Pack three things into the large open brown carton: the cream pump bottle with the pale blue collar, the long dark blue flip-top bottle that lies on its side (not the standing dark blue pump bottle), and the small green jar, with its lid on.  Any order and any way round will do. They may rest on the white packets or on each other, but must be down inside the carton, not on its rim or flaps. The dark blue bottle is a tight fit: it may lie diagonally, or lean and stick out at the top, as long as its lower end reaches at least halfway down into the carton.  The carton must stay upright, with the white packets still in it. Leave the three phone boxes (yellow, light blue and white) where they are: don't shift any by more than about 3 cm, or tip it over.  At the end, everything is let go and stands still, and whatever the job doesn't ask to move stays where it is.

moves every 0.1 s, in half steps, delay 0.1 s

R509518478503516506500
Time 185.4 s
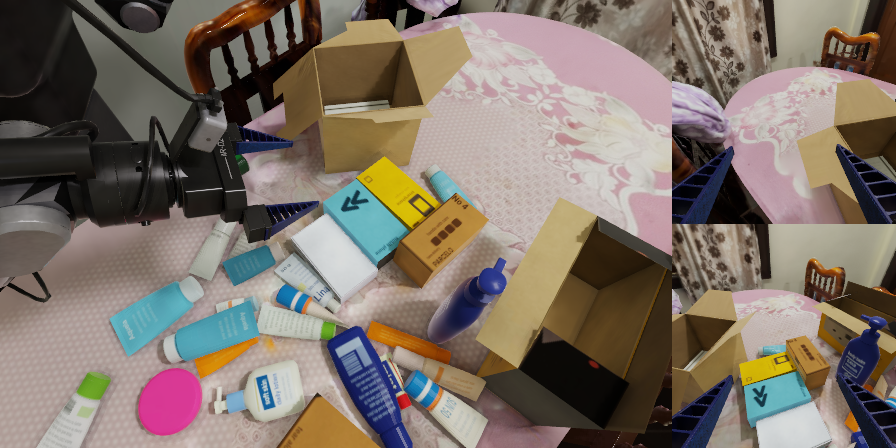C563 R490599322590528534536499407104e372610290 L503599458596526495494501400103e388622459

R517536457508532511500
R523550444512544514500
R529560431515554518500
R533566428515556520500
R533564430515556518500
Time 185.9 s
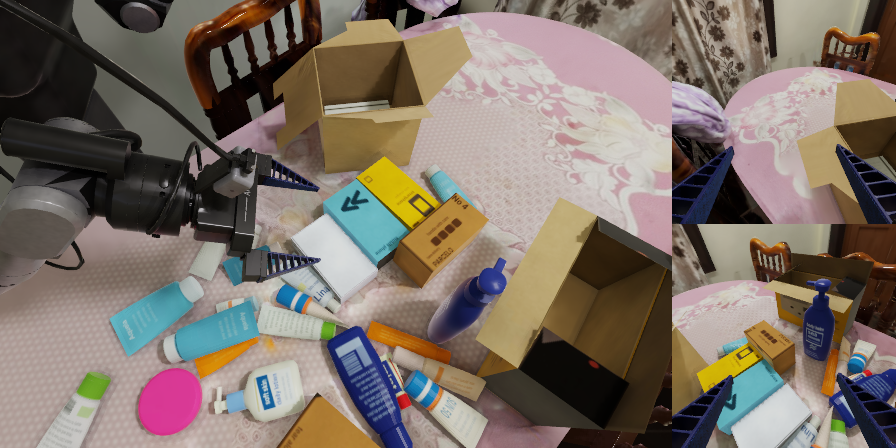C563 R496613303592540497492510401104e379616301 L503599458596526495494501400103e388622459

R533566430515556518496
R532570434515556520500
R532572436515556520500
R533572440515556520500
R529578443515556520500
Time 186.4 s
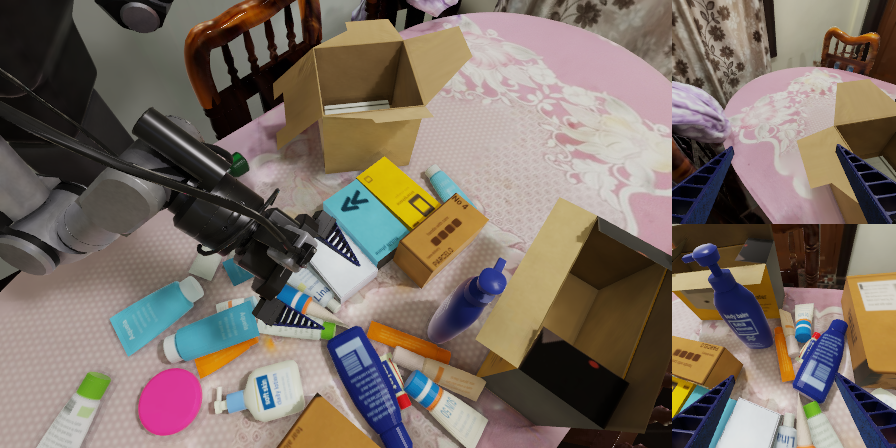C563 R503631283570557457440516422101e399618313 L503599458596526495494501400103e388622459

R530582449515556520500
R523574464513546518500e579458514
R517560477510536515500e564458506
R508530485504518510500
R504508499
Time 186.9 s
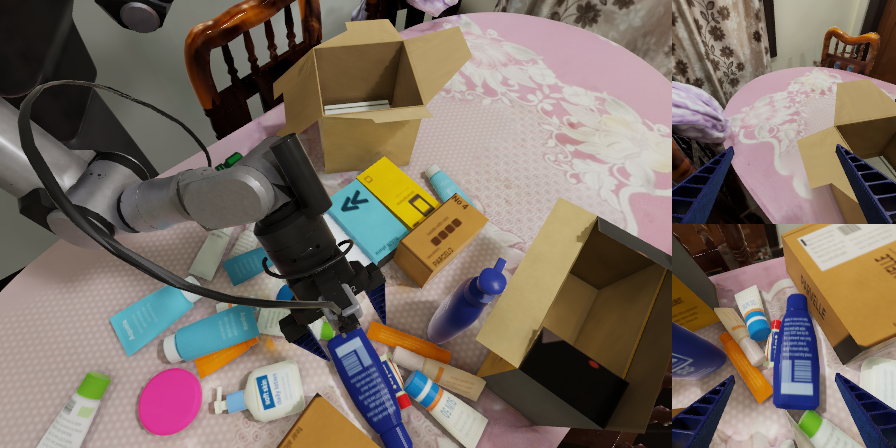C563 R508647275543570443414512451101e416611318 L503599458596526495494501400103e388622459

hold
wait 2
R504518487
R506538473498502502500
R504558461499504504500
R507566456499504506500
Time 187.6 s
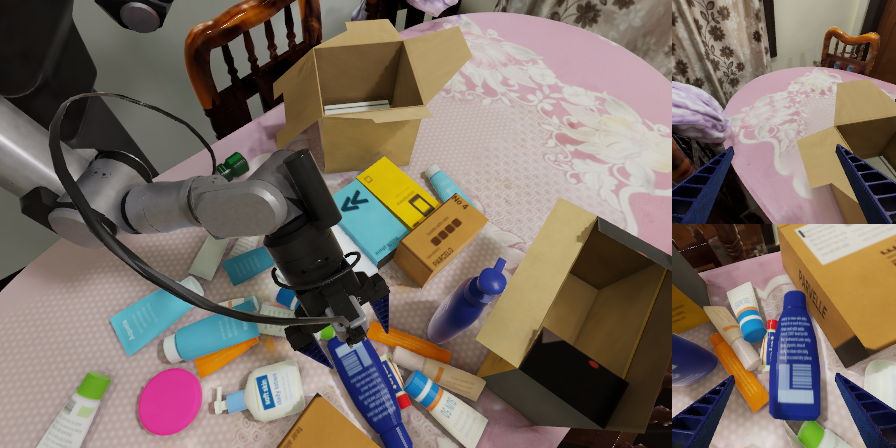C563 R509652271542569442414511451101e417609318 L503599458596526495494501400103e388622459

R508560464
R510550472
R511544478
R511542478
R509538482
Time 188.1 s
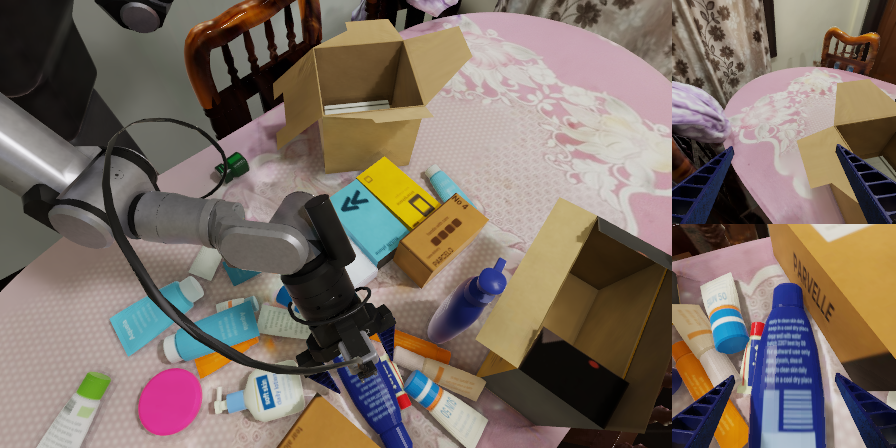C563 R512666263540570441413509452101e422604316 L503599458596526495494501400103e388622459

R508534485
R505520491500502500460
R502506498500502500460
R502500500500500500460
R502500500500500500460
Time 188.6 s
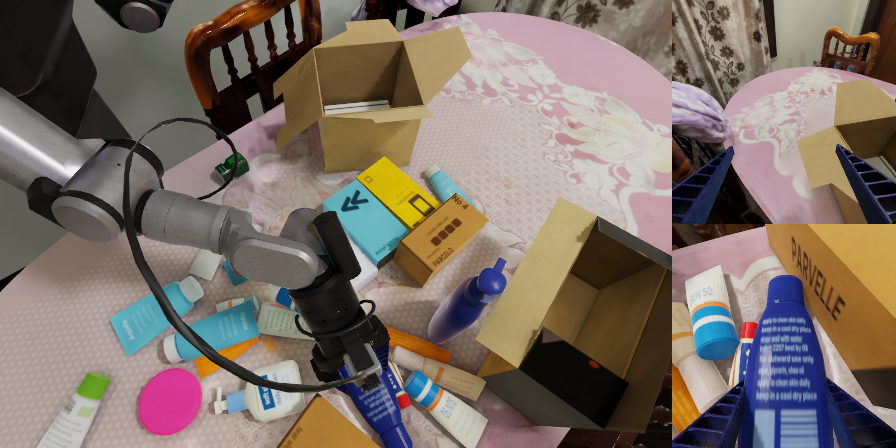C563 R513671261539570441412509453067e425600316 L503599458596526495494501400103e388622459

R502500500500500500460
R500498500500500500460
R500500500500500500460
hold
hold
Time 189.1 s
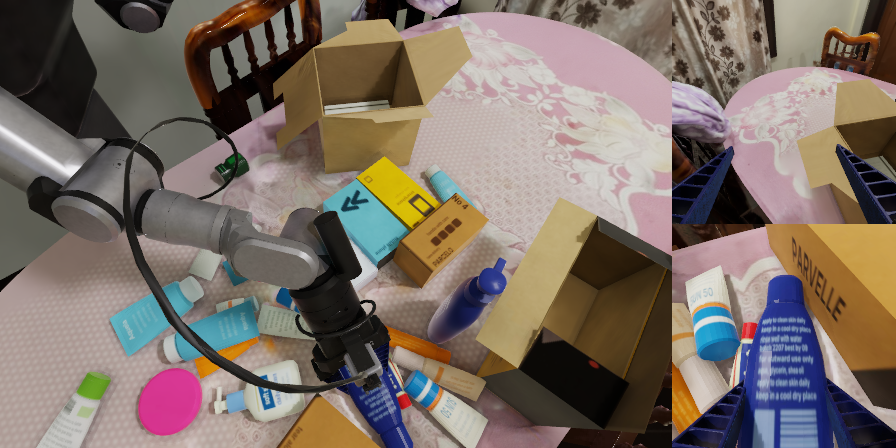C563 R513671261539570441412509453067e426600316 L503599458596526495494501400103e388622459

hold
hold
R499474504
R497450507
R500418514500496498490
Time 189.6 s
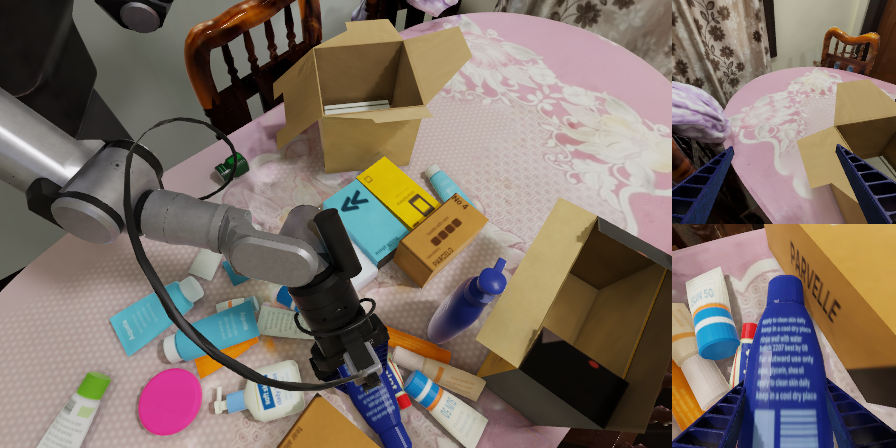C563 R513668261539571441412508453067e425601316 L503599458596526495494501400103e388622459

R500400522500494498490
R503390544500484498490
R504390562498474500490
R505400582498464502490
R507404596497456505490
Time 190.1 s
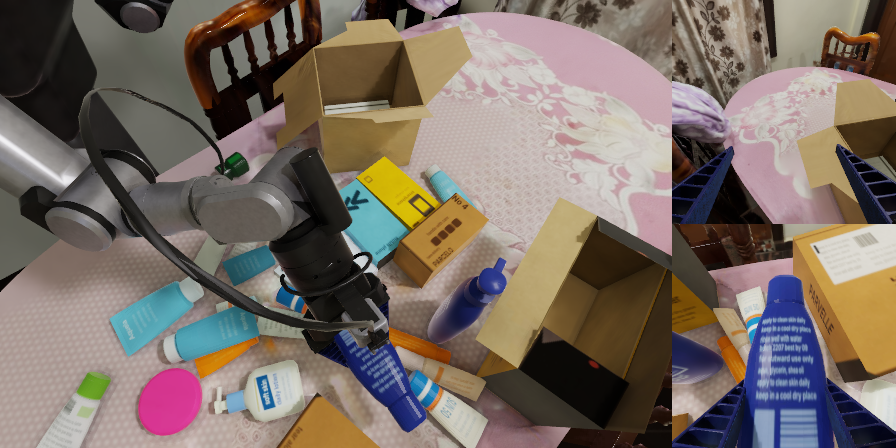C563 R512640274547572448422506437067e421605315 L503599458596526495494501400103e388622459

R506408602497452505490
R506406602497452505490
R506404600497454505490
R508400602496452503490
R506408604497452505490
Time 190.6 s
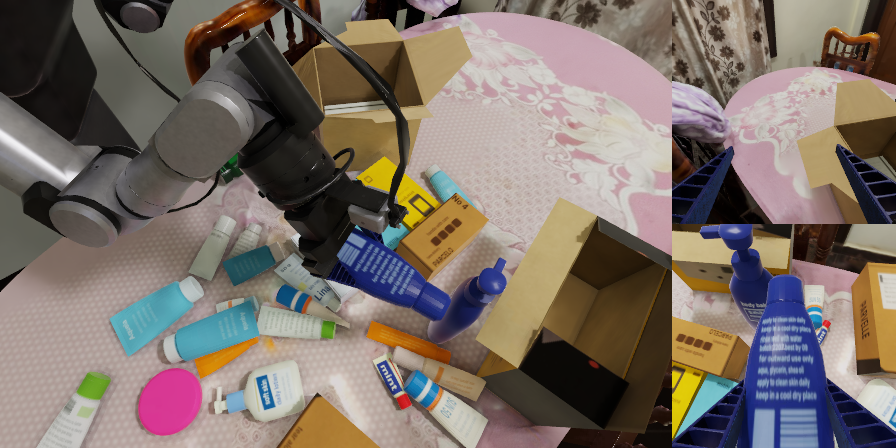C563 R513621299559574468453500412067e423602315 L503599458596526495494501400103e388622459

R507410606495452505490
R508420614495448505490
R503430609491448506490
R503444623495448507490e535426492
R505448621495448507490e537432514
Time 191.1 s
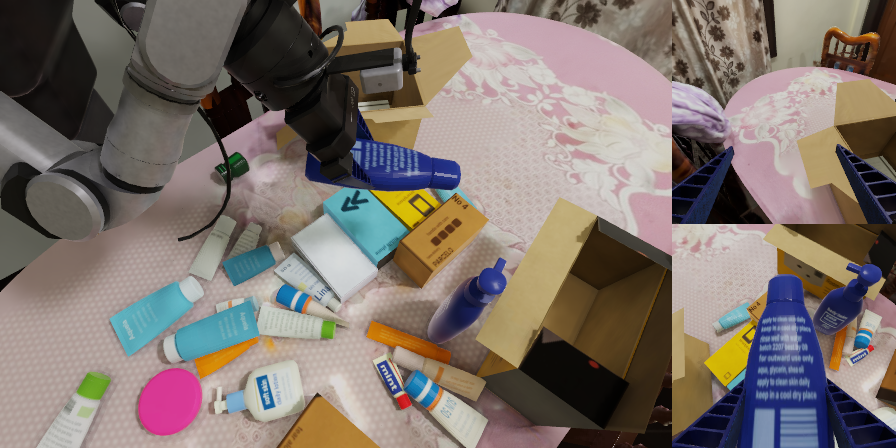C563 R514600332562578498503495400067e433585311 L503599458596526495494501400103e388622459

R504462627495446507490
R505472631497448507490
R502488637497446509490
R504494637497448509490e526444547
R501508635497450509490e522444549
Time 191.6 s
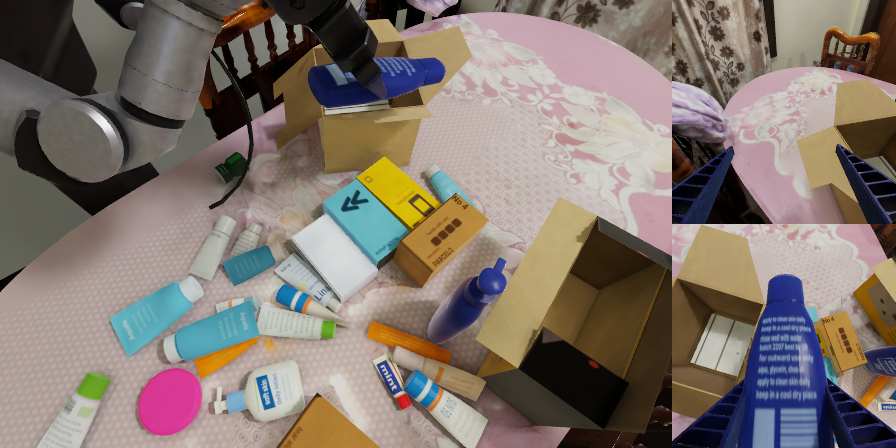C563 R514595363552583522546494412067e440574320 L503599458596526495494501400103e388622459

R504516625495452507490
R500528628495454509490
R502528625497456509490
R501522593499468506490
R500516563499478504490
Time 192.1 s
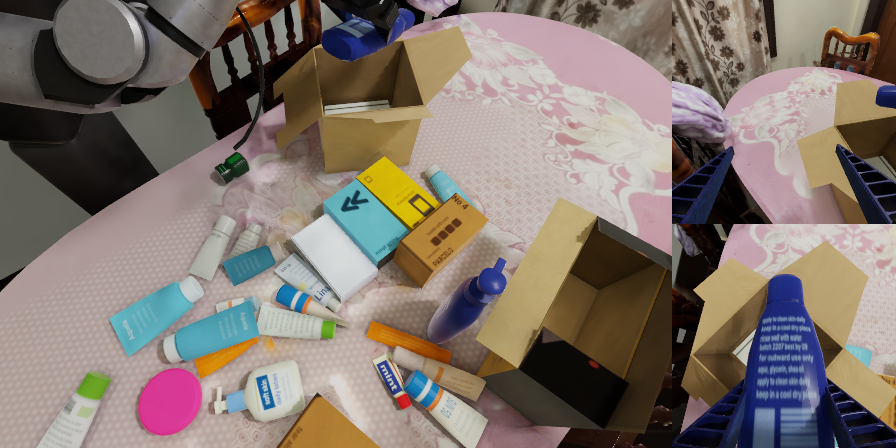C563 R514601397532587538581496441067e444563339 L503599458596526495494501400103e388622459

R501508530500490502490
R500500512
hold
hold
R501496504
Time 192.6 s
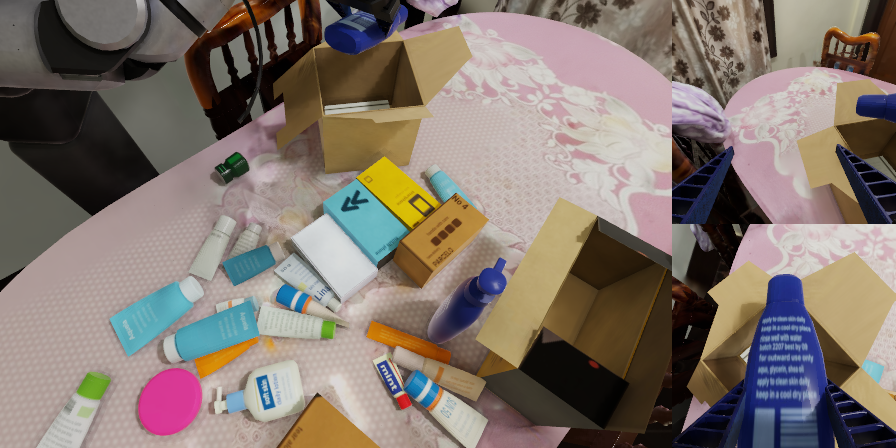C563 R515603401530587539583497444067e444560344 L503599458596526495494501400103e388622459

R501496504
hold
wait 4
R500526500498498498490
R502554500
R501586496496500499490
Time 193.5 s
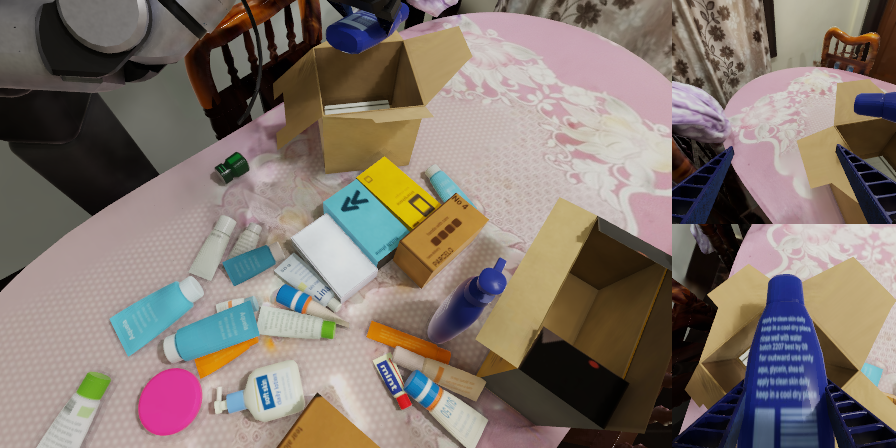C563 R515605401531587539583496445067e443562344 L503599458596526495494501400103e388622459

R501596496
R498600498
R496598499
R496598499
R496596499
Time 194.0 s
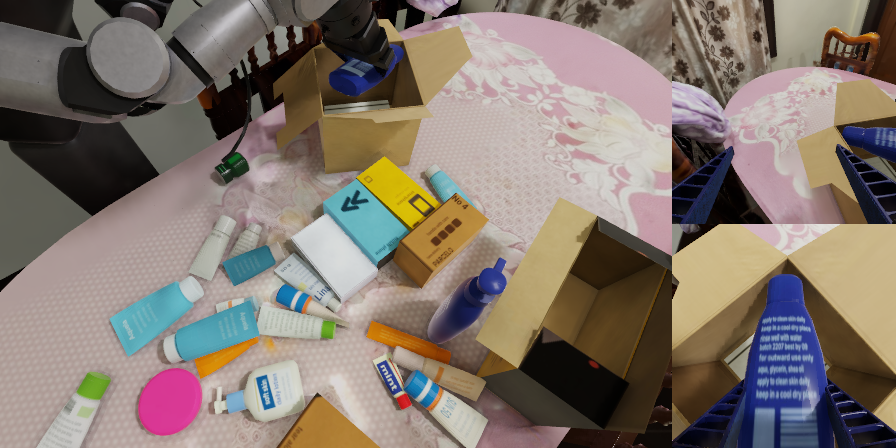C563 R516627401532587538583494445067e442575342 L503599458596526495494501400103e388622459

R495598497
R495598497
R495582495
R495566495
R497552496
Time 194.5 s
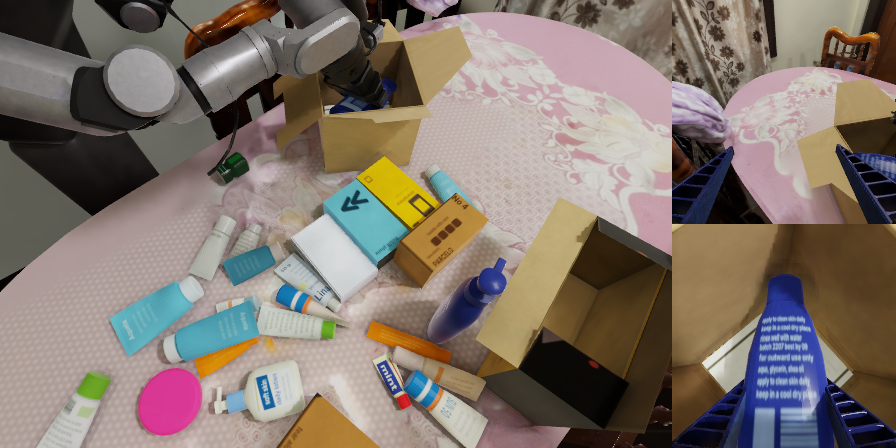C563 R516650401532587538583494445067e439583345 L503599458596526495494501400103e388622459

R495550497
R497546496
R495544497
R495528497
R495514497
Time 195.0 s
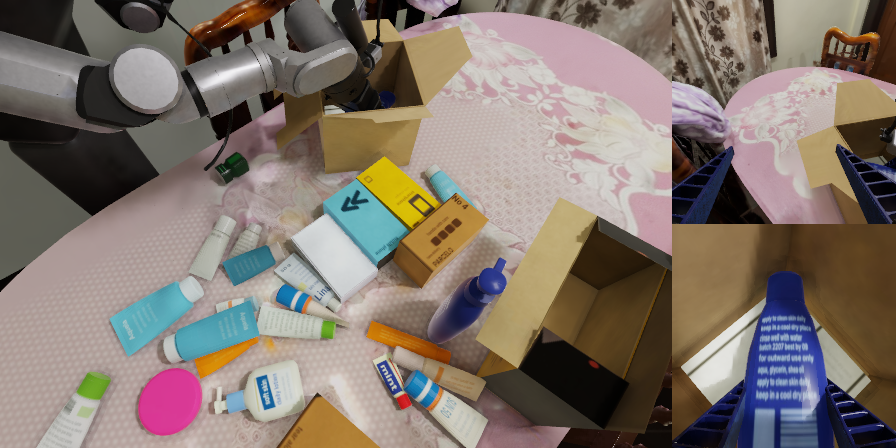C563 R516658401532587538583494445067e437585347 L503599458596526495494501400103e388622459

R496506499
R496506499
R496506499
R496504499
R496504499
R496504499
R498504498
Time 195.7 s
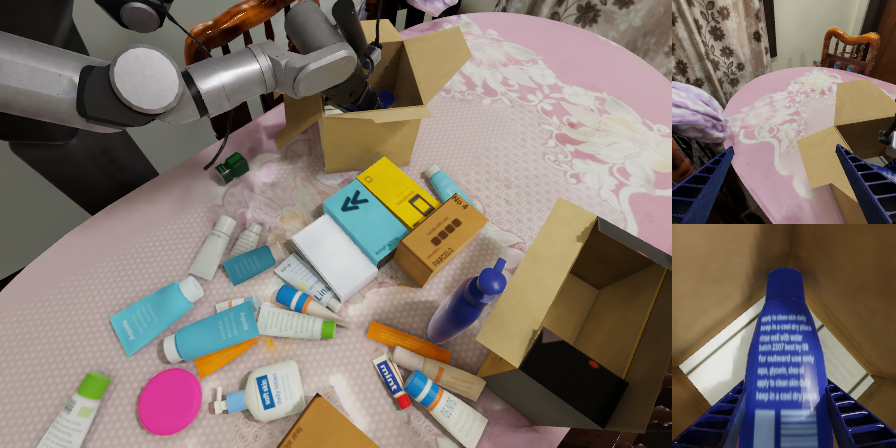C563 R515659401531587538583494445067e437585348 L503599458596526495494501400103e388622459

hold
hold
hold
hold
R500498500500500500517
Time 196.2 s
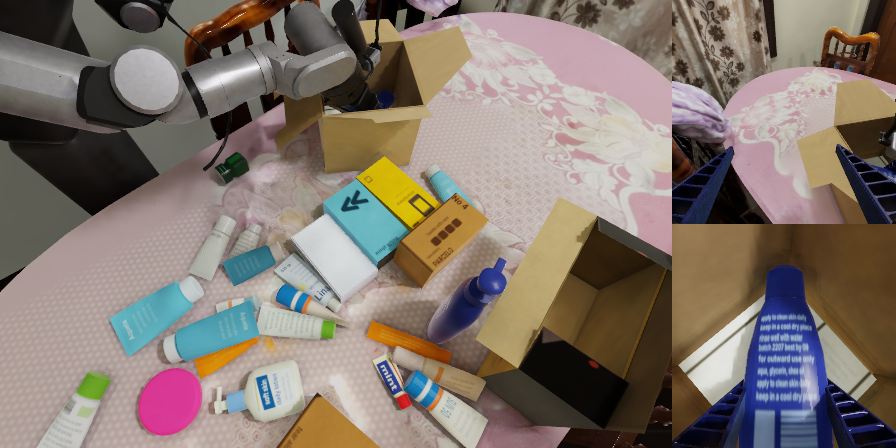C563 R515660401531587538583494445067e437585347 L503599458596526495494501400103e388622459

R500498500500500500517
R505476505504500497514
R510456511505500495500
R510418513505500495500
R508388511
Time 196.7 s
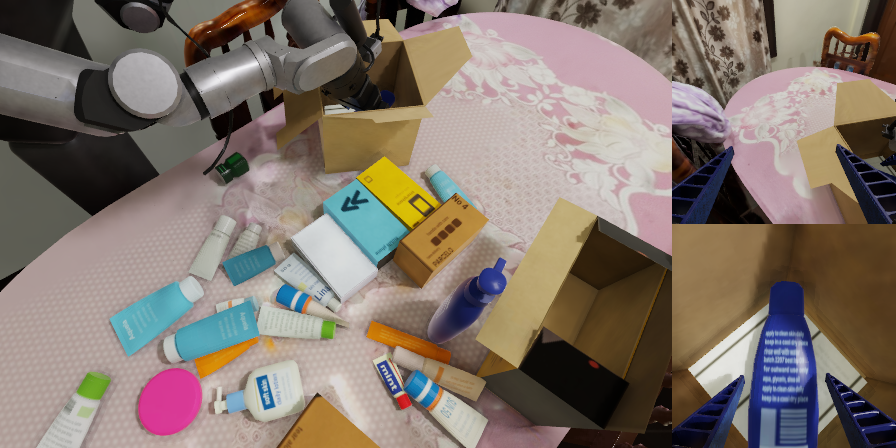C563 R516652403532586540583495445082e438583345 L503599458596526495494501400103e388622459

R509362509
R505354507
R483360495
R464364488502502500500e513462455
R425410471502504500500e501500427
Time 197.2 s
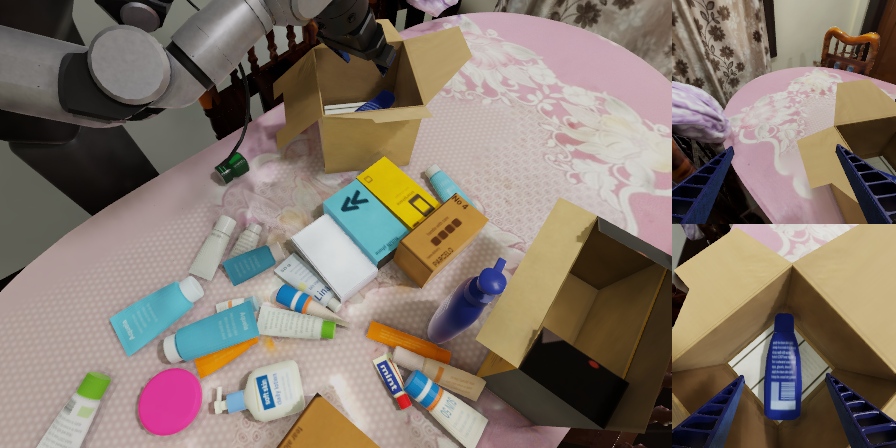C563 R512617402532586541582496443082e441576338 L503599458596526495494501400103e388622459

R394450458498506500500
R371500452496504503494
R373512453498506502494
R373534451499506504494e466534412
R377542453498506502500e464522411
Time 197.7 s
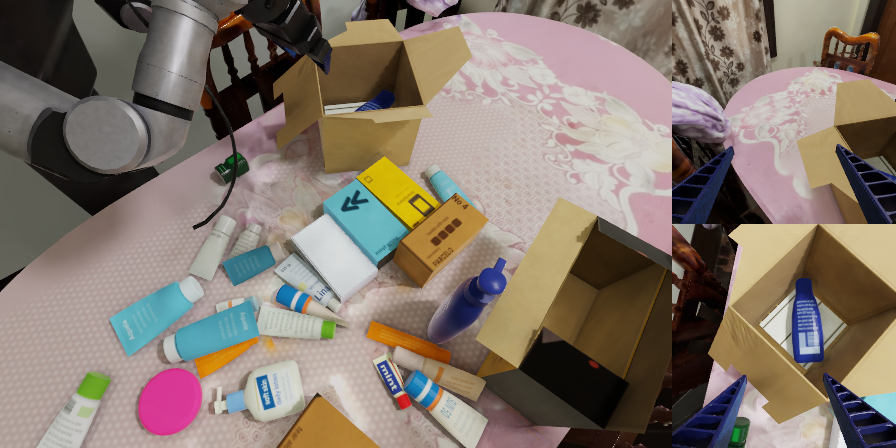C563 R482614390533587537578498437076e436583319 L503599458596526495494501400103e388622459

R381560452496508503500
R382570456499506504500
R388578457499506506500e446526430
R390584457497508507500e447514432
R398588459497506505500
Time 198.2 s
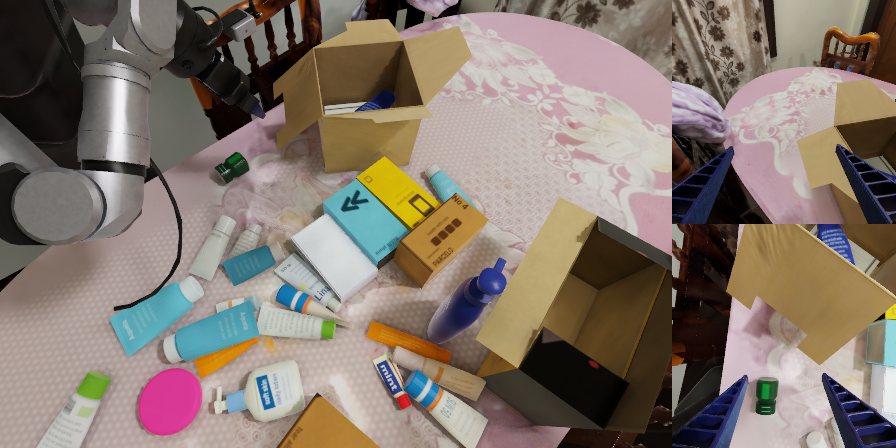C563 R454632378533588533572499430075e424591301 L503599458596526495494501400103e388622459

R399592465497506507500
R421576472497506507500
R440558481e463506469
R472530488e485492480
R487510494
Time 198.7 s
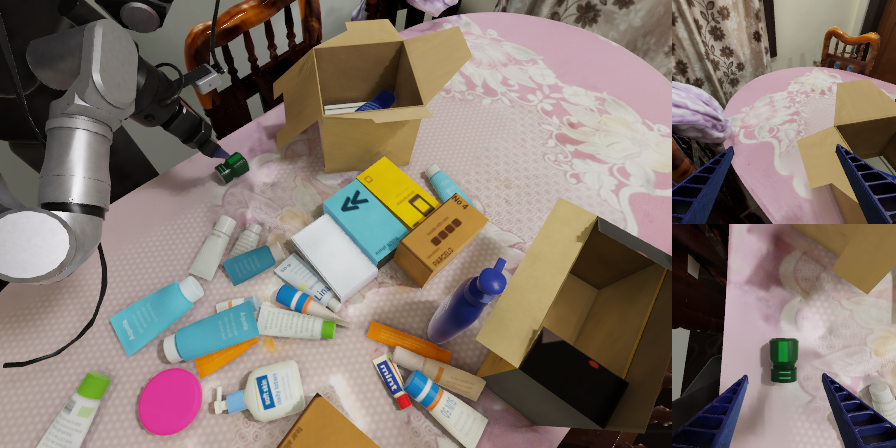C563 R437649372532590530569500428075e413596292 L503599458596526495494501400103e388622459

hold
hold
R505522503502504500500
R511544506502506500500
R509568509500506502500
R514576512500506500500
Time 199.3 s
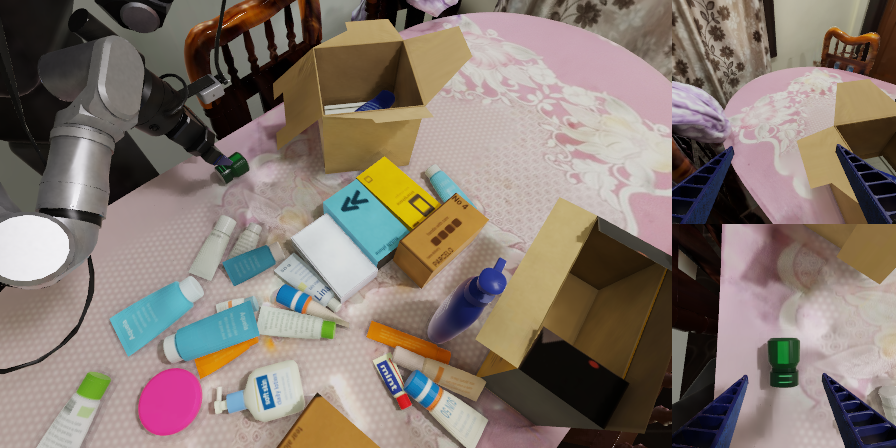C563 R440656374534589530567500426075e410598292 L503599458596526495494501400103e388622459

R510570511
R507560509
R509548509
R507540507
R503522504500500500460
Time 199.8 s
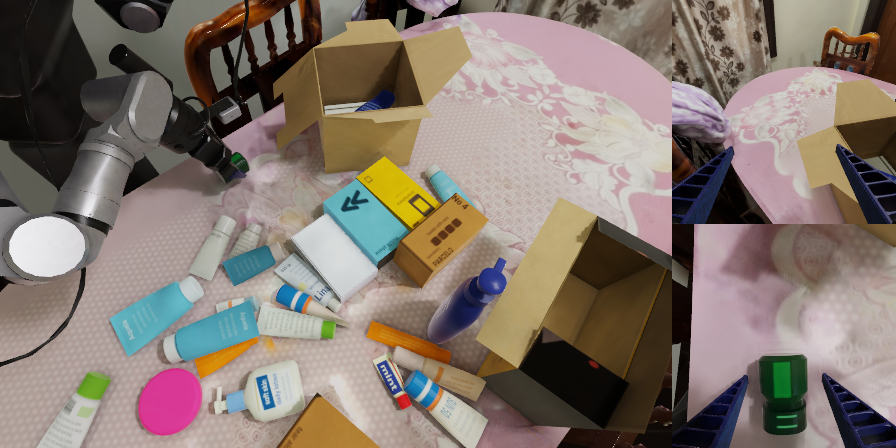C563 R443669376534589530566500424075e407603295 L503599458596526495494501400103e388622459

R498510500500500500460
R498504500500500500460
R500502500500500500460
R498502500500500500460
R498502500500500500460
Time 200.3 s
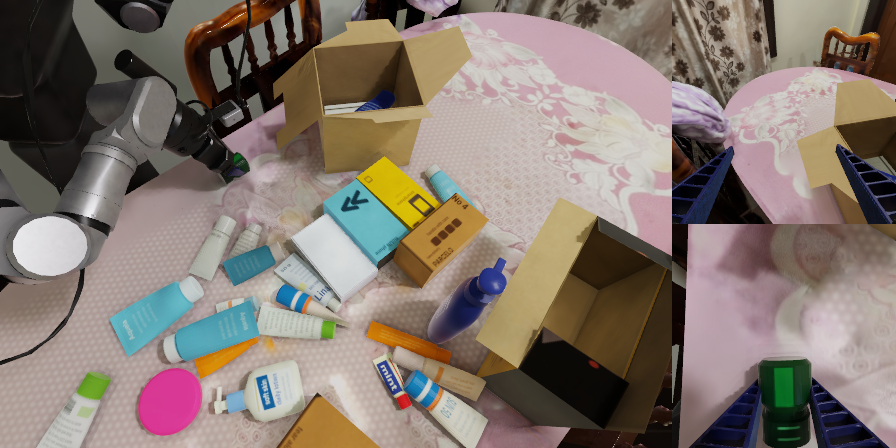C563 R443671377534589530565500424042e407604295 L503599458596526495494501400103e388622459

R496480499500500502460
R493456495
R504418497
R508396499
R530384511503498493490
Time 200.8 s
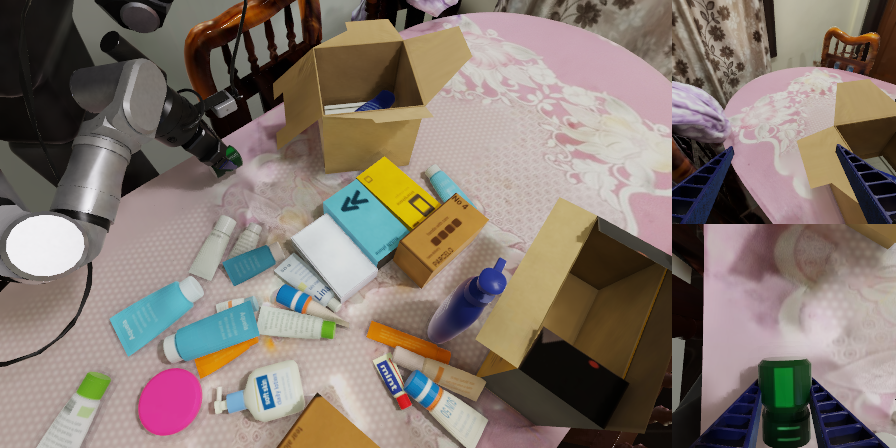C563 R441658376532590529565501424042e412600296 L503599458596526495494501400103e388622459

R550384520503500493490
R574392535503500491490
R588400545503500491490
R597406547501500494490
R599410549e570420548
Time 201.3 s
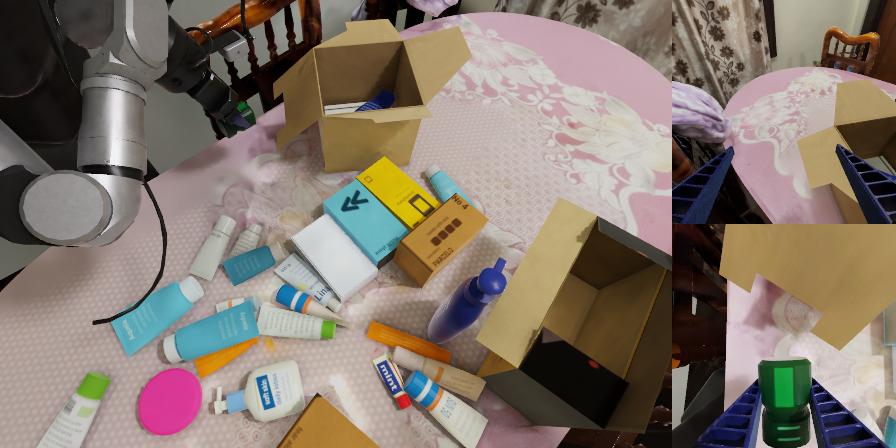C563 R458633384535589531566500425042e428589306 L503599458596526495494501400103e388622459

R603416550503500493490e562414545
R609422548501500492490
R605432550
R608436554503502495490
R612444555503502495490
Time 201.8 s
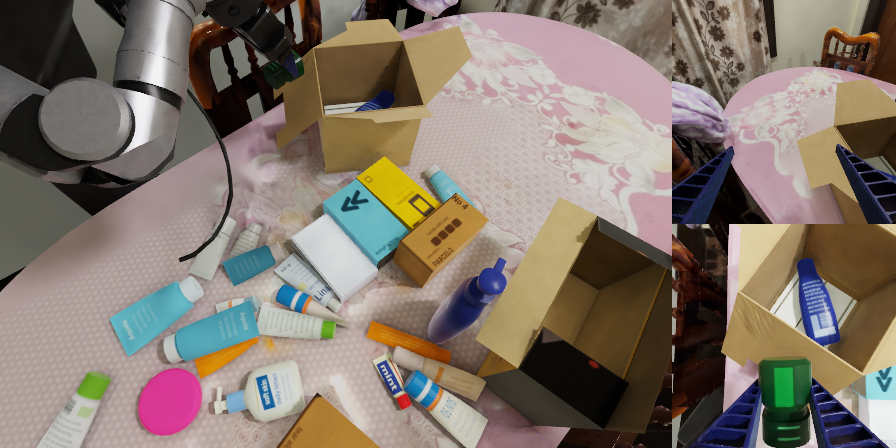C563 R481616396537587531567498426042e440574319 L503599458596526495494501400103e388622459

R612452557501500496490e523442579
R612462557e516444587
R612472553501502496490
R592484542
R571490529
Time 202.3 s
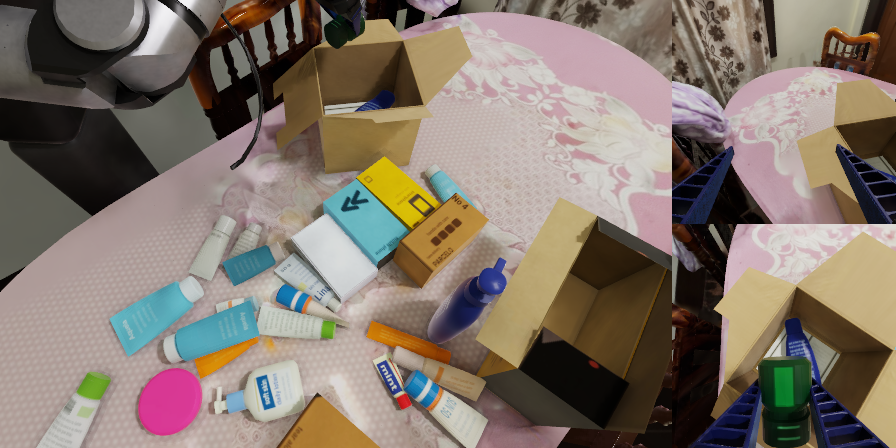C563 R509608410540586533568497427042e444563340 L503599458596526495494501400103e388622459

R537494514
R511494502
R500496500
R500494502
R502496500
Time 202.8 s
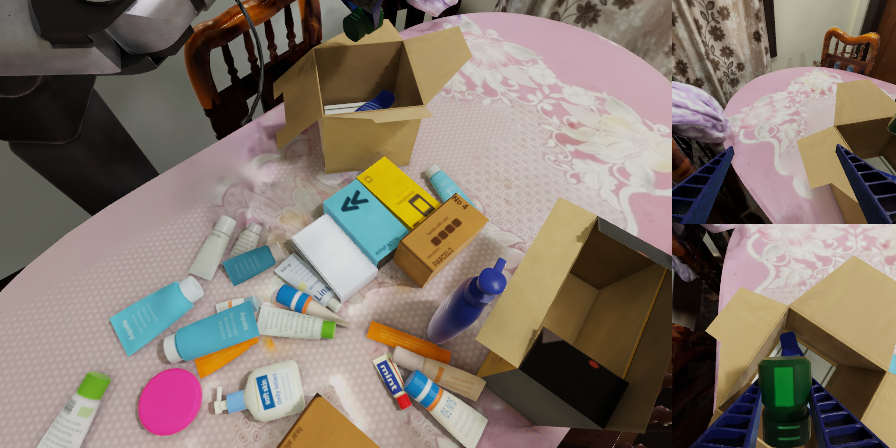C563 R515607413540585533567497426042e443558350 L503599458596526495494501400103e388622459

R502496500
R500496502
R500496500
hold
hold
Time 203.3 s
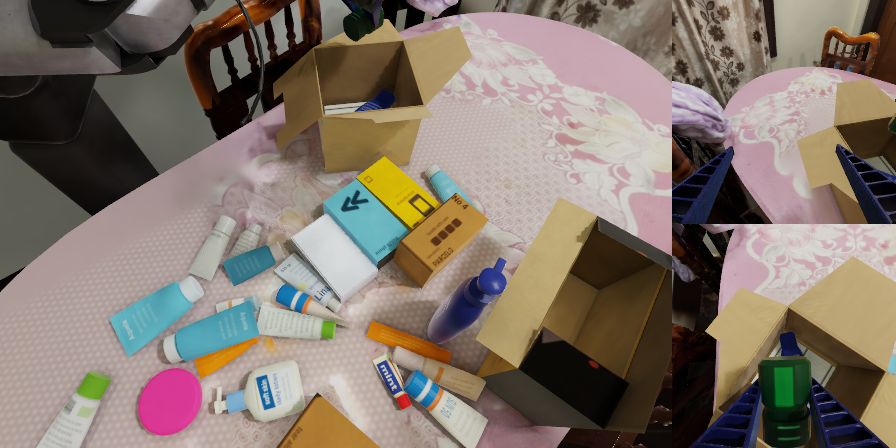C563 R515607413540585533567497426042e443559349 L503599458596526495494501400103e388622459

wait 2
R500524502
R500548502502500498490
R500580498
R500596498
R499608496
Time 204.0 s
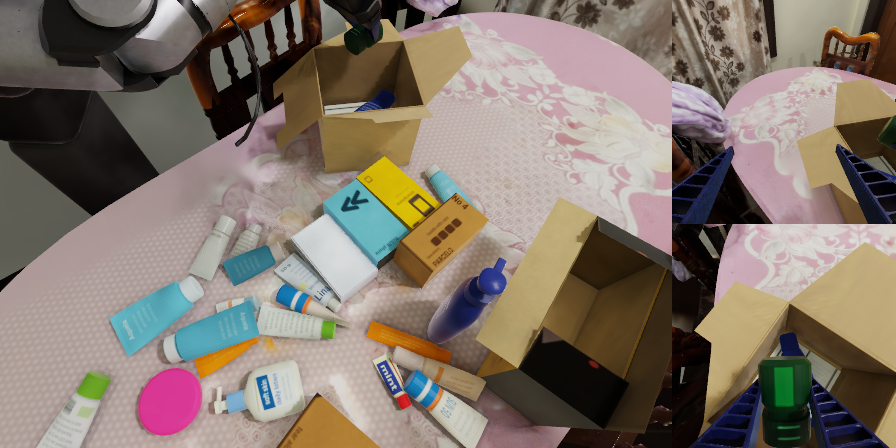C563 R516619413542584534567497426042e442566348 L503599458596526495494501400103e388622459

R496610501
R495608497
R496602499
R496578499
R495558497
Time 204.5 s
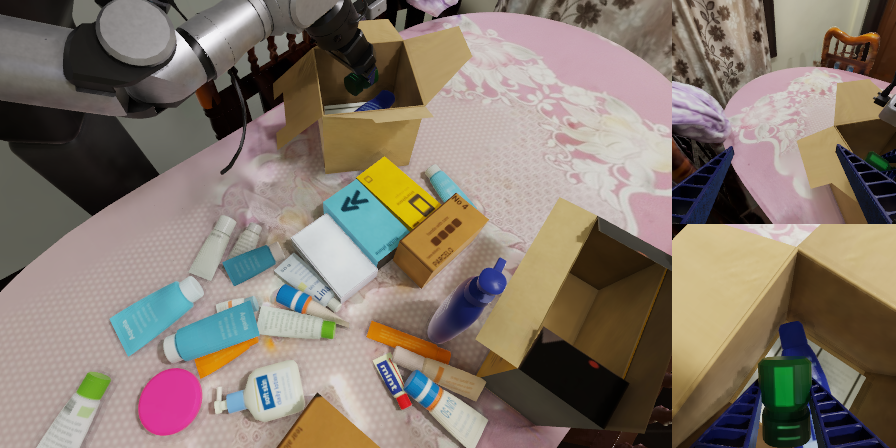C563 R516643413541585534567497426042e440577349 L503599458596526495494501400103e388622459

R500546498
R498546498
R498542498
R497540496
R498526498
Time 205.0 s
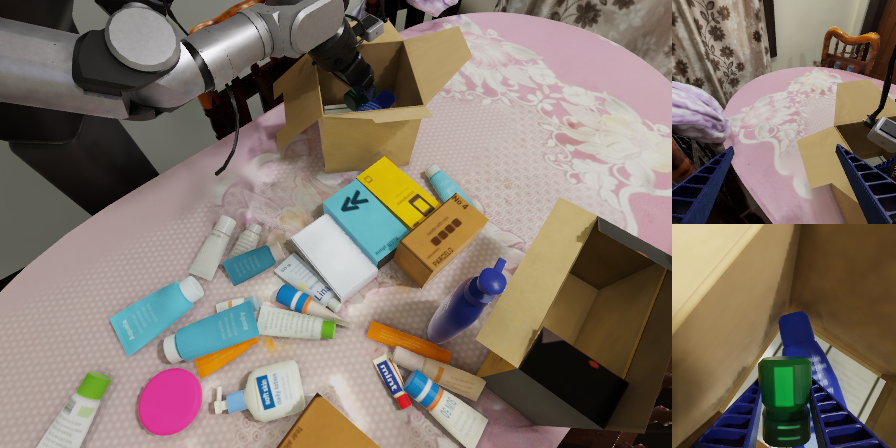C563 R516653413541584534567497426042e439580351 L503599458596526495494501400103e388622459

R496512499
R498504500
R498504500
R498506498
R498504498
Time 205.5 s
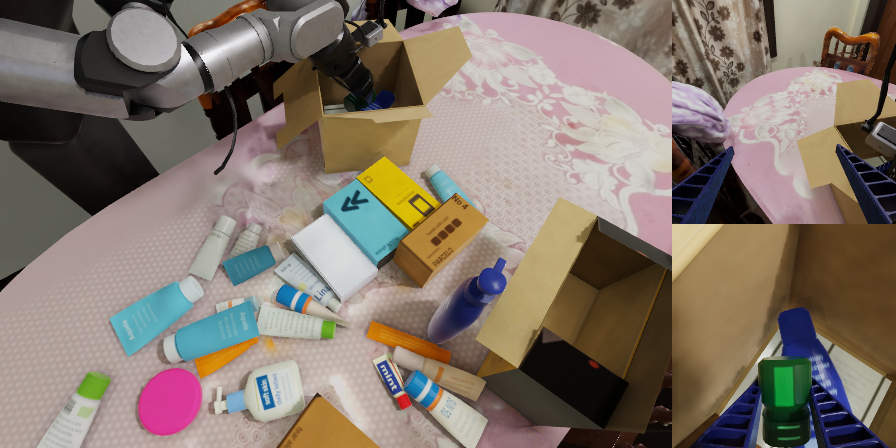C563 R516654413541585534567497426042e438581352 L503599458596526495494501400103e388622459

R498504500
hold
hold
hold
hold
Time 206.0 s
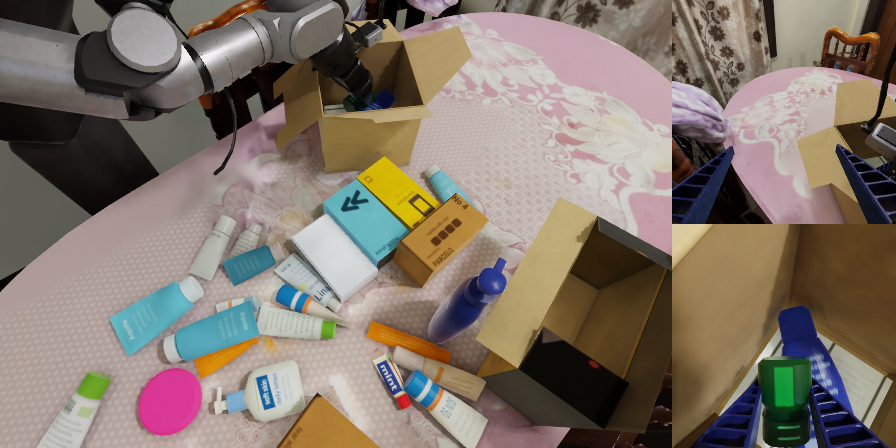C563 R516654413541585534567497426042e438581352 L503599458596526495494501400103e388622459

R500500500500500498515
R500498500500500498515
R500476498500500500513
R501454496
R504408501
R503376504
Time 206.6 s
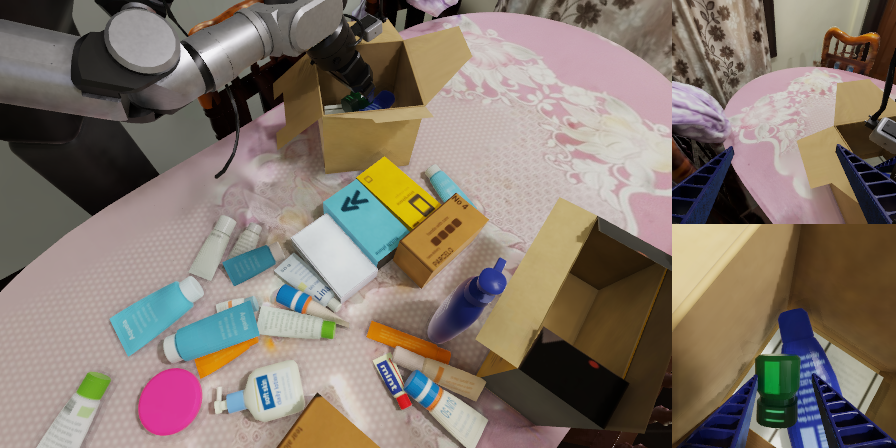C563 R515648413541585533567496426055e439579349 L503599458596526495494501400103e388622459

R502358502
R499358496
R492362473502502498500
R484370452502506498500
R473400419502506498500
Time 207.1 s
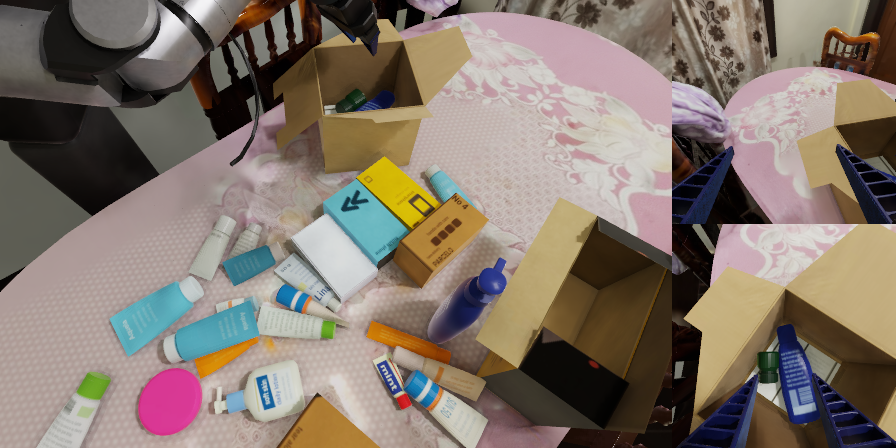C563 R514615408541585533566497425055e443566341 L503599458596526495494501400103e388622459

R462424403502506498500
R457462381500508498500
R452482378500508498500
R449496372500510500500
R450498374500510500500
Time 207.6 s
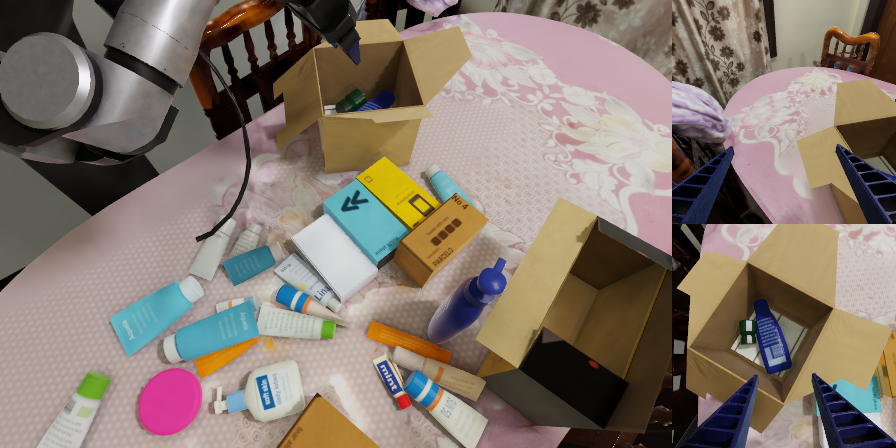C563 R504601380544584530560497420055e440564314 L503599458596526495494501400103e388622459

R449502372500510498495
R449504372500510498495
R451510372500510500500
R451514372500510500500
R451522372500510500500
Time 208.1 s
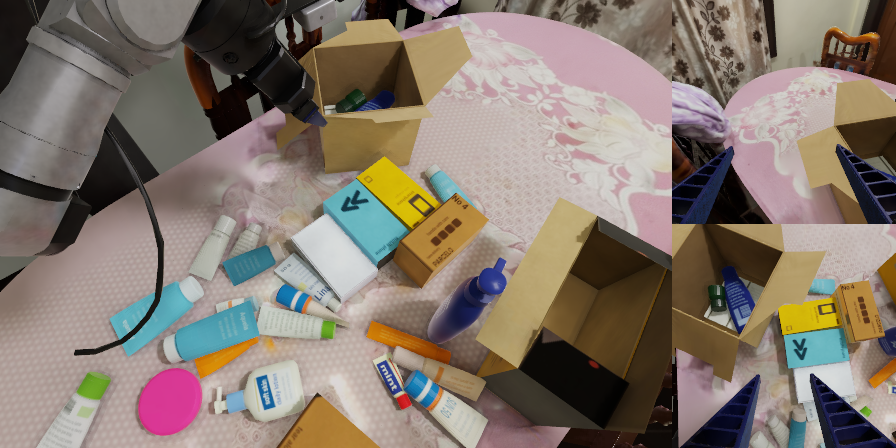C563 R491602347547584527553498415051e422564286 L503599458596526495494501400103e388622459

R451528372500510500500
R449536372498512500500
R453540380498512500500
R466528426498506500500
R465534422498506502500
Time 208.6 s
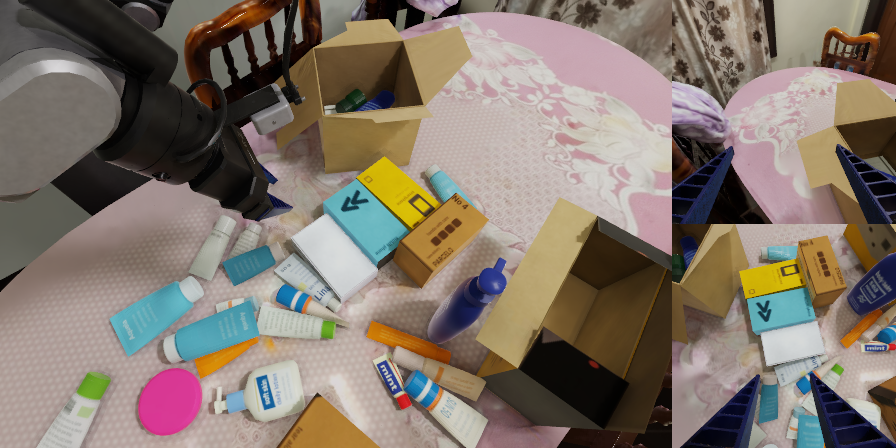C563 R480610315549584523545498411051e391559269 L503599458596526495494501400103e388622459

R460542401500508500500
R453562380500514502500
R453562384500512502500
R454568386500512502500e426546508
R456572388502514500500e433538511
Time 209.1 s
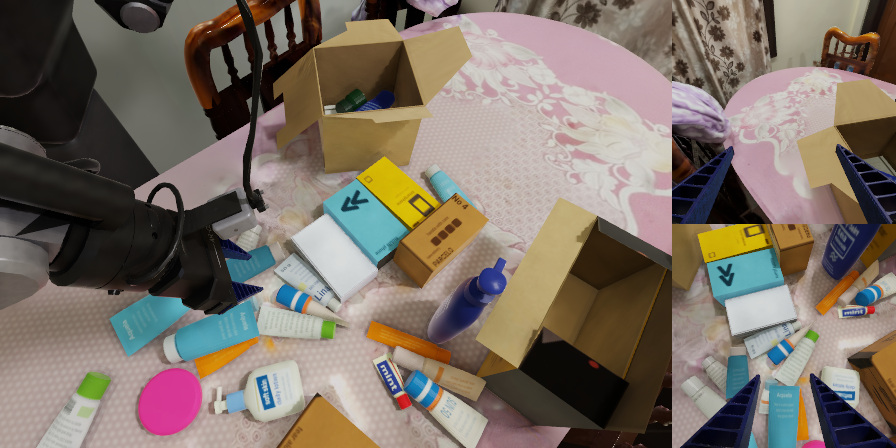C563 R471622291551584520540498408051e375571268 L503599458596526495494501400103e388622459

R456576391502514502500
R457578393500512502500
R459576397500512502500
R460576399502512502500
R467560422502508502500
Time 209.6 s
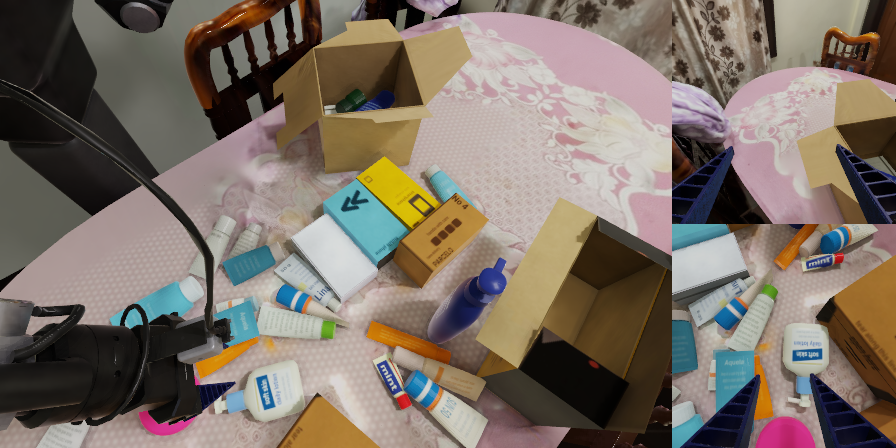C563 R460641263553583516531499405051e364580271 L503599458596526495494501400103e388622459

R477544445500508502500
R492520475
R497508494
hold
R503500504
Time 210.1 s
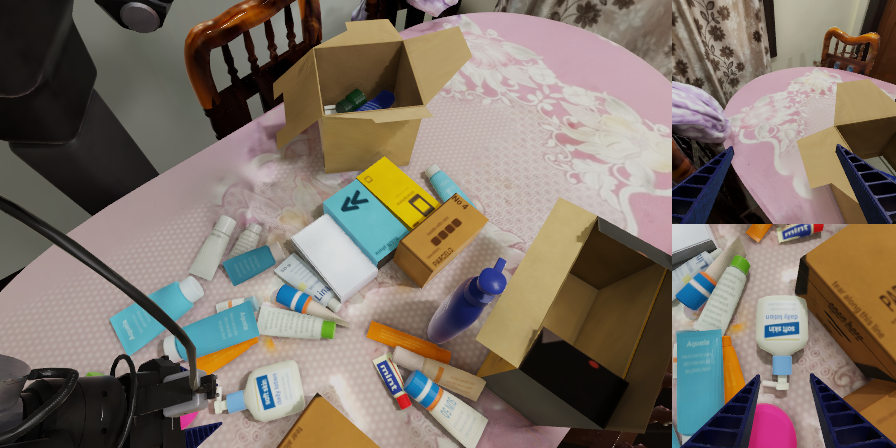C563 R456649254553584514527499404051e363583272 L503599458596526495494501400103e388622459

R503498504
hold
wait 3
R498522502
R498544502
R499564504502502502500
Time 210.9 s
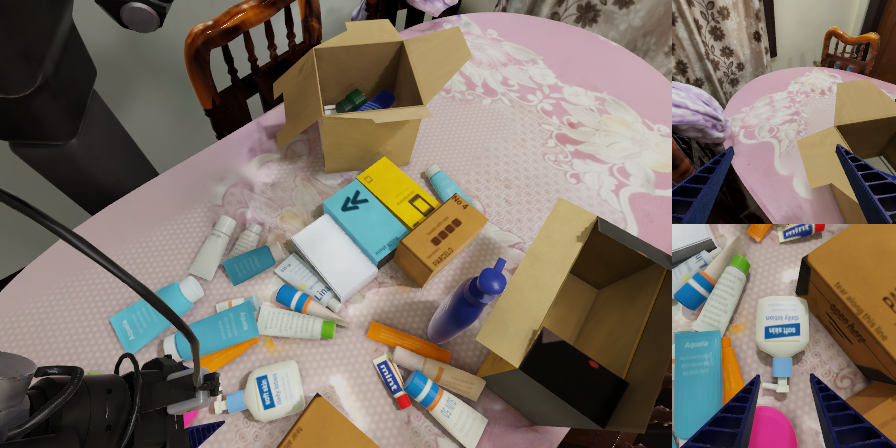C563 R457651254553584514527499404051e363584273 L503599458596526495494501400103e388622459

R503572504
R507564507502502500500
R511554506
R515540504
R513536504
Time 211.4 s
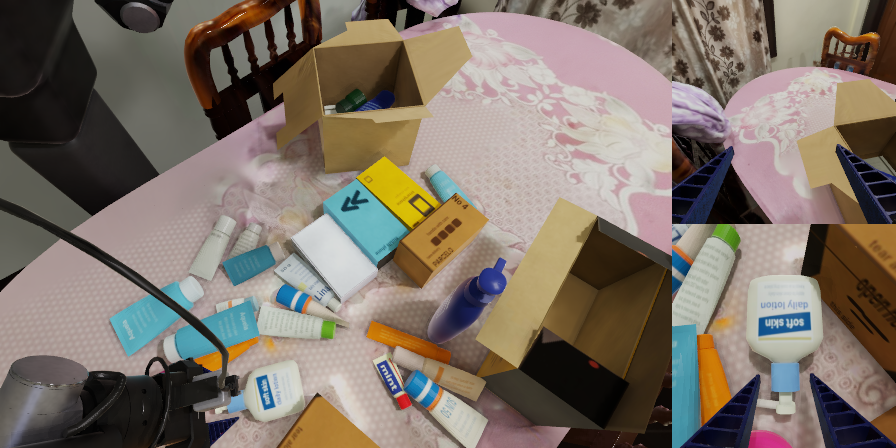C563 R459667255553584514526500403051e367591275 L503599458596526495494501400103e388622459

R507522503500502500460
R500510502500502500460
R500502500500500500463
R498502500500500500471
R498502500500500500471
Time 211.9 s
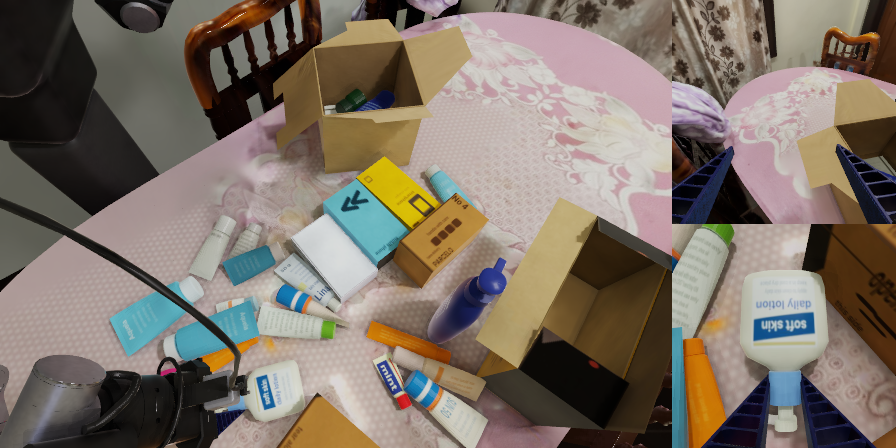C563 R460670255553584514525500403029e368592276 L503599458596526495494501400103e388622459

R498502500502500500471
R496476501
R492450499
R496410501
R497386509
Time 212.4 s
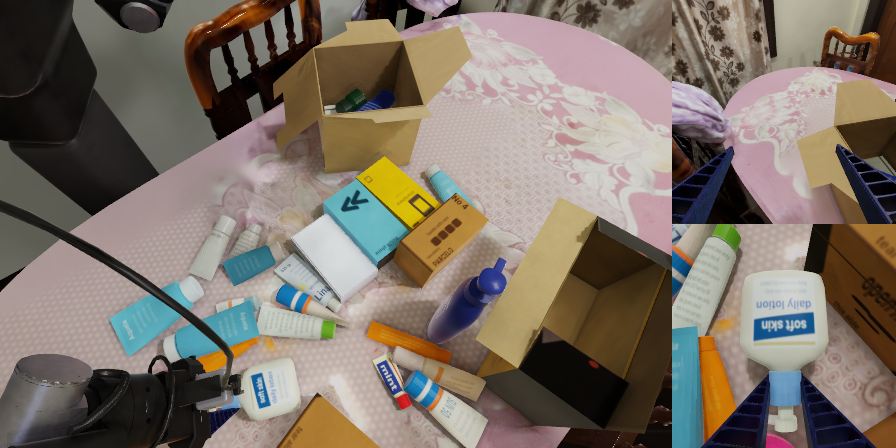C563 R458661256552584515525502403029e366588274 L503599458596526495494501400103e388622459

R512382537496500499490
R524388561496502501490
R536398589496500501490
R542408599494500501490
R545412606496500501490
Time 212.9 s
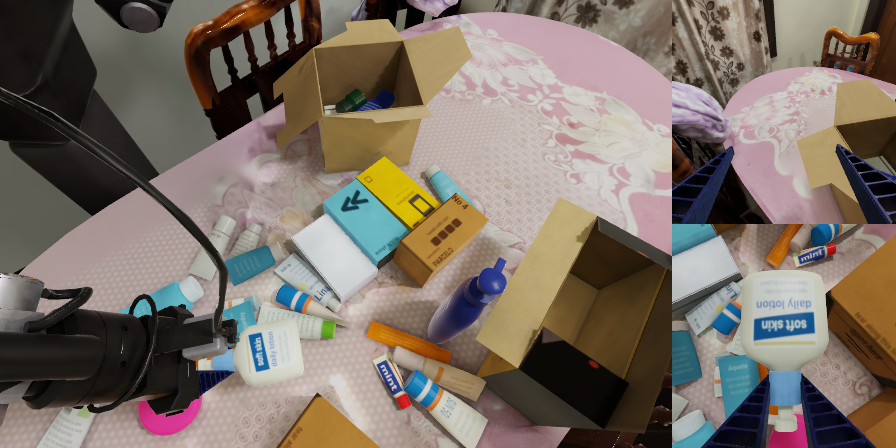C563 R463635273551585511520500402029e367575270 L503599458596526495494501400103e388622459

R547410606496500499490
R547412606
R548414608496500501490
R548418610494502501490
R546424608494500501490e594380519
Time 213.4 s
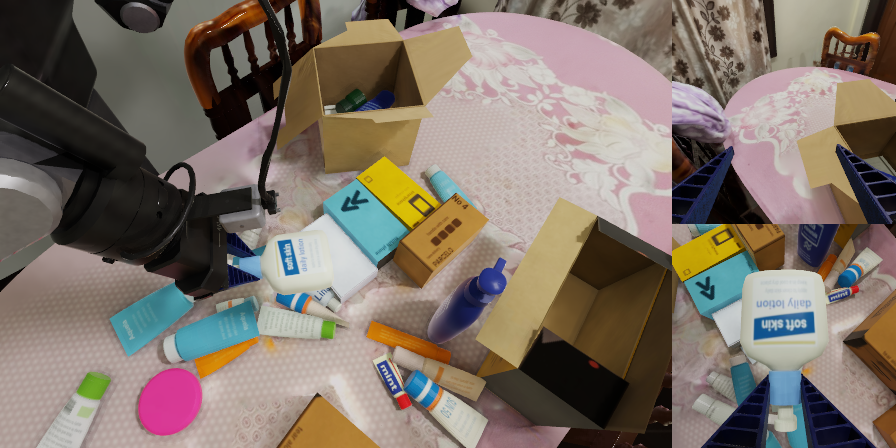C563 R475614300550587507517498401029e384561268 L503599458596526495494501400103e388622459

R528454564e555428518
R523468545498502498490
R522474549
R539452583496500499490e608556540
R551452615498502500490e641562571
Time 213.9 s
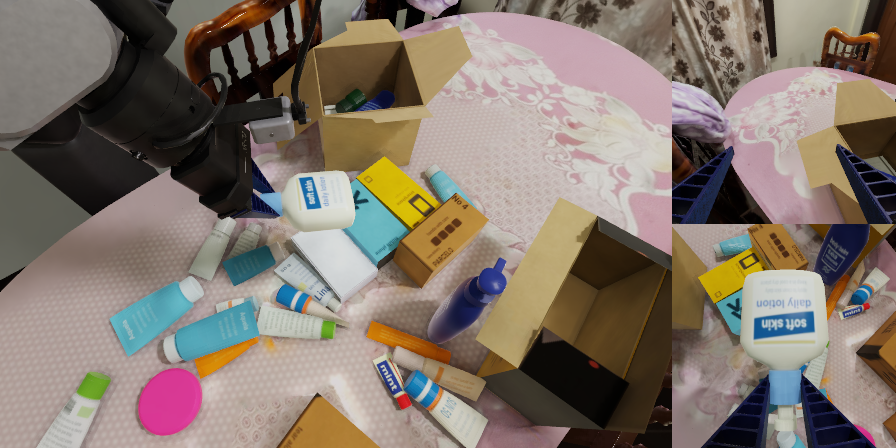C563 R480606315548587504515496401029e402550273 L503599458596526495494501400103e388622459

R560448638500500498490
R557462631498502498490
R555476629496504501490
R553490629496504503490e584474620
R555496629498504500490e566466621
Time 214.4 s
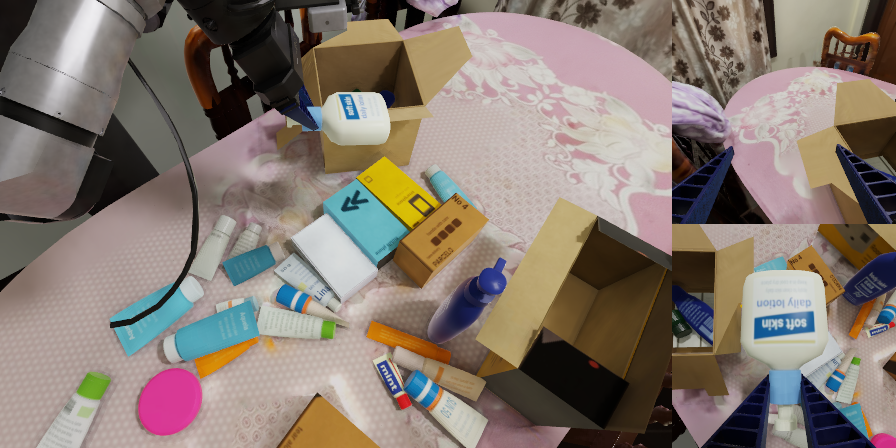C563 R495599351547588500512494401029e434558302 L503599458596526495494501400103e388622459

R554508623496506501490
R552518625496506503490
R552524621498506502490
R551526615498506500490e510480638
R540520585e497478610
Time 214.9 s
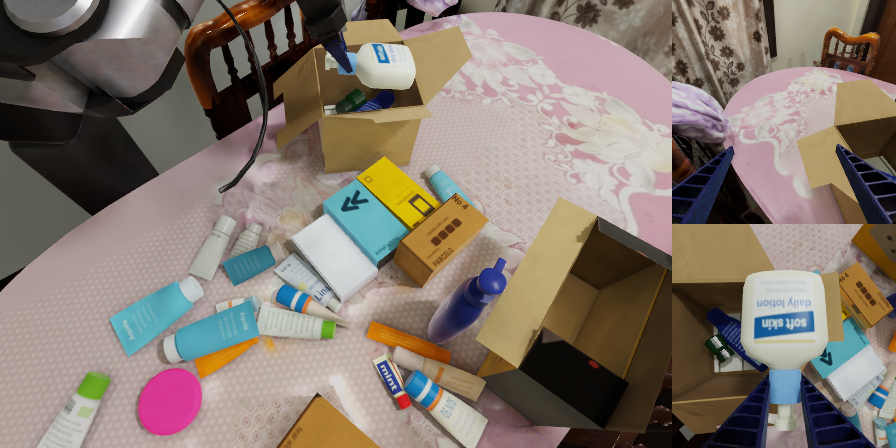C563 R508605384545589496508492401029e444555333 L503599458596526495494501400103e388622459

R529510556
R518504523
R505498507
R504494497
R504494499
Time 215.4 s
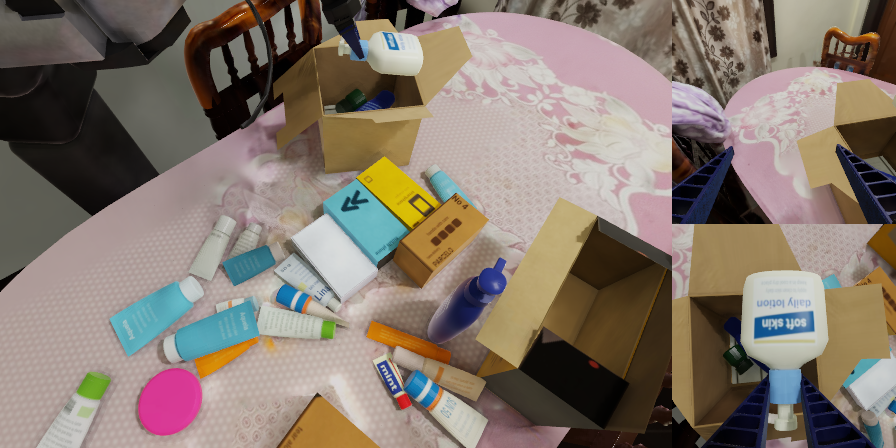C563 R511607392545589495507491401029e443553347 L503599458596526495494501400103e388622459

R504494499
R502494500
hold
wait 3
R502528498498500502490
R501558496
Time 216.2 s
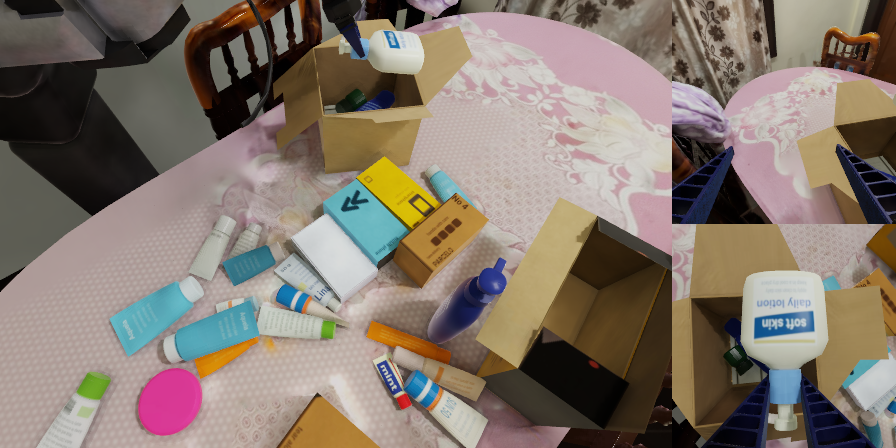C563 R512607392546589495507491401029e443553347 L503599458596526495494501400103e388622459

R497598496
R496616499
R494626501
R494626501
R494602499
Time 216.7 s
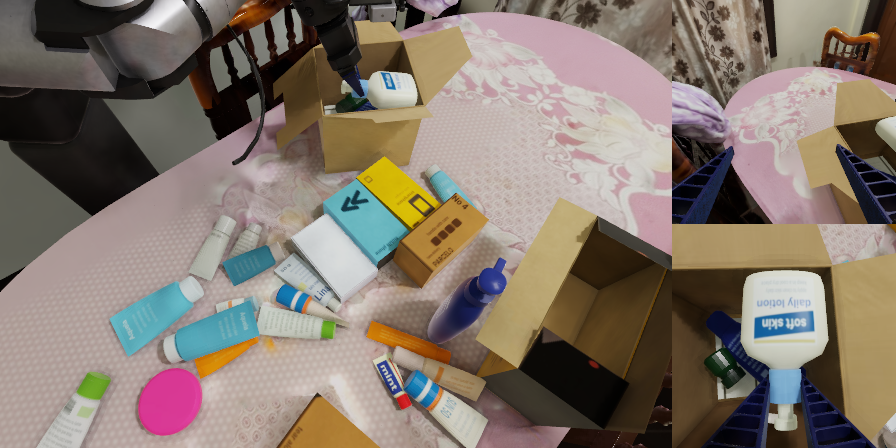C563 R513634391546589495507491401029e443565346 L503599458596526495494501400103e388622459

R493580497
R498558500
R496552501
R496546501
R496546499
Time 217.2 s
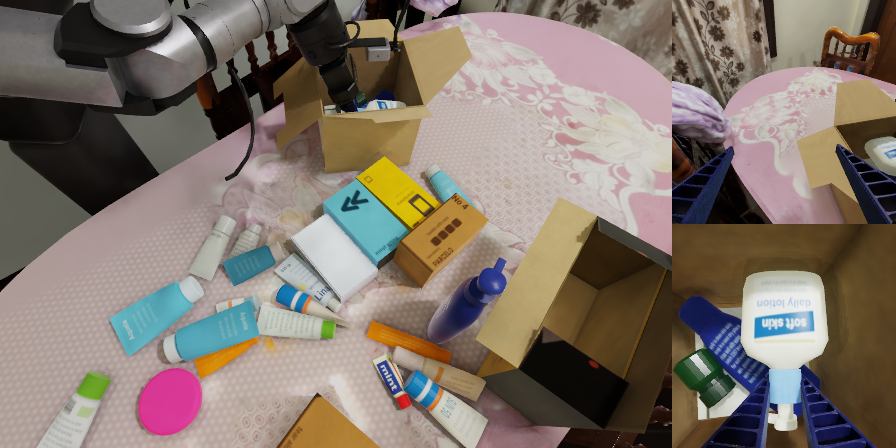C563 R513648391545589495507491401029e441573348 L503599458596526495494501400103e388622459

R496530499
R496514499
R496506501
R496506501
R496506501
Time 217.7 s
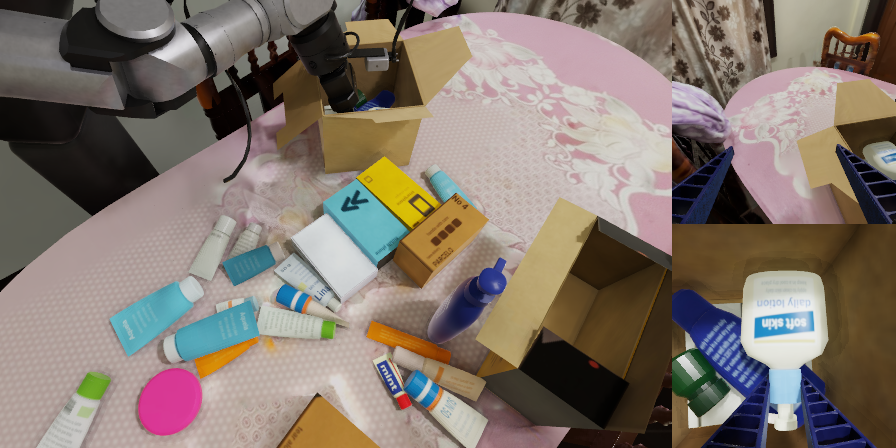C563 R513652391545589495507491401029e441575349 L503599458596526495494501400103e388622459

R496506501
R496504501
R496502501
hold
hold
hold
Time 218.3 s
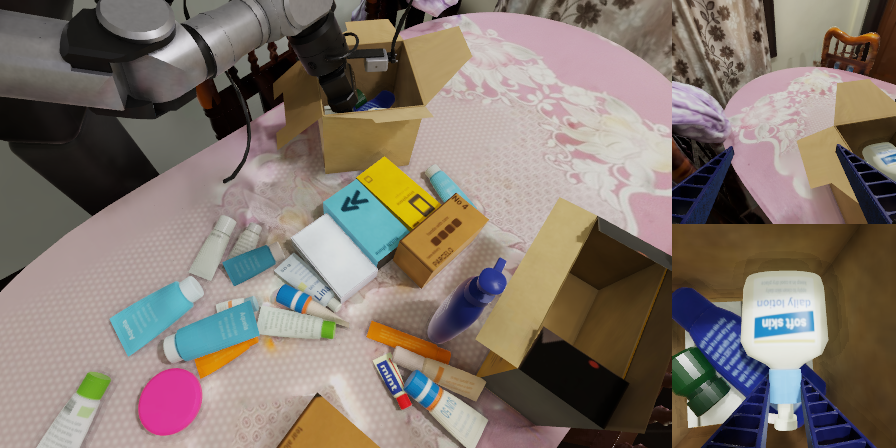C563 R512652391545589495507491401029e440575349 L503599458596526495494501400103e388622459

hold
R500500500498500500516
R500500500498500500516
R500476500500500500514
R502450502
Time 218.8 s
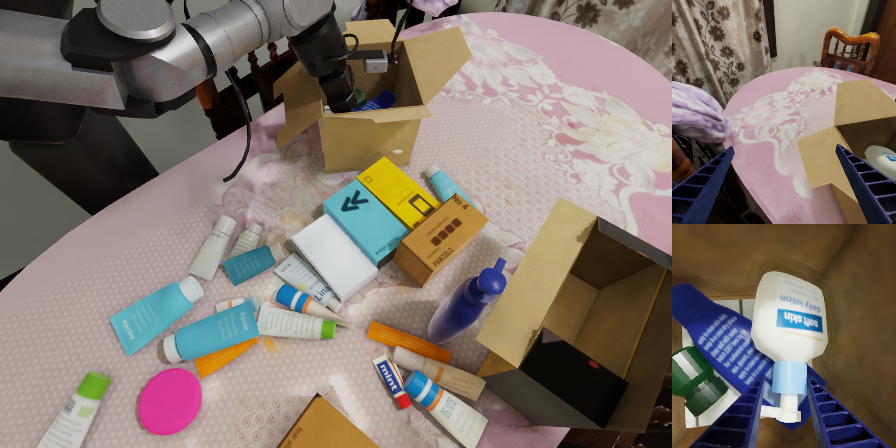C563 R511652391544590494507490401044e441573349 L503599458596526495494501400103e388622459

R506408501
R505382503
R507364505502500498505
R505362503500500498505
R506362501499500496540
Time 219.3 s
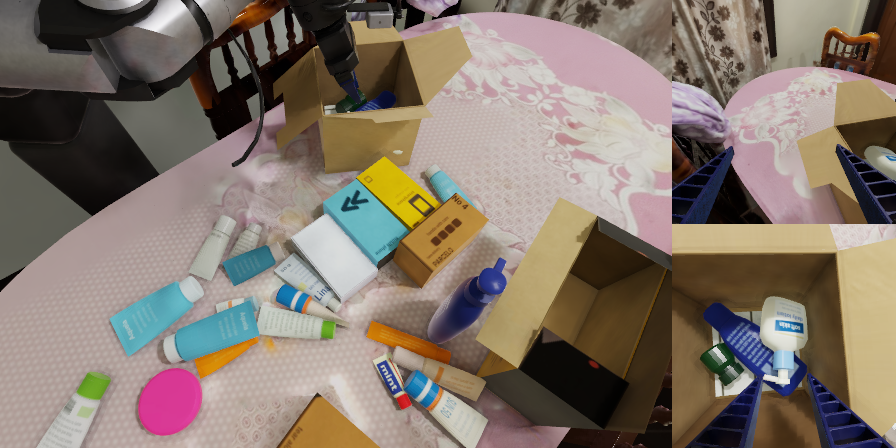C563 R511624391544590494507490401048e443562347 L503599458596526495494501400103e388622459

R506368501502500498538
R506398499502502498540
R506426499500502498523
R502464500500500500511
R502486502
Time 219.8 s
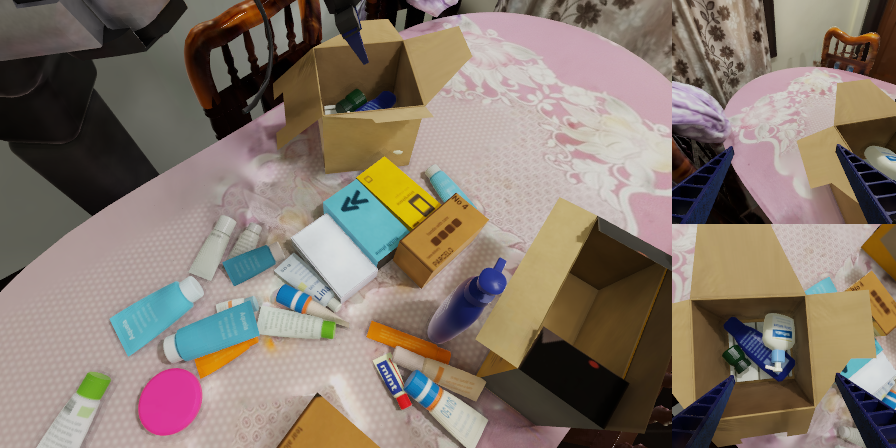C563 R512602391545589494507490401101e443550349 L503599458596526495494501400103e388622459

hold
hold
hold
hold
hold
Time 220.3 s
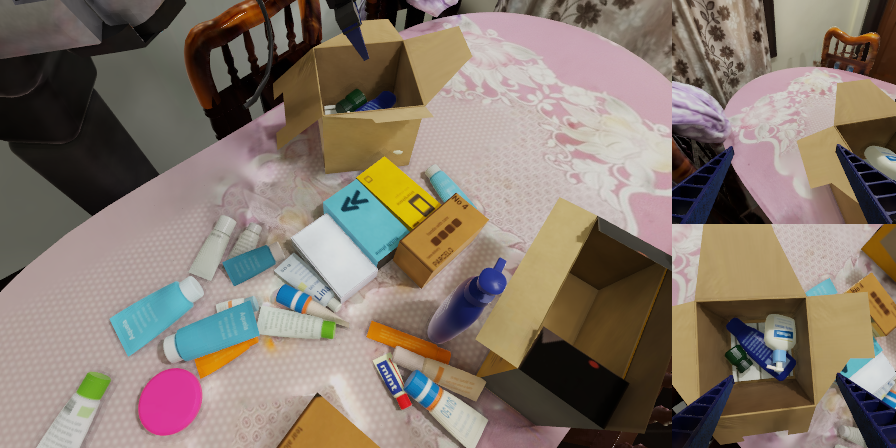C563 R512602391545589495507490401102e442549349 L503599458596526495494501400103e388622459

hold
hold
hold
hold
hold
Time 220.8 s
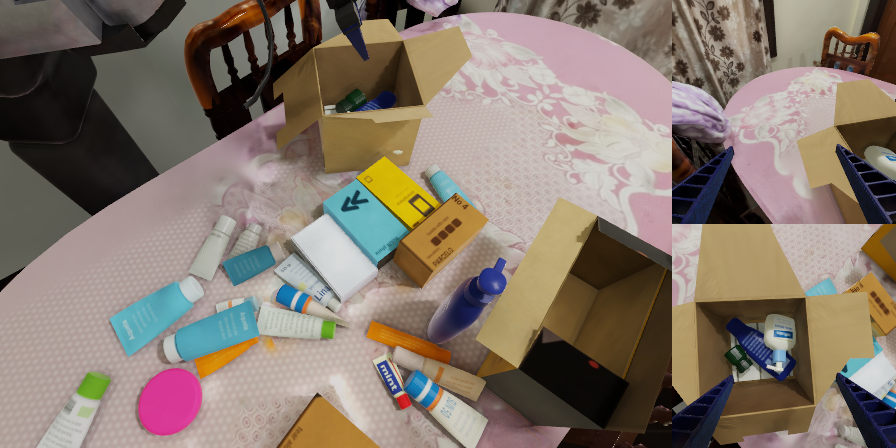C563 R512602391545589494507490401102e442549349 L503599458596526495494501400103e388622459

hold
hold
hold
hold
hold
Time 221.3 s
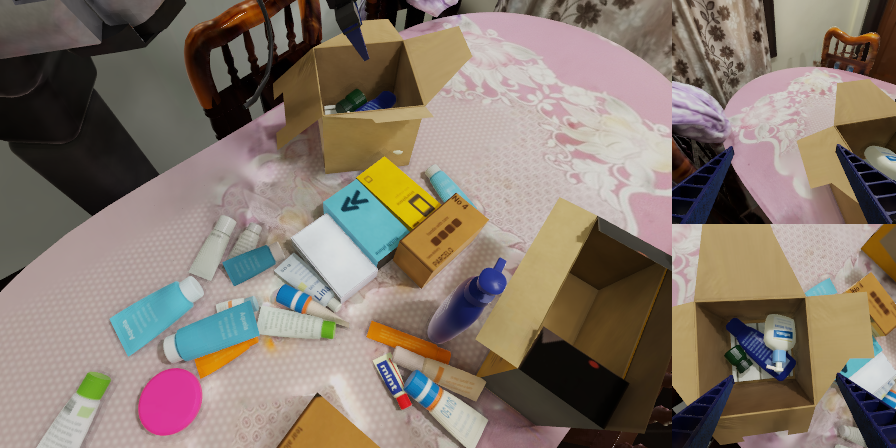C563 R512602391545589494507490401102e442549349 L503599458596526495494501400103e388622459

done
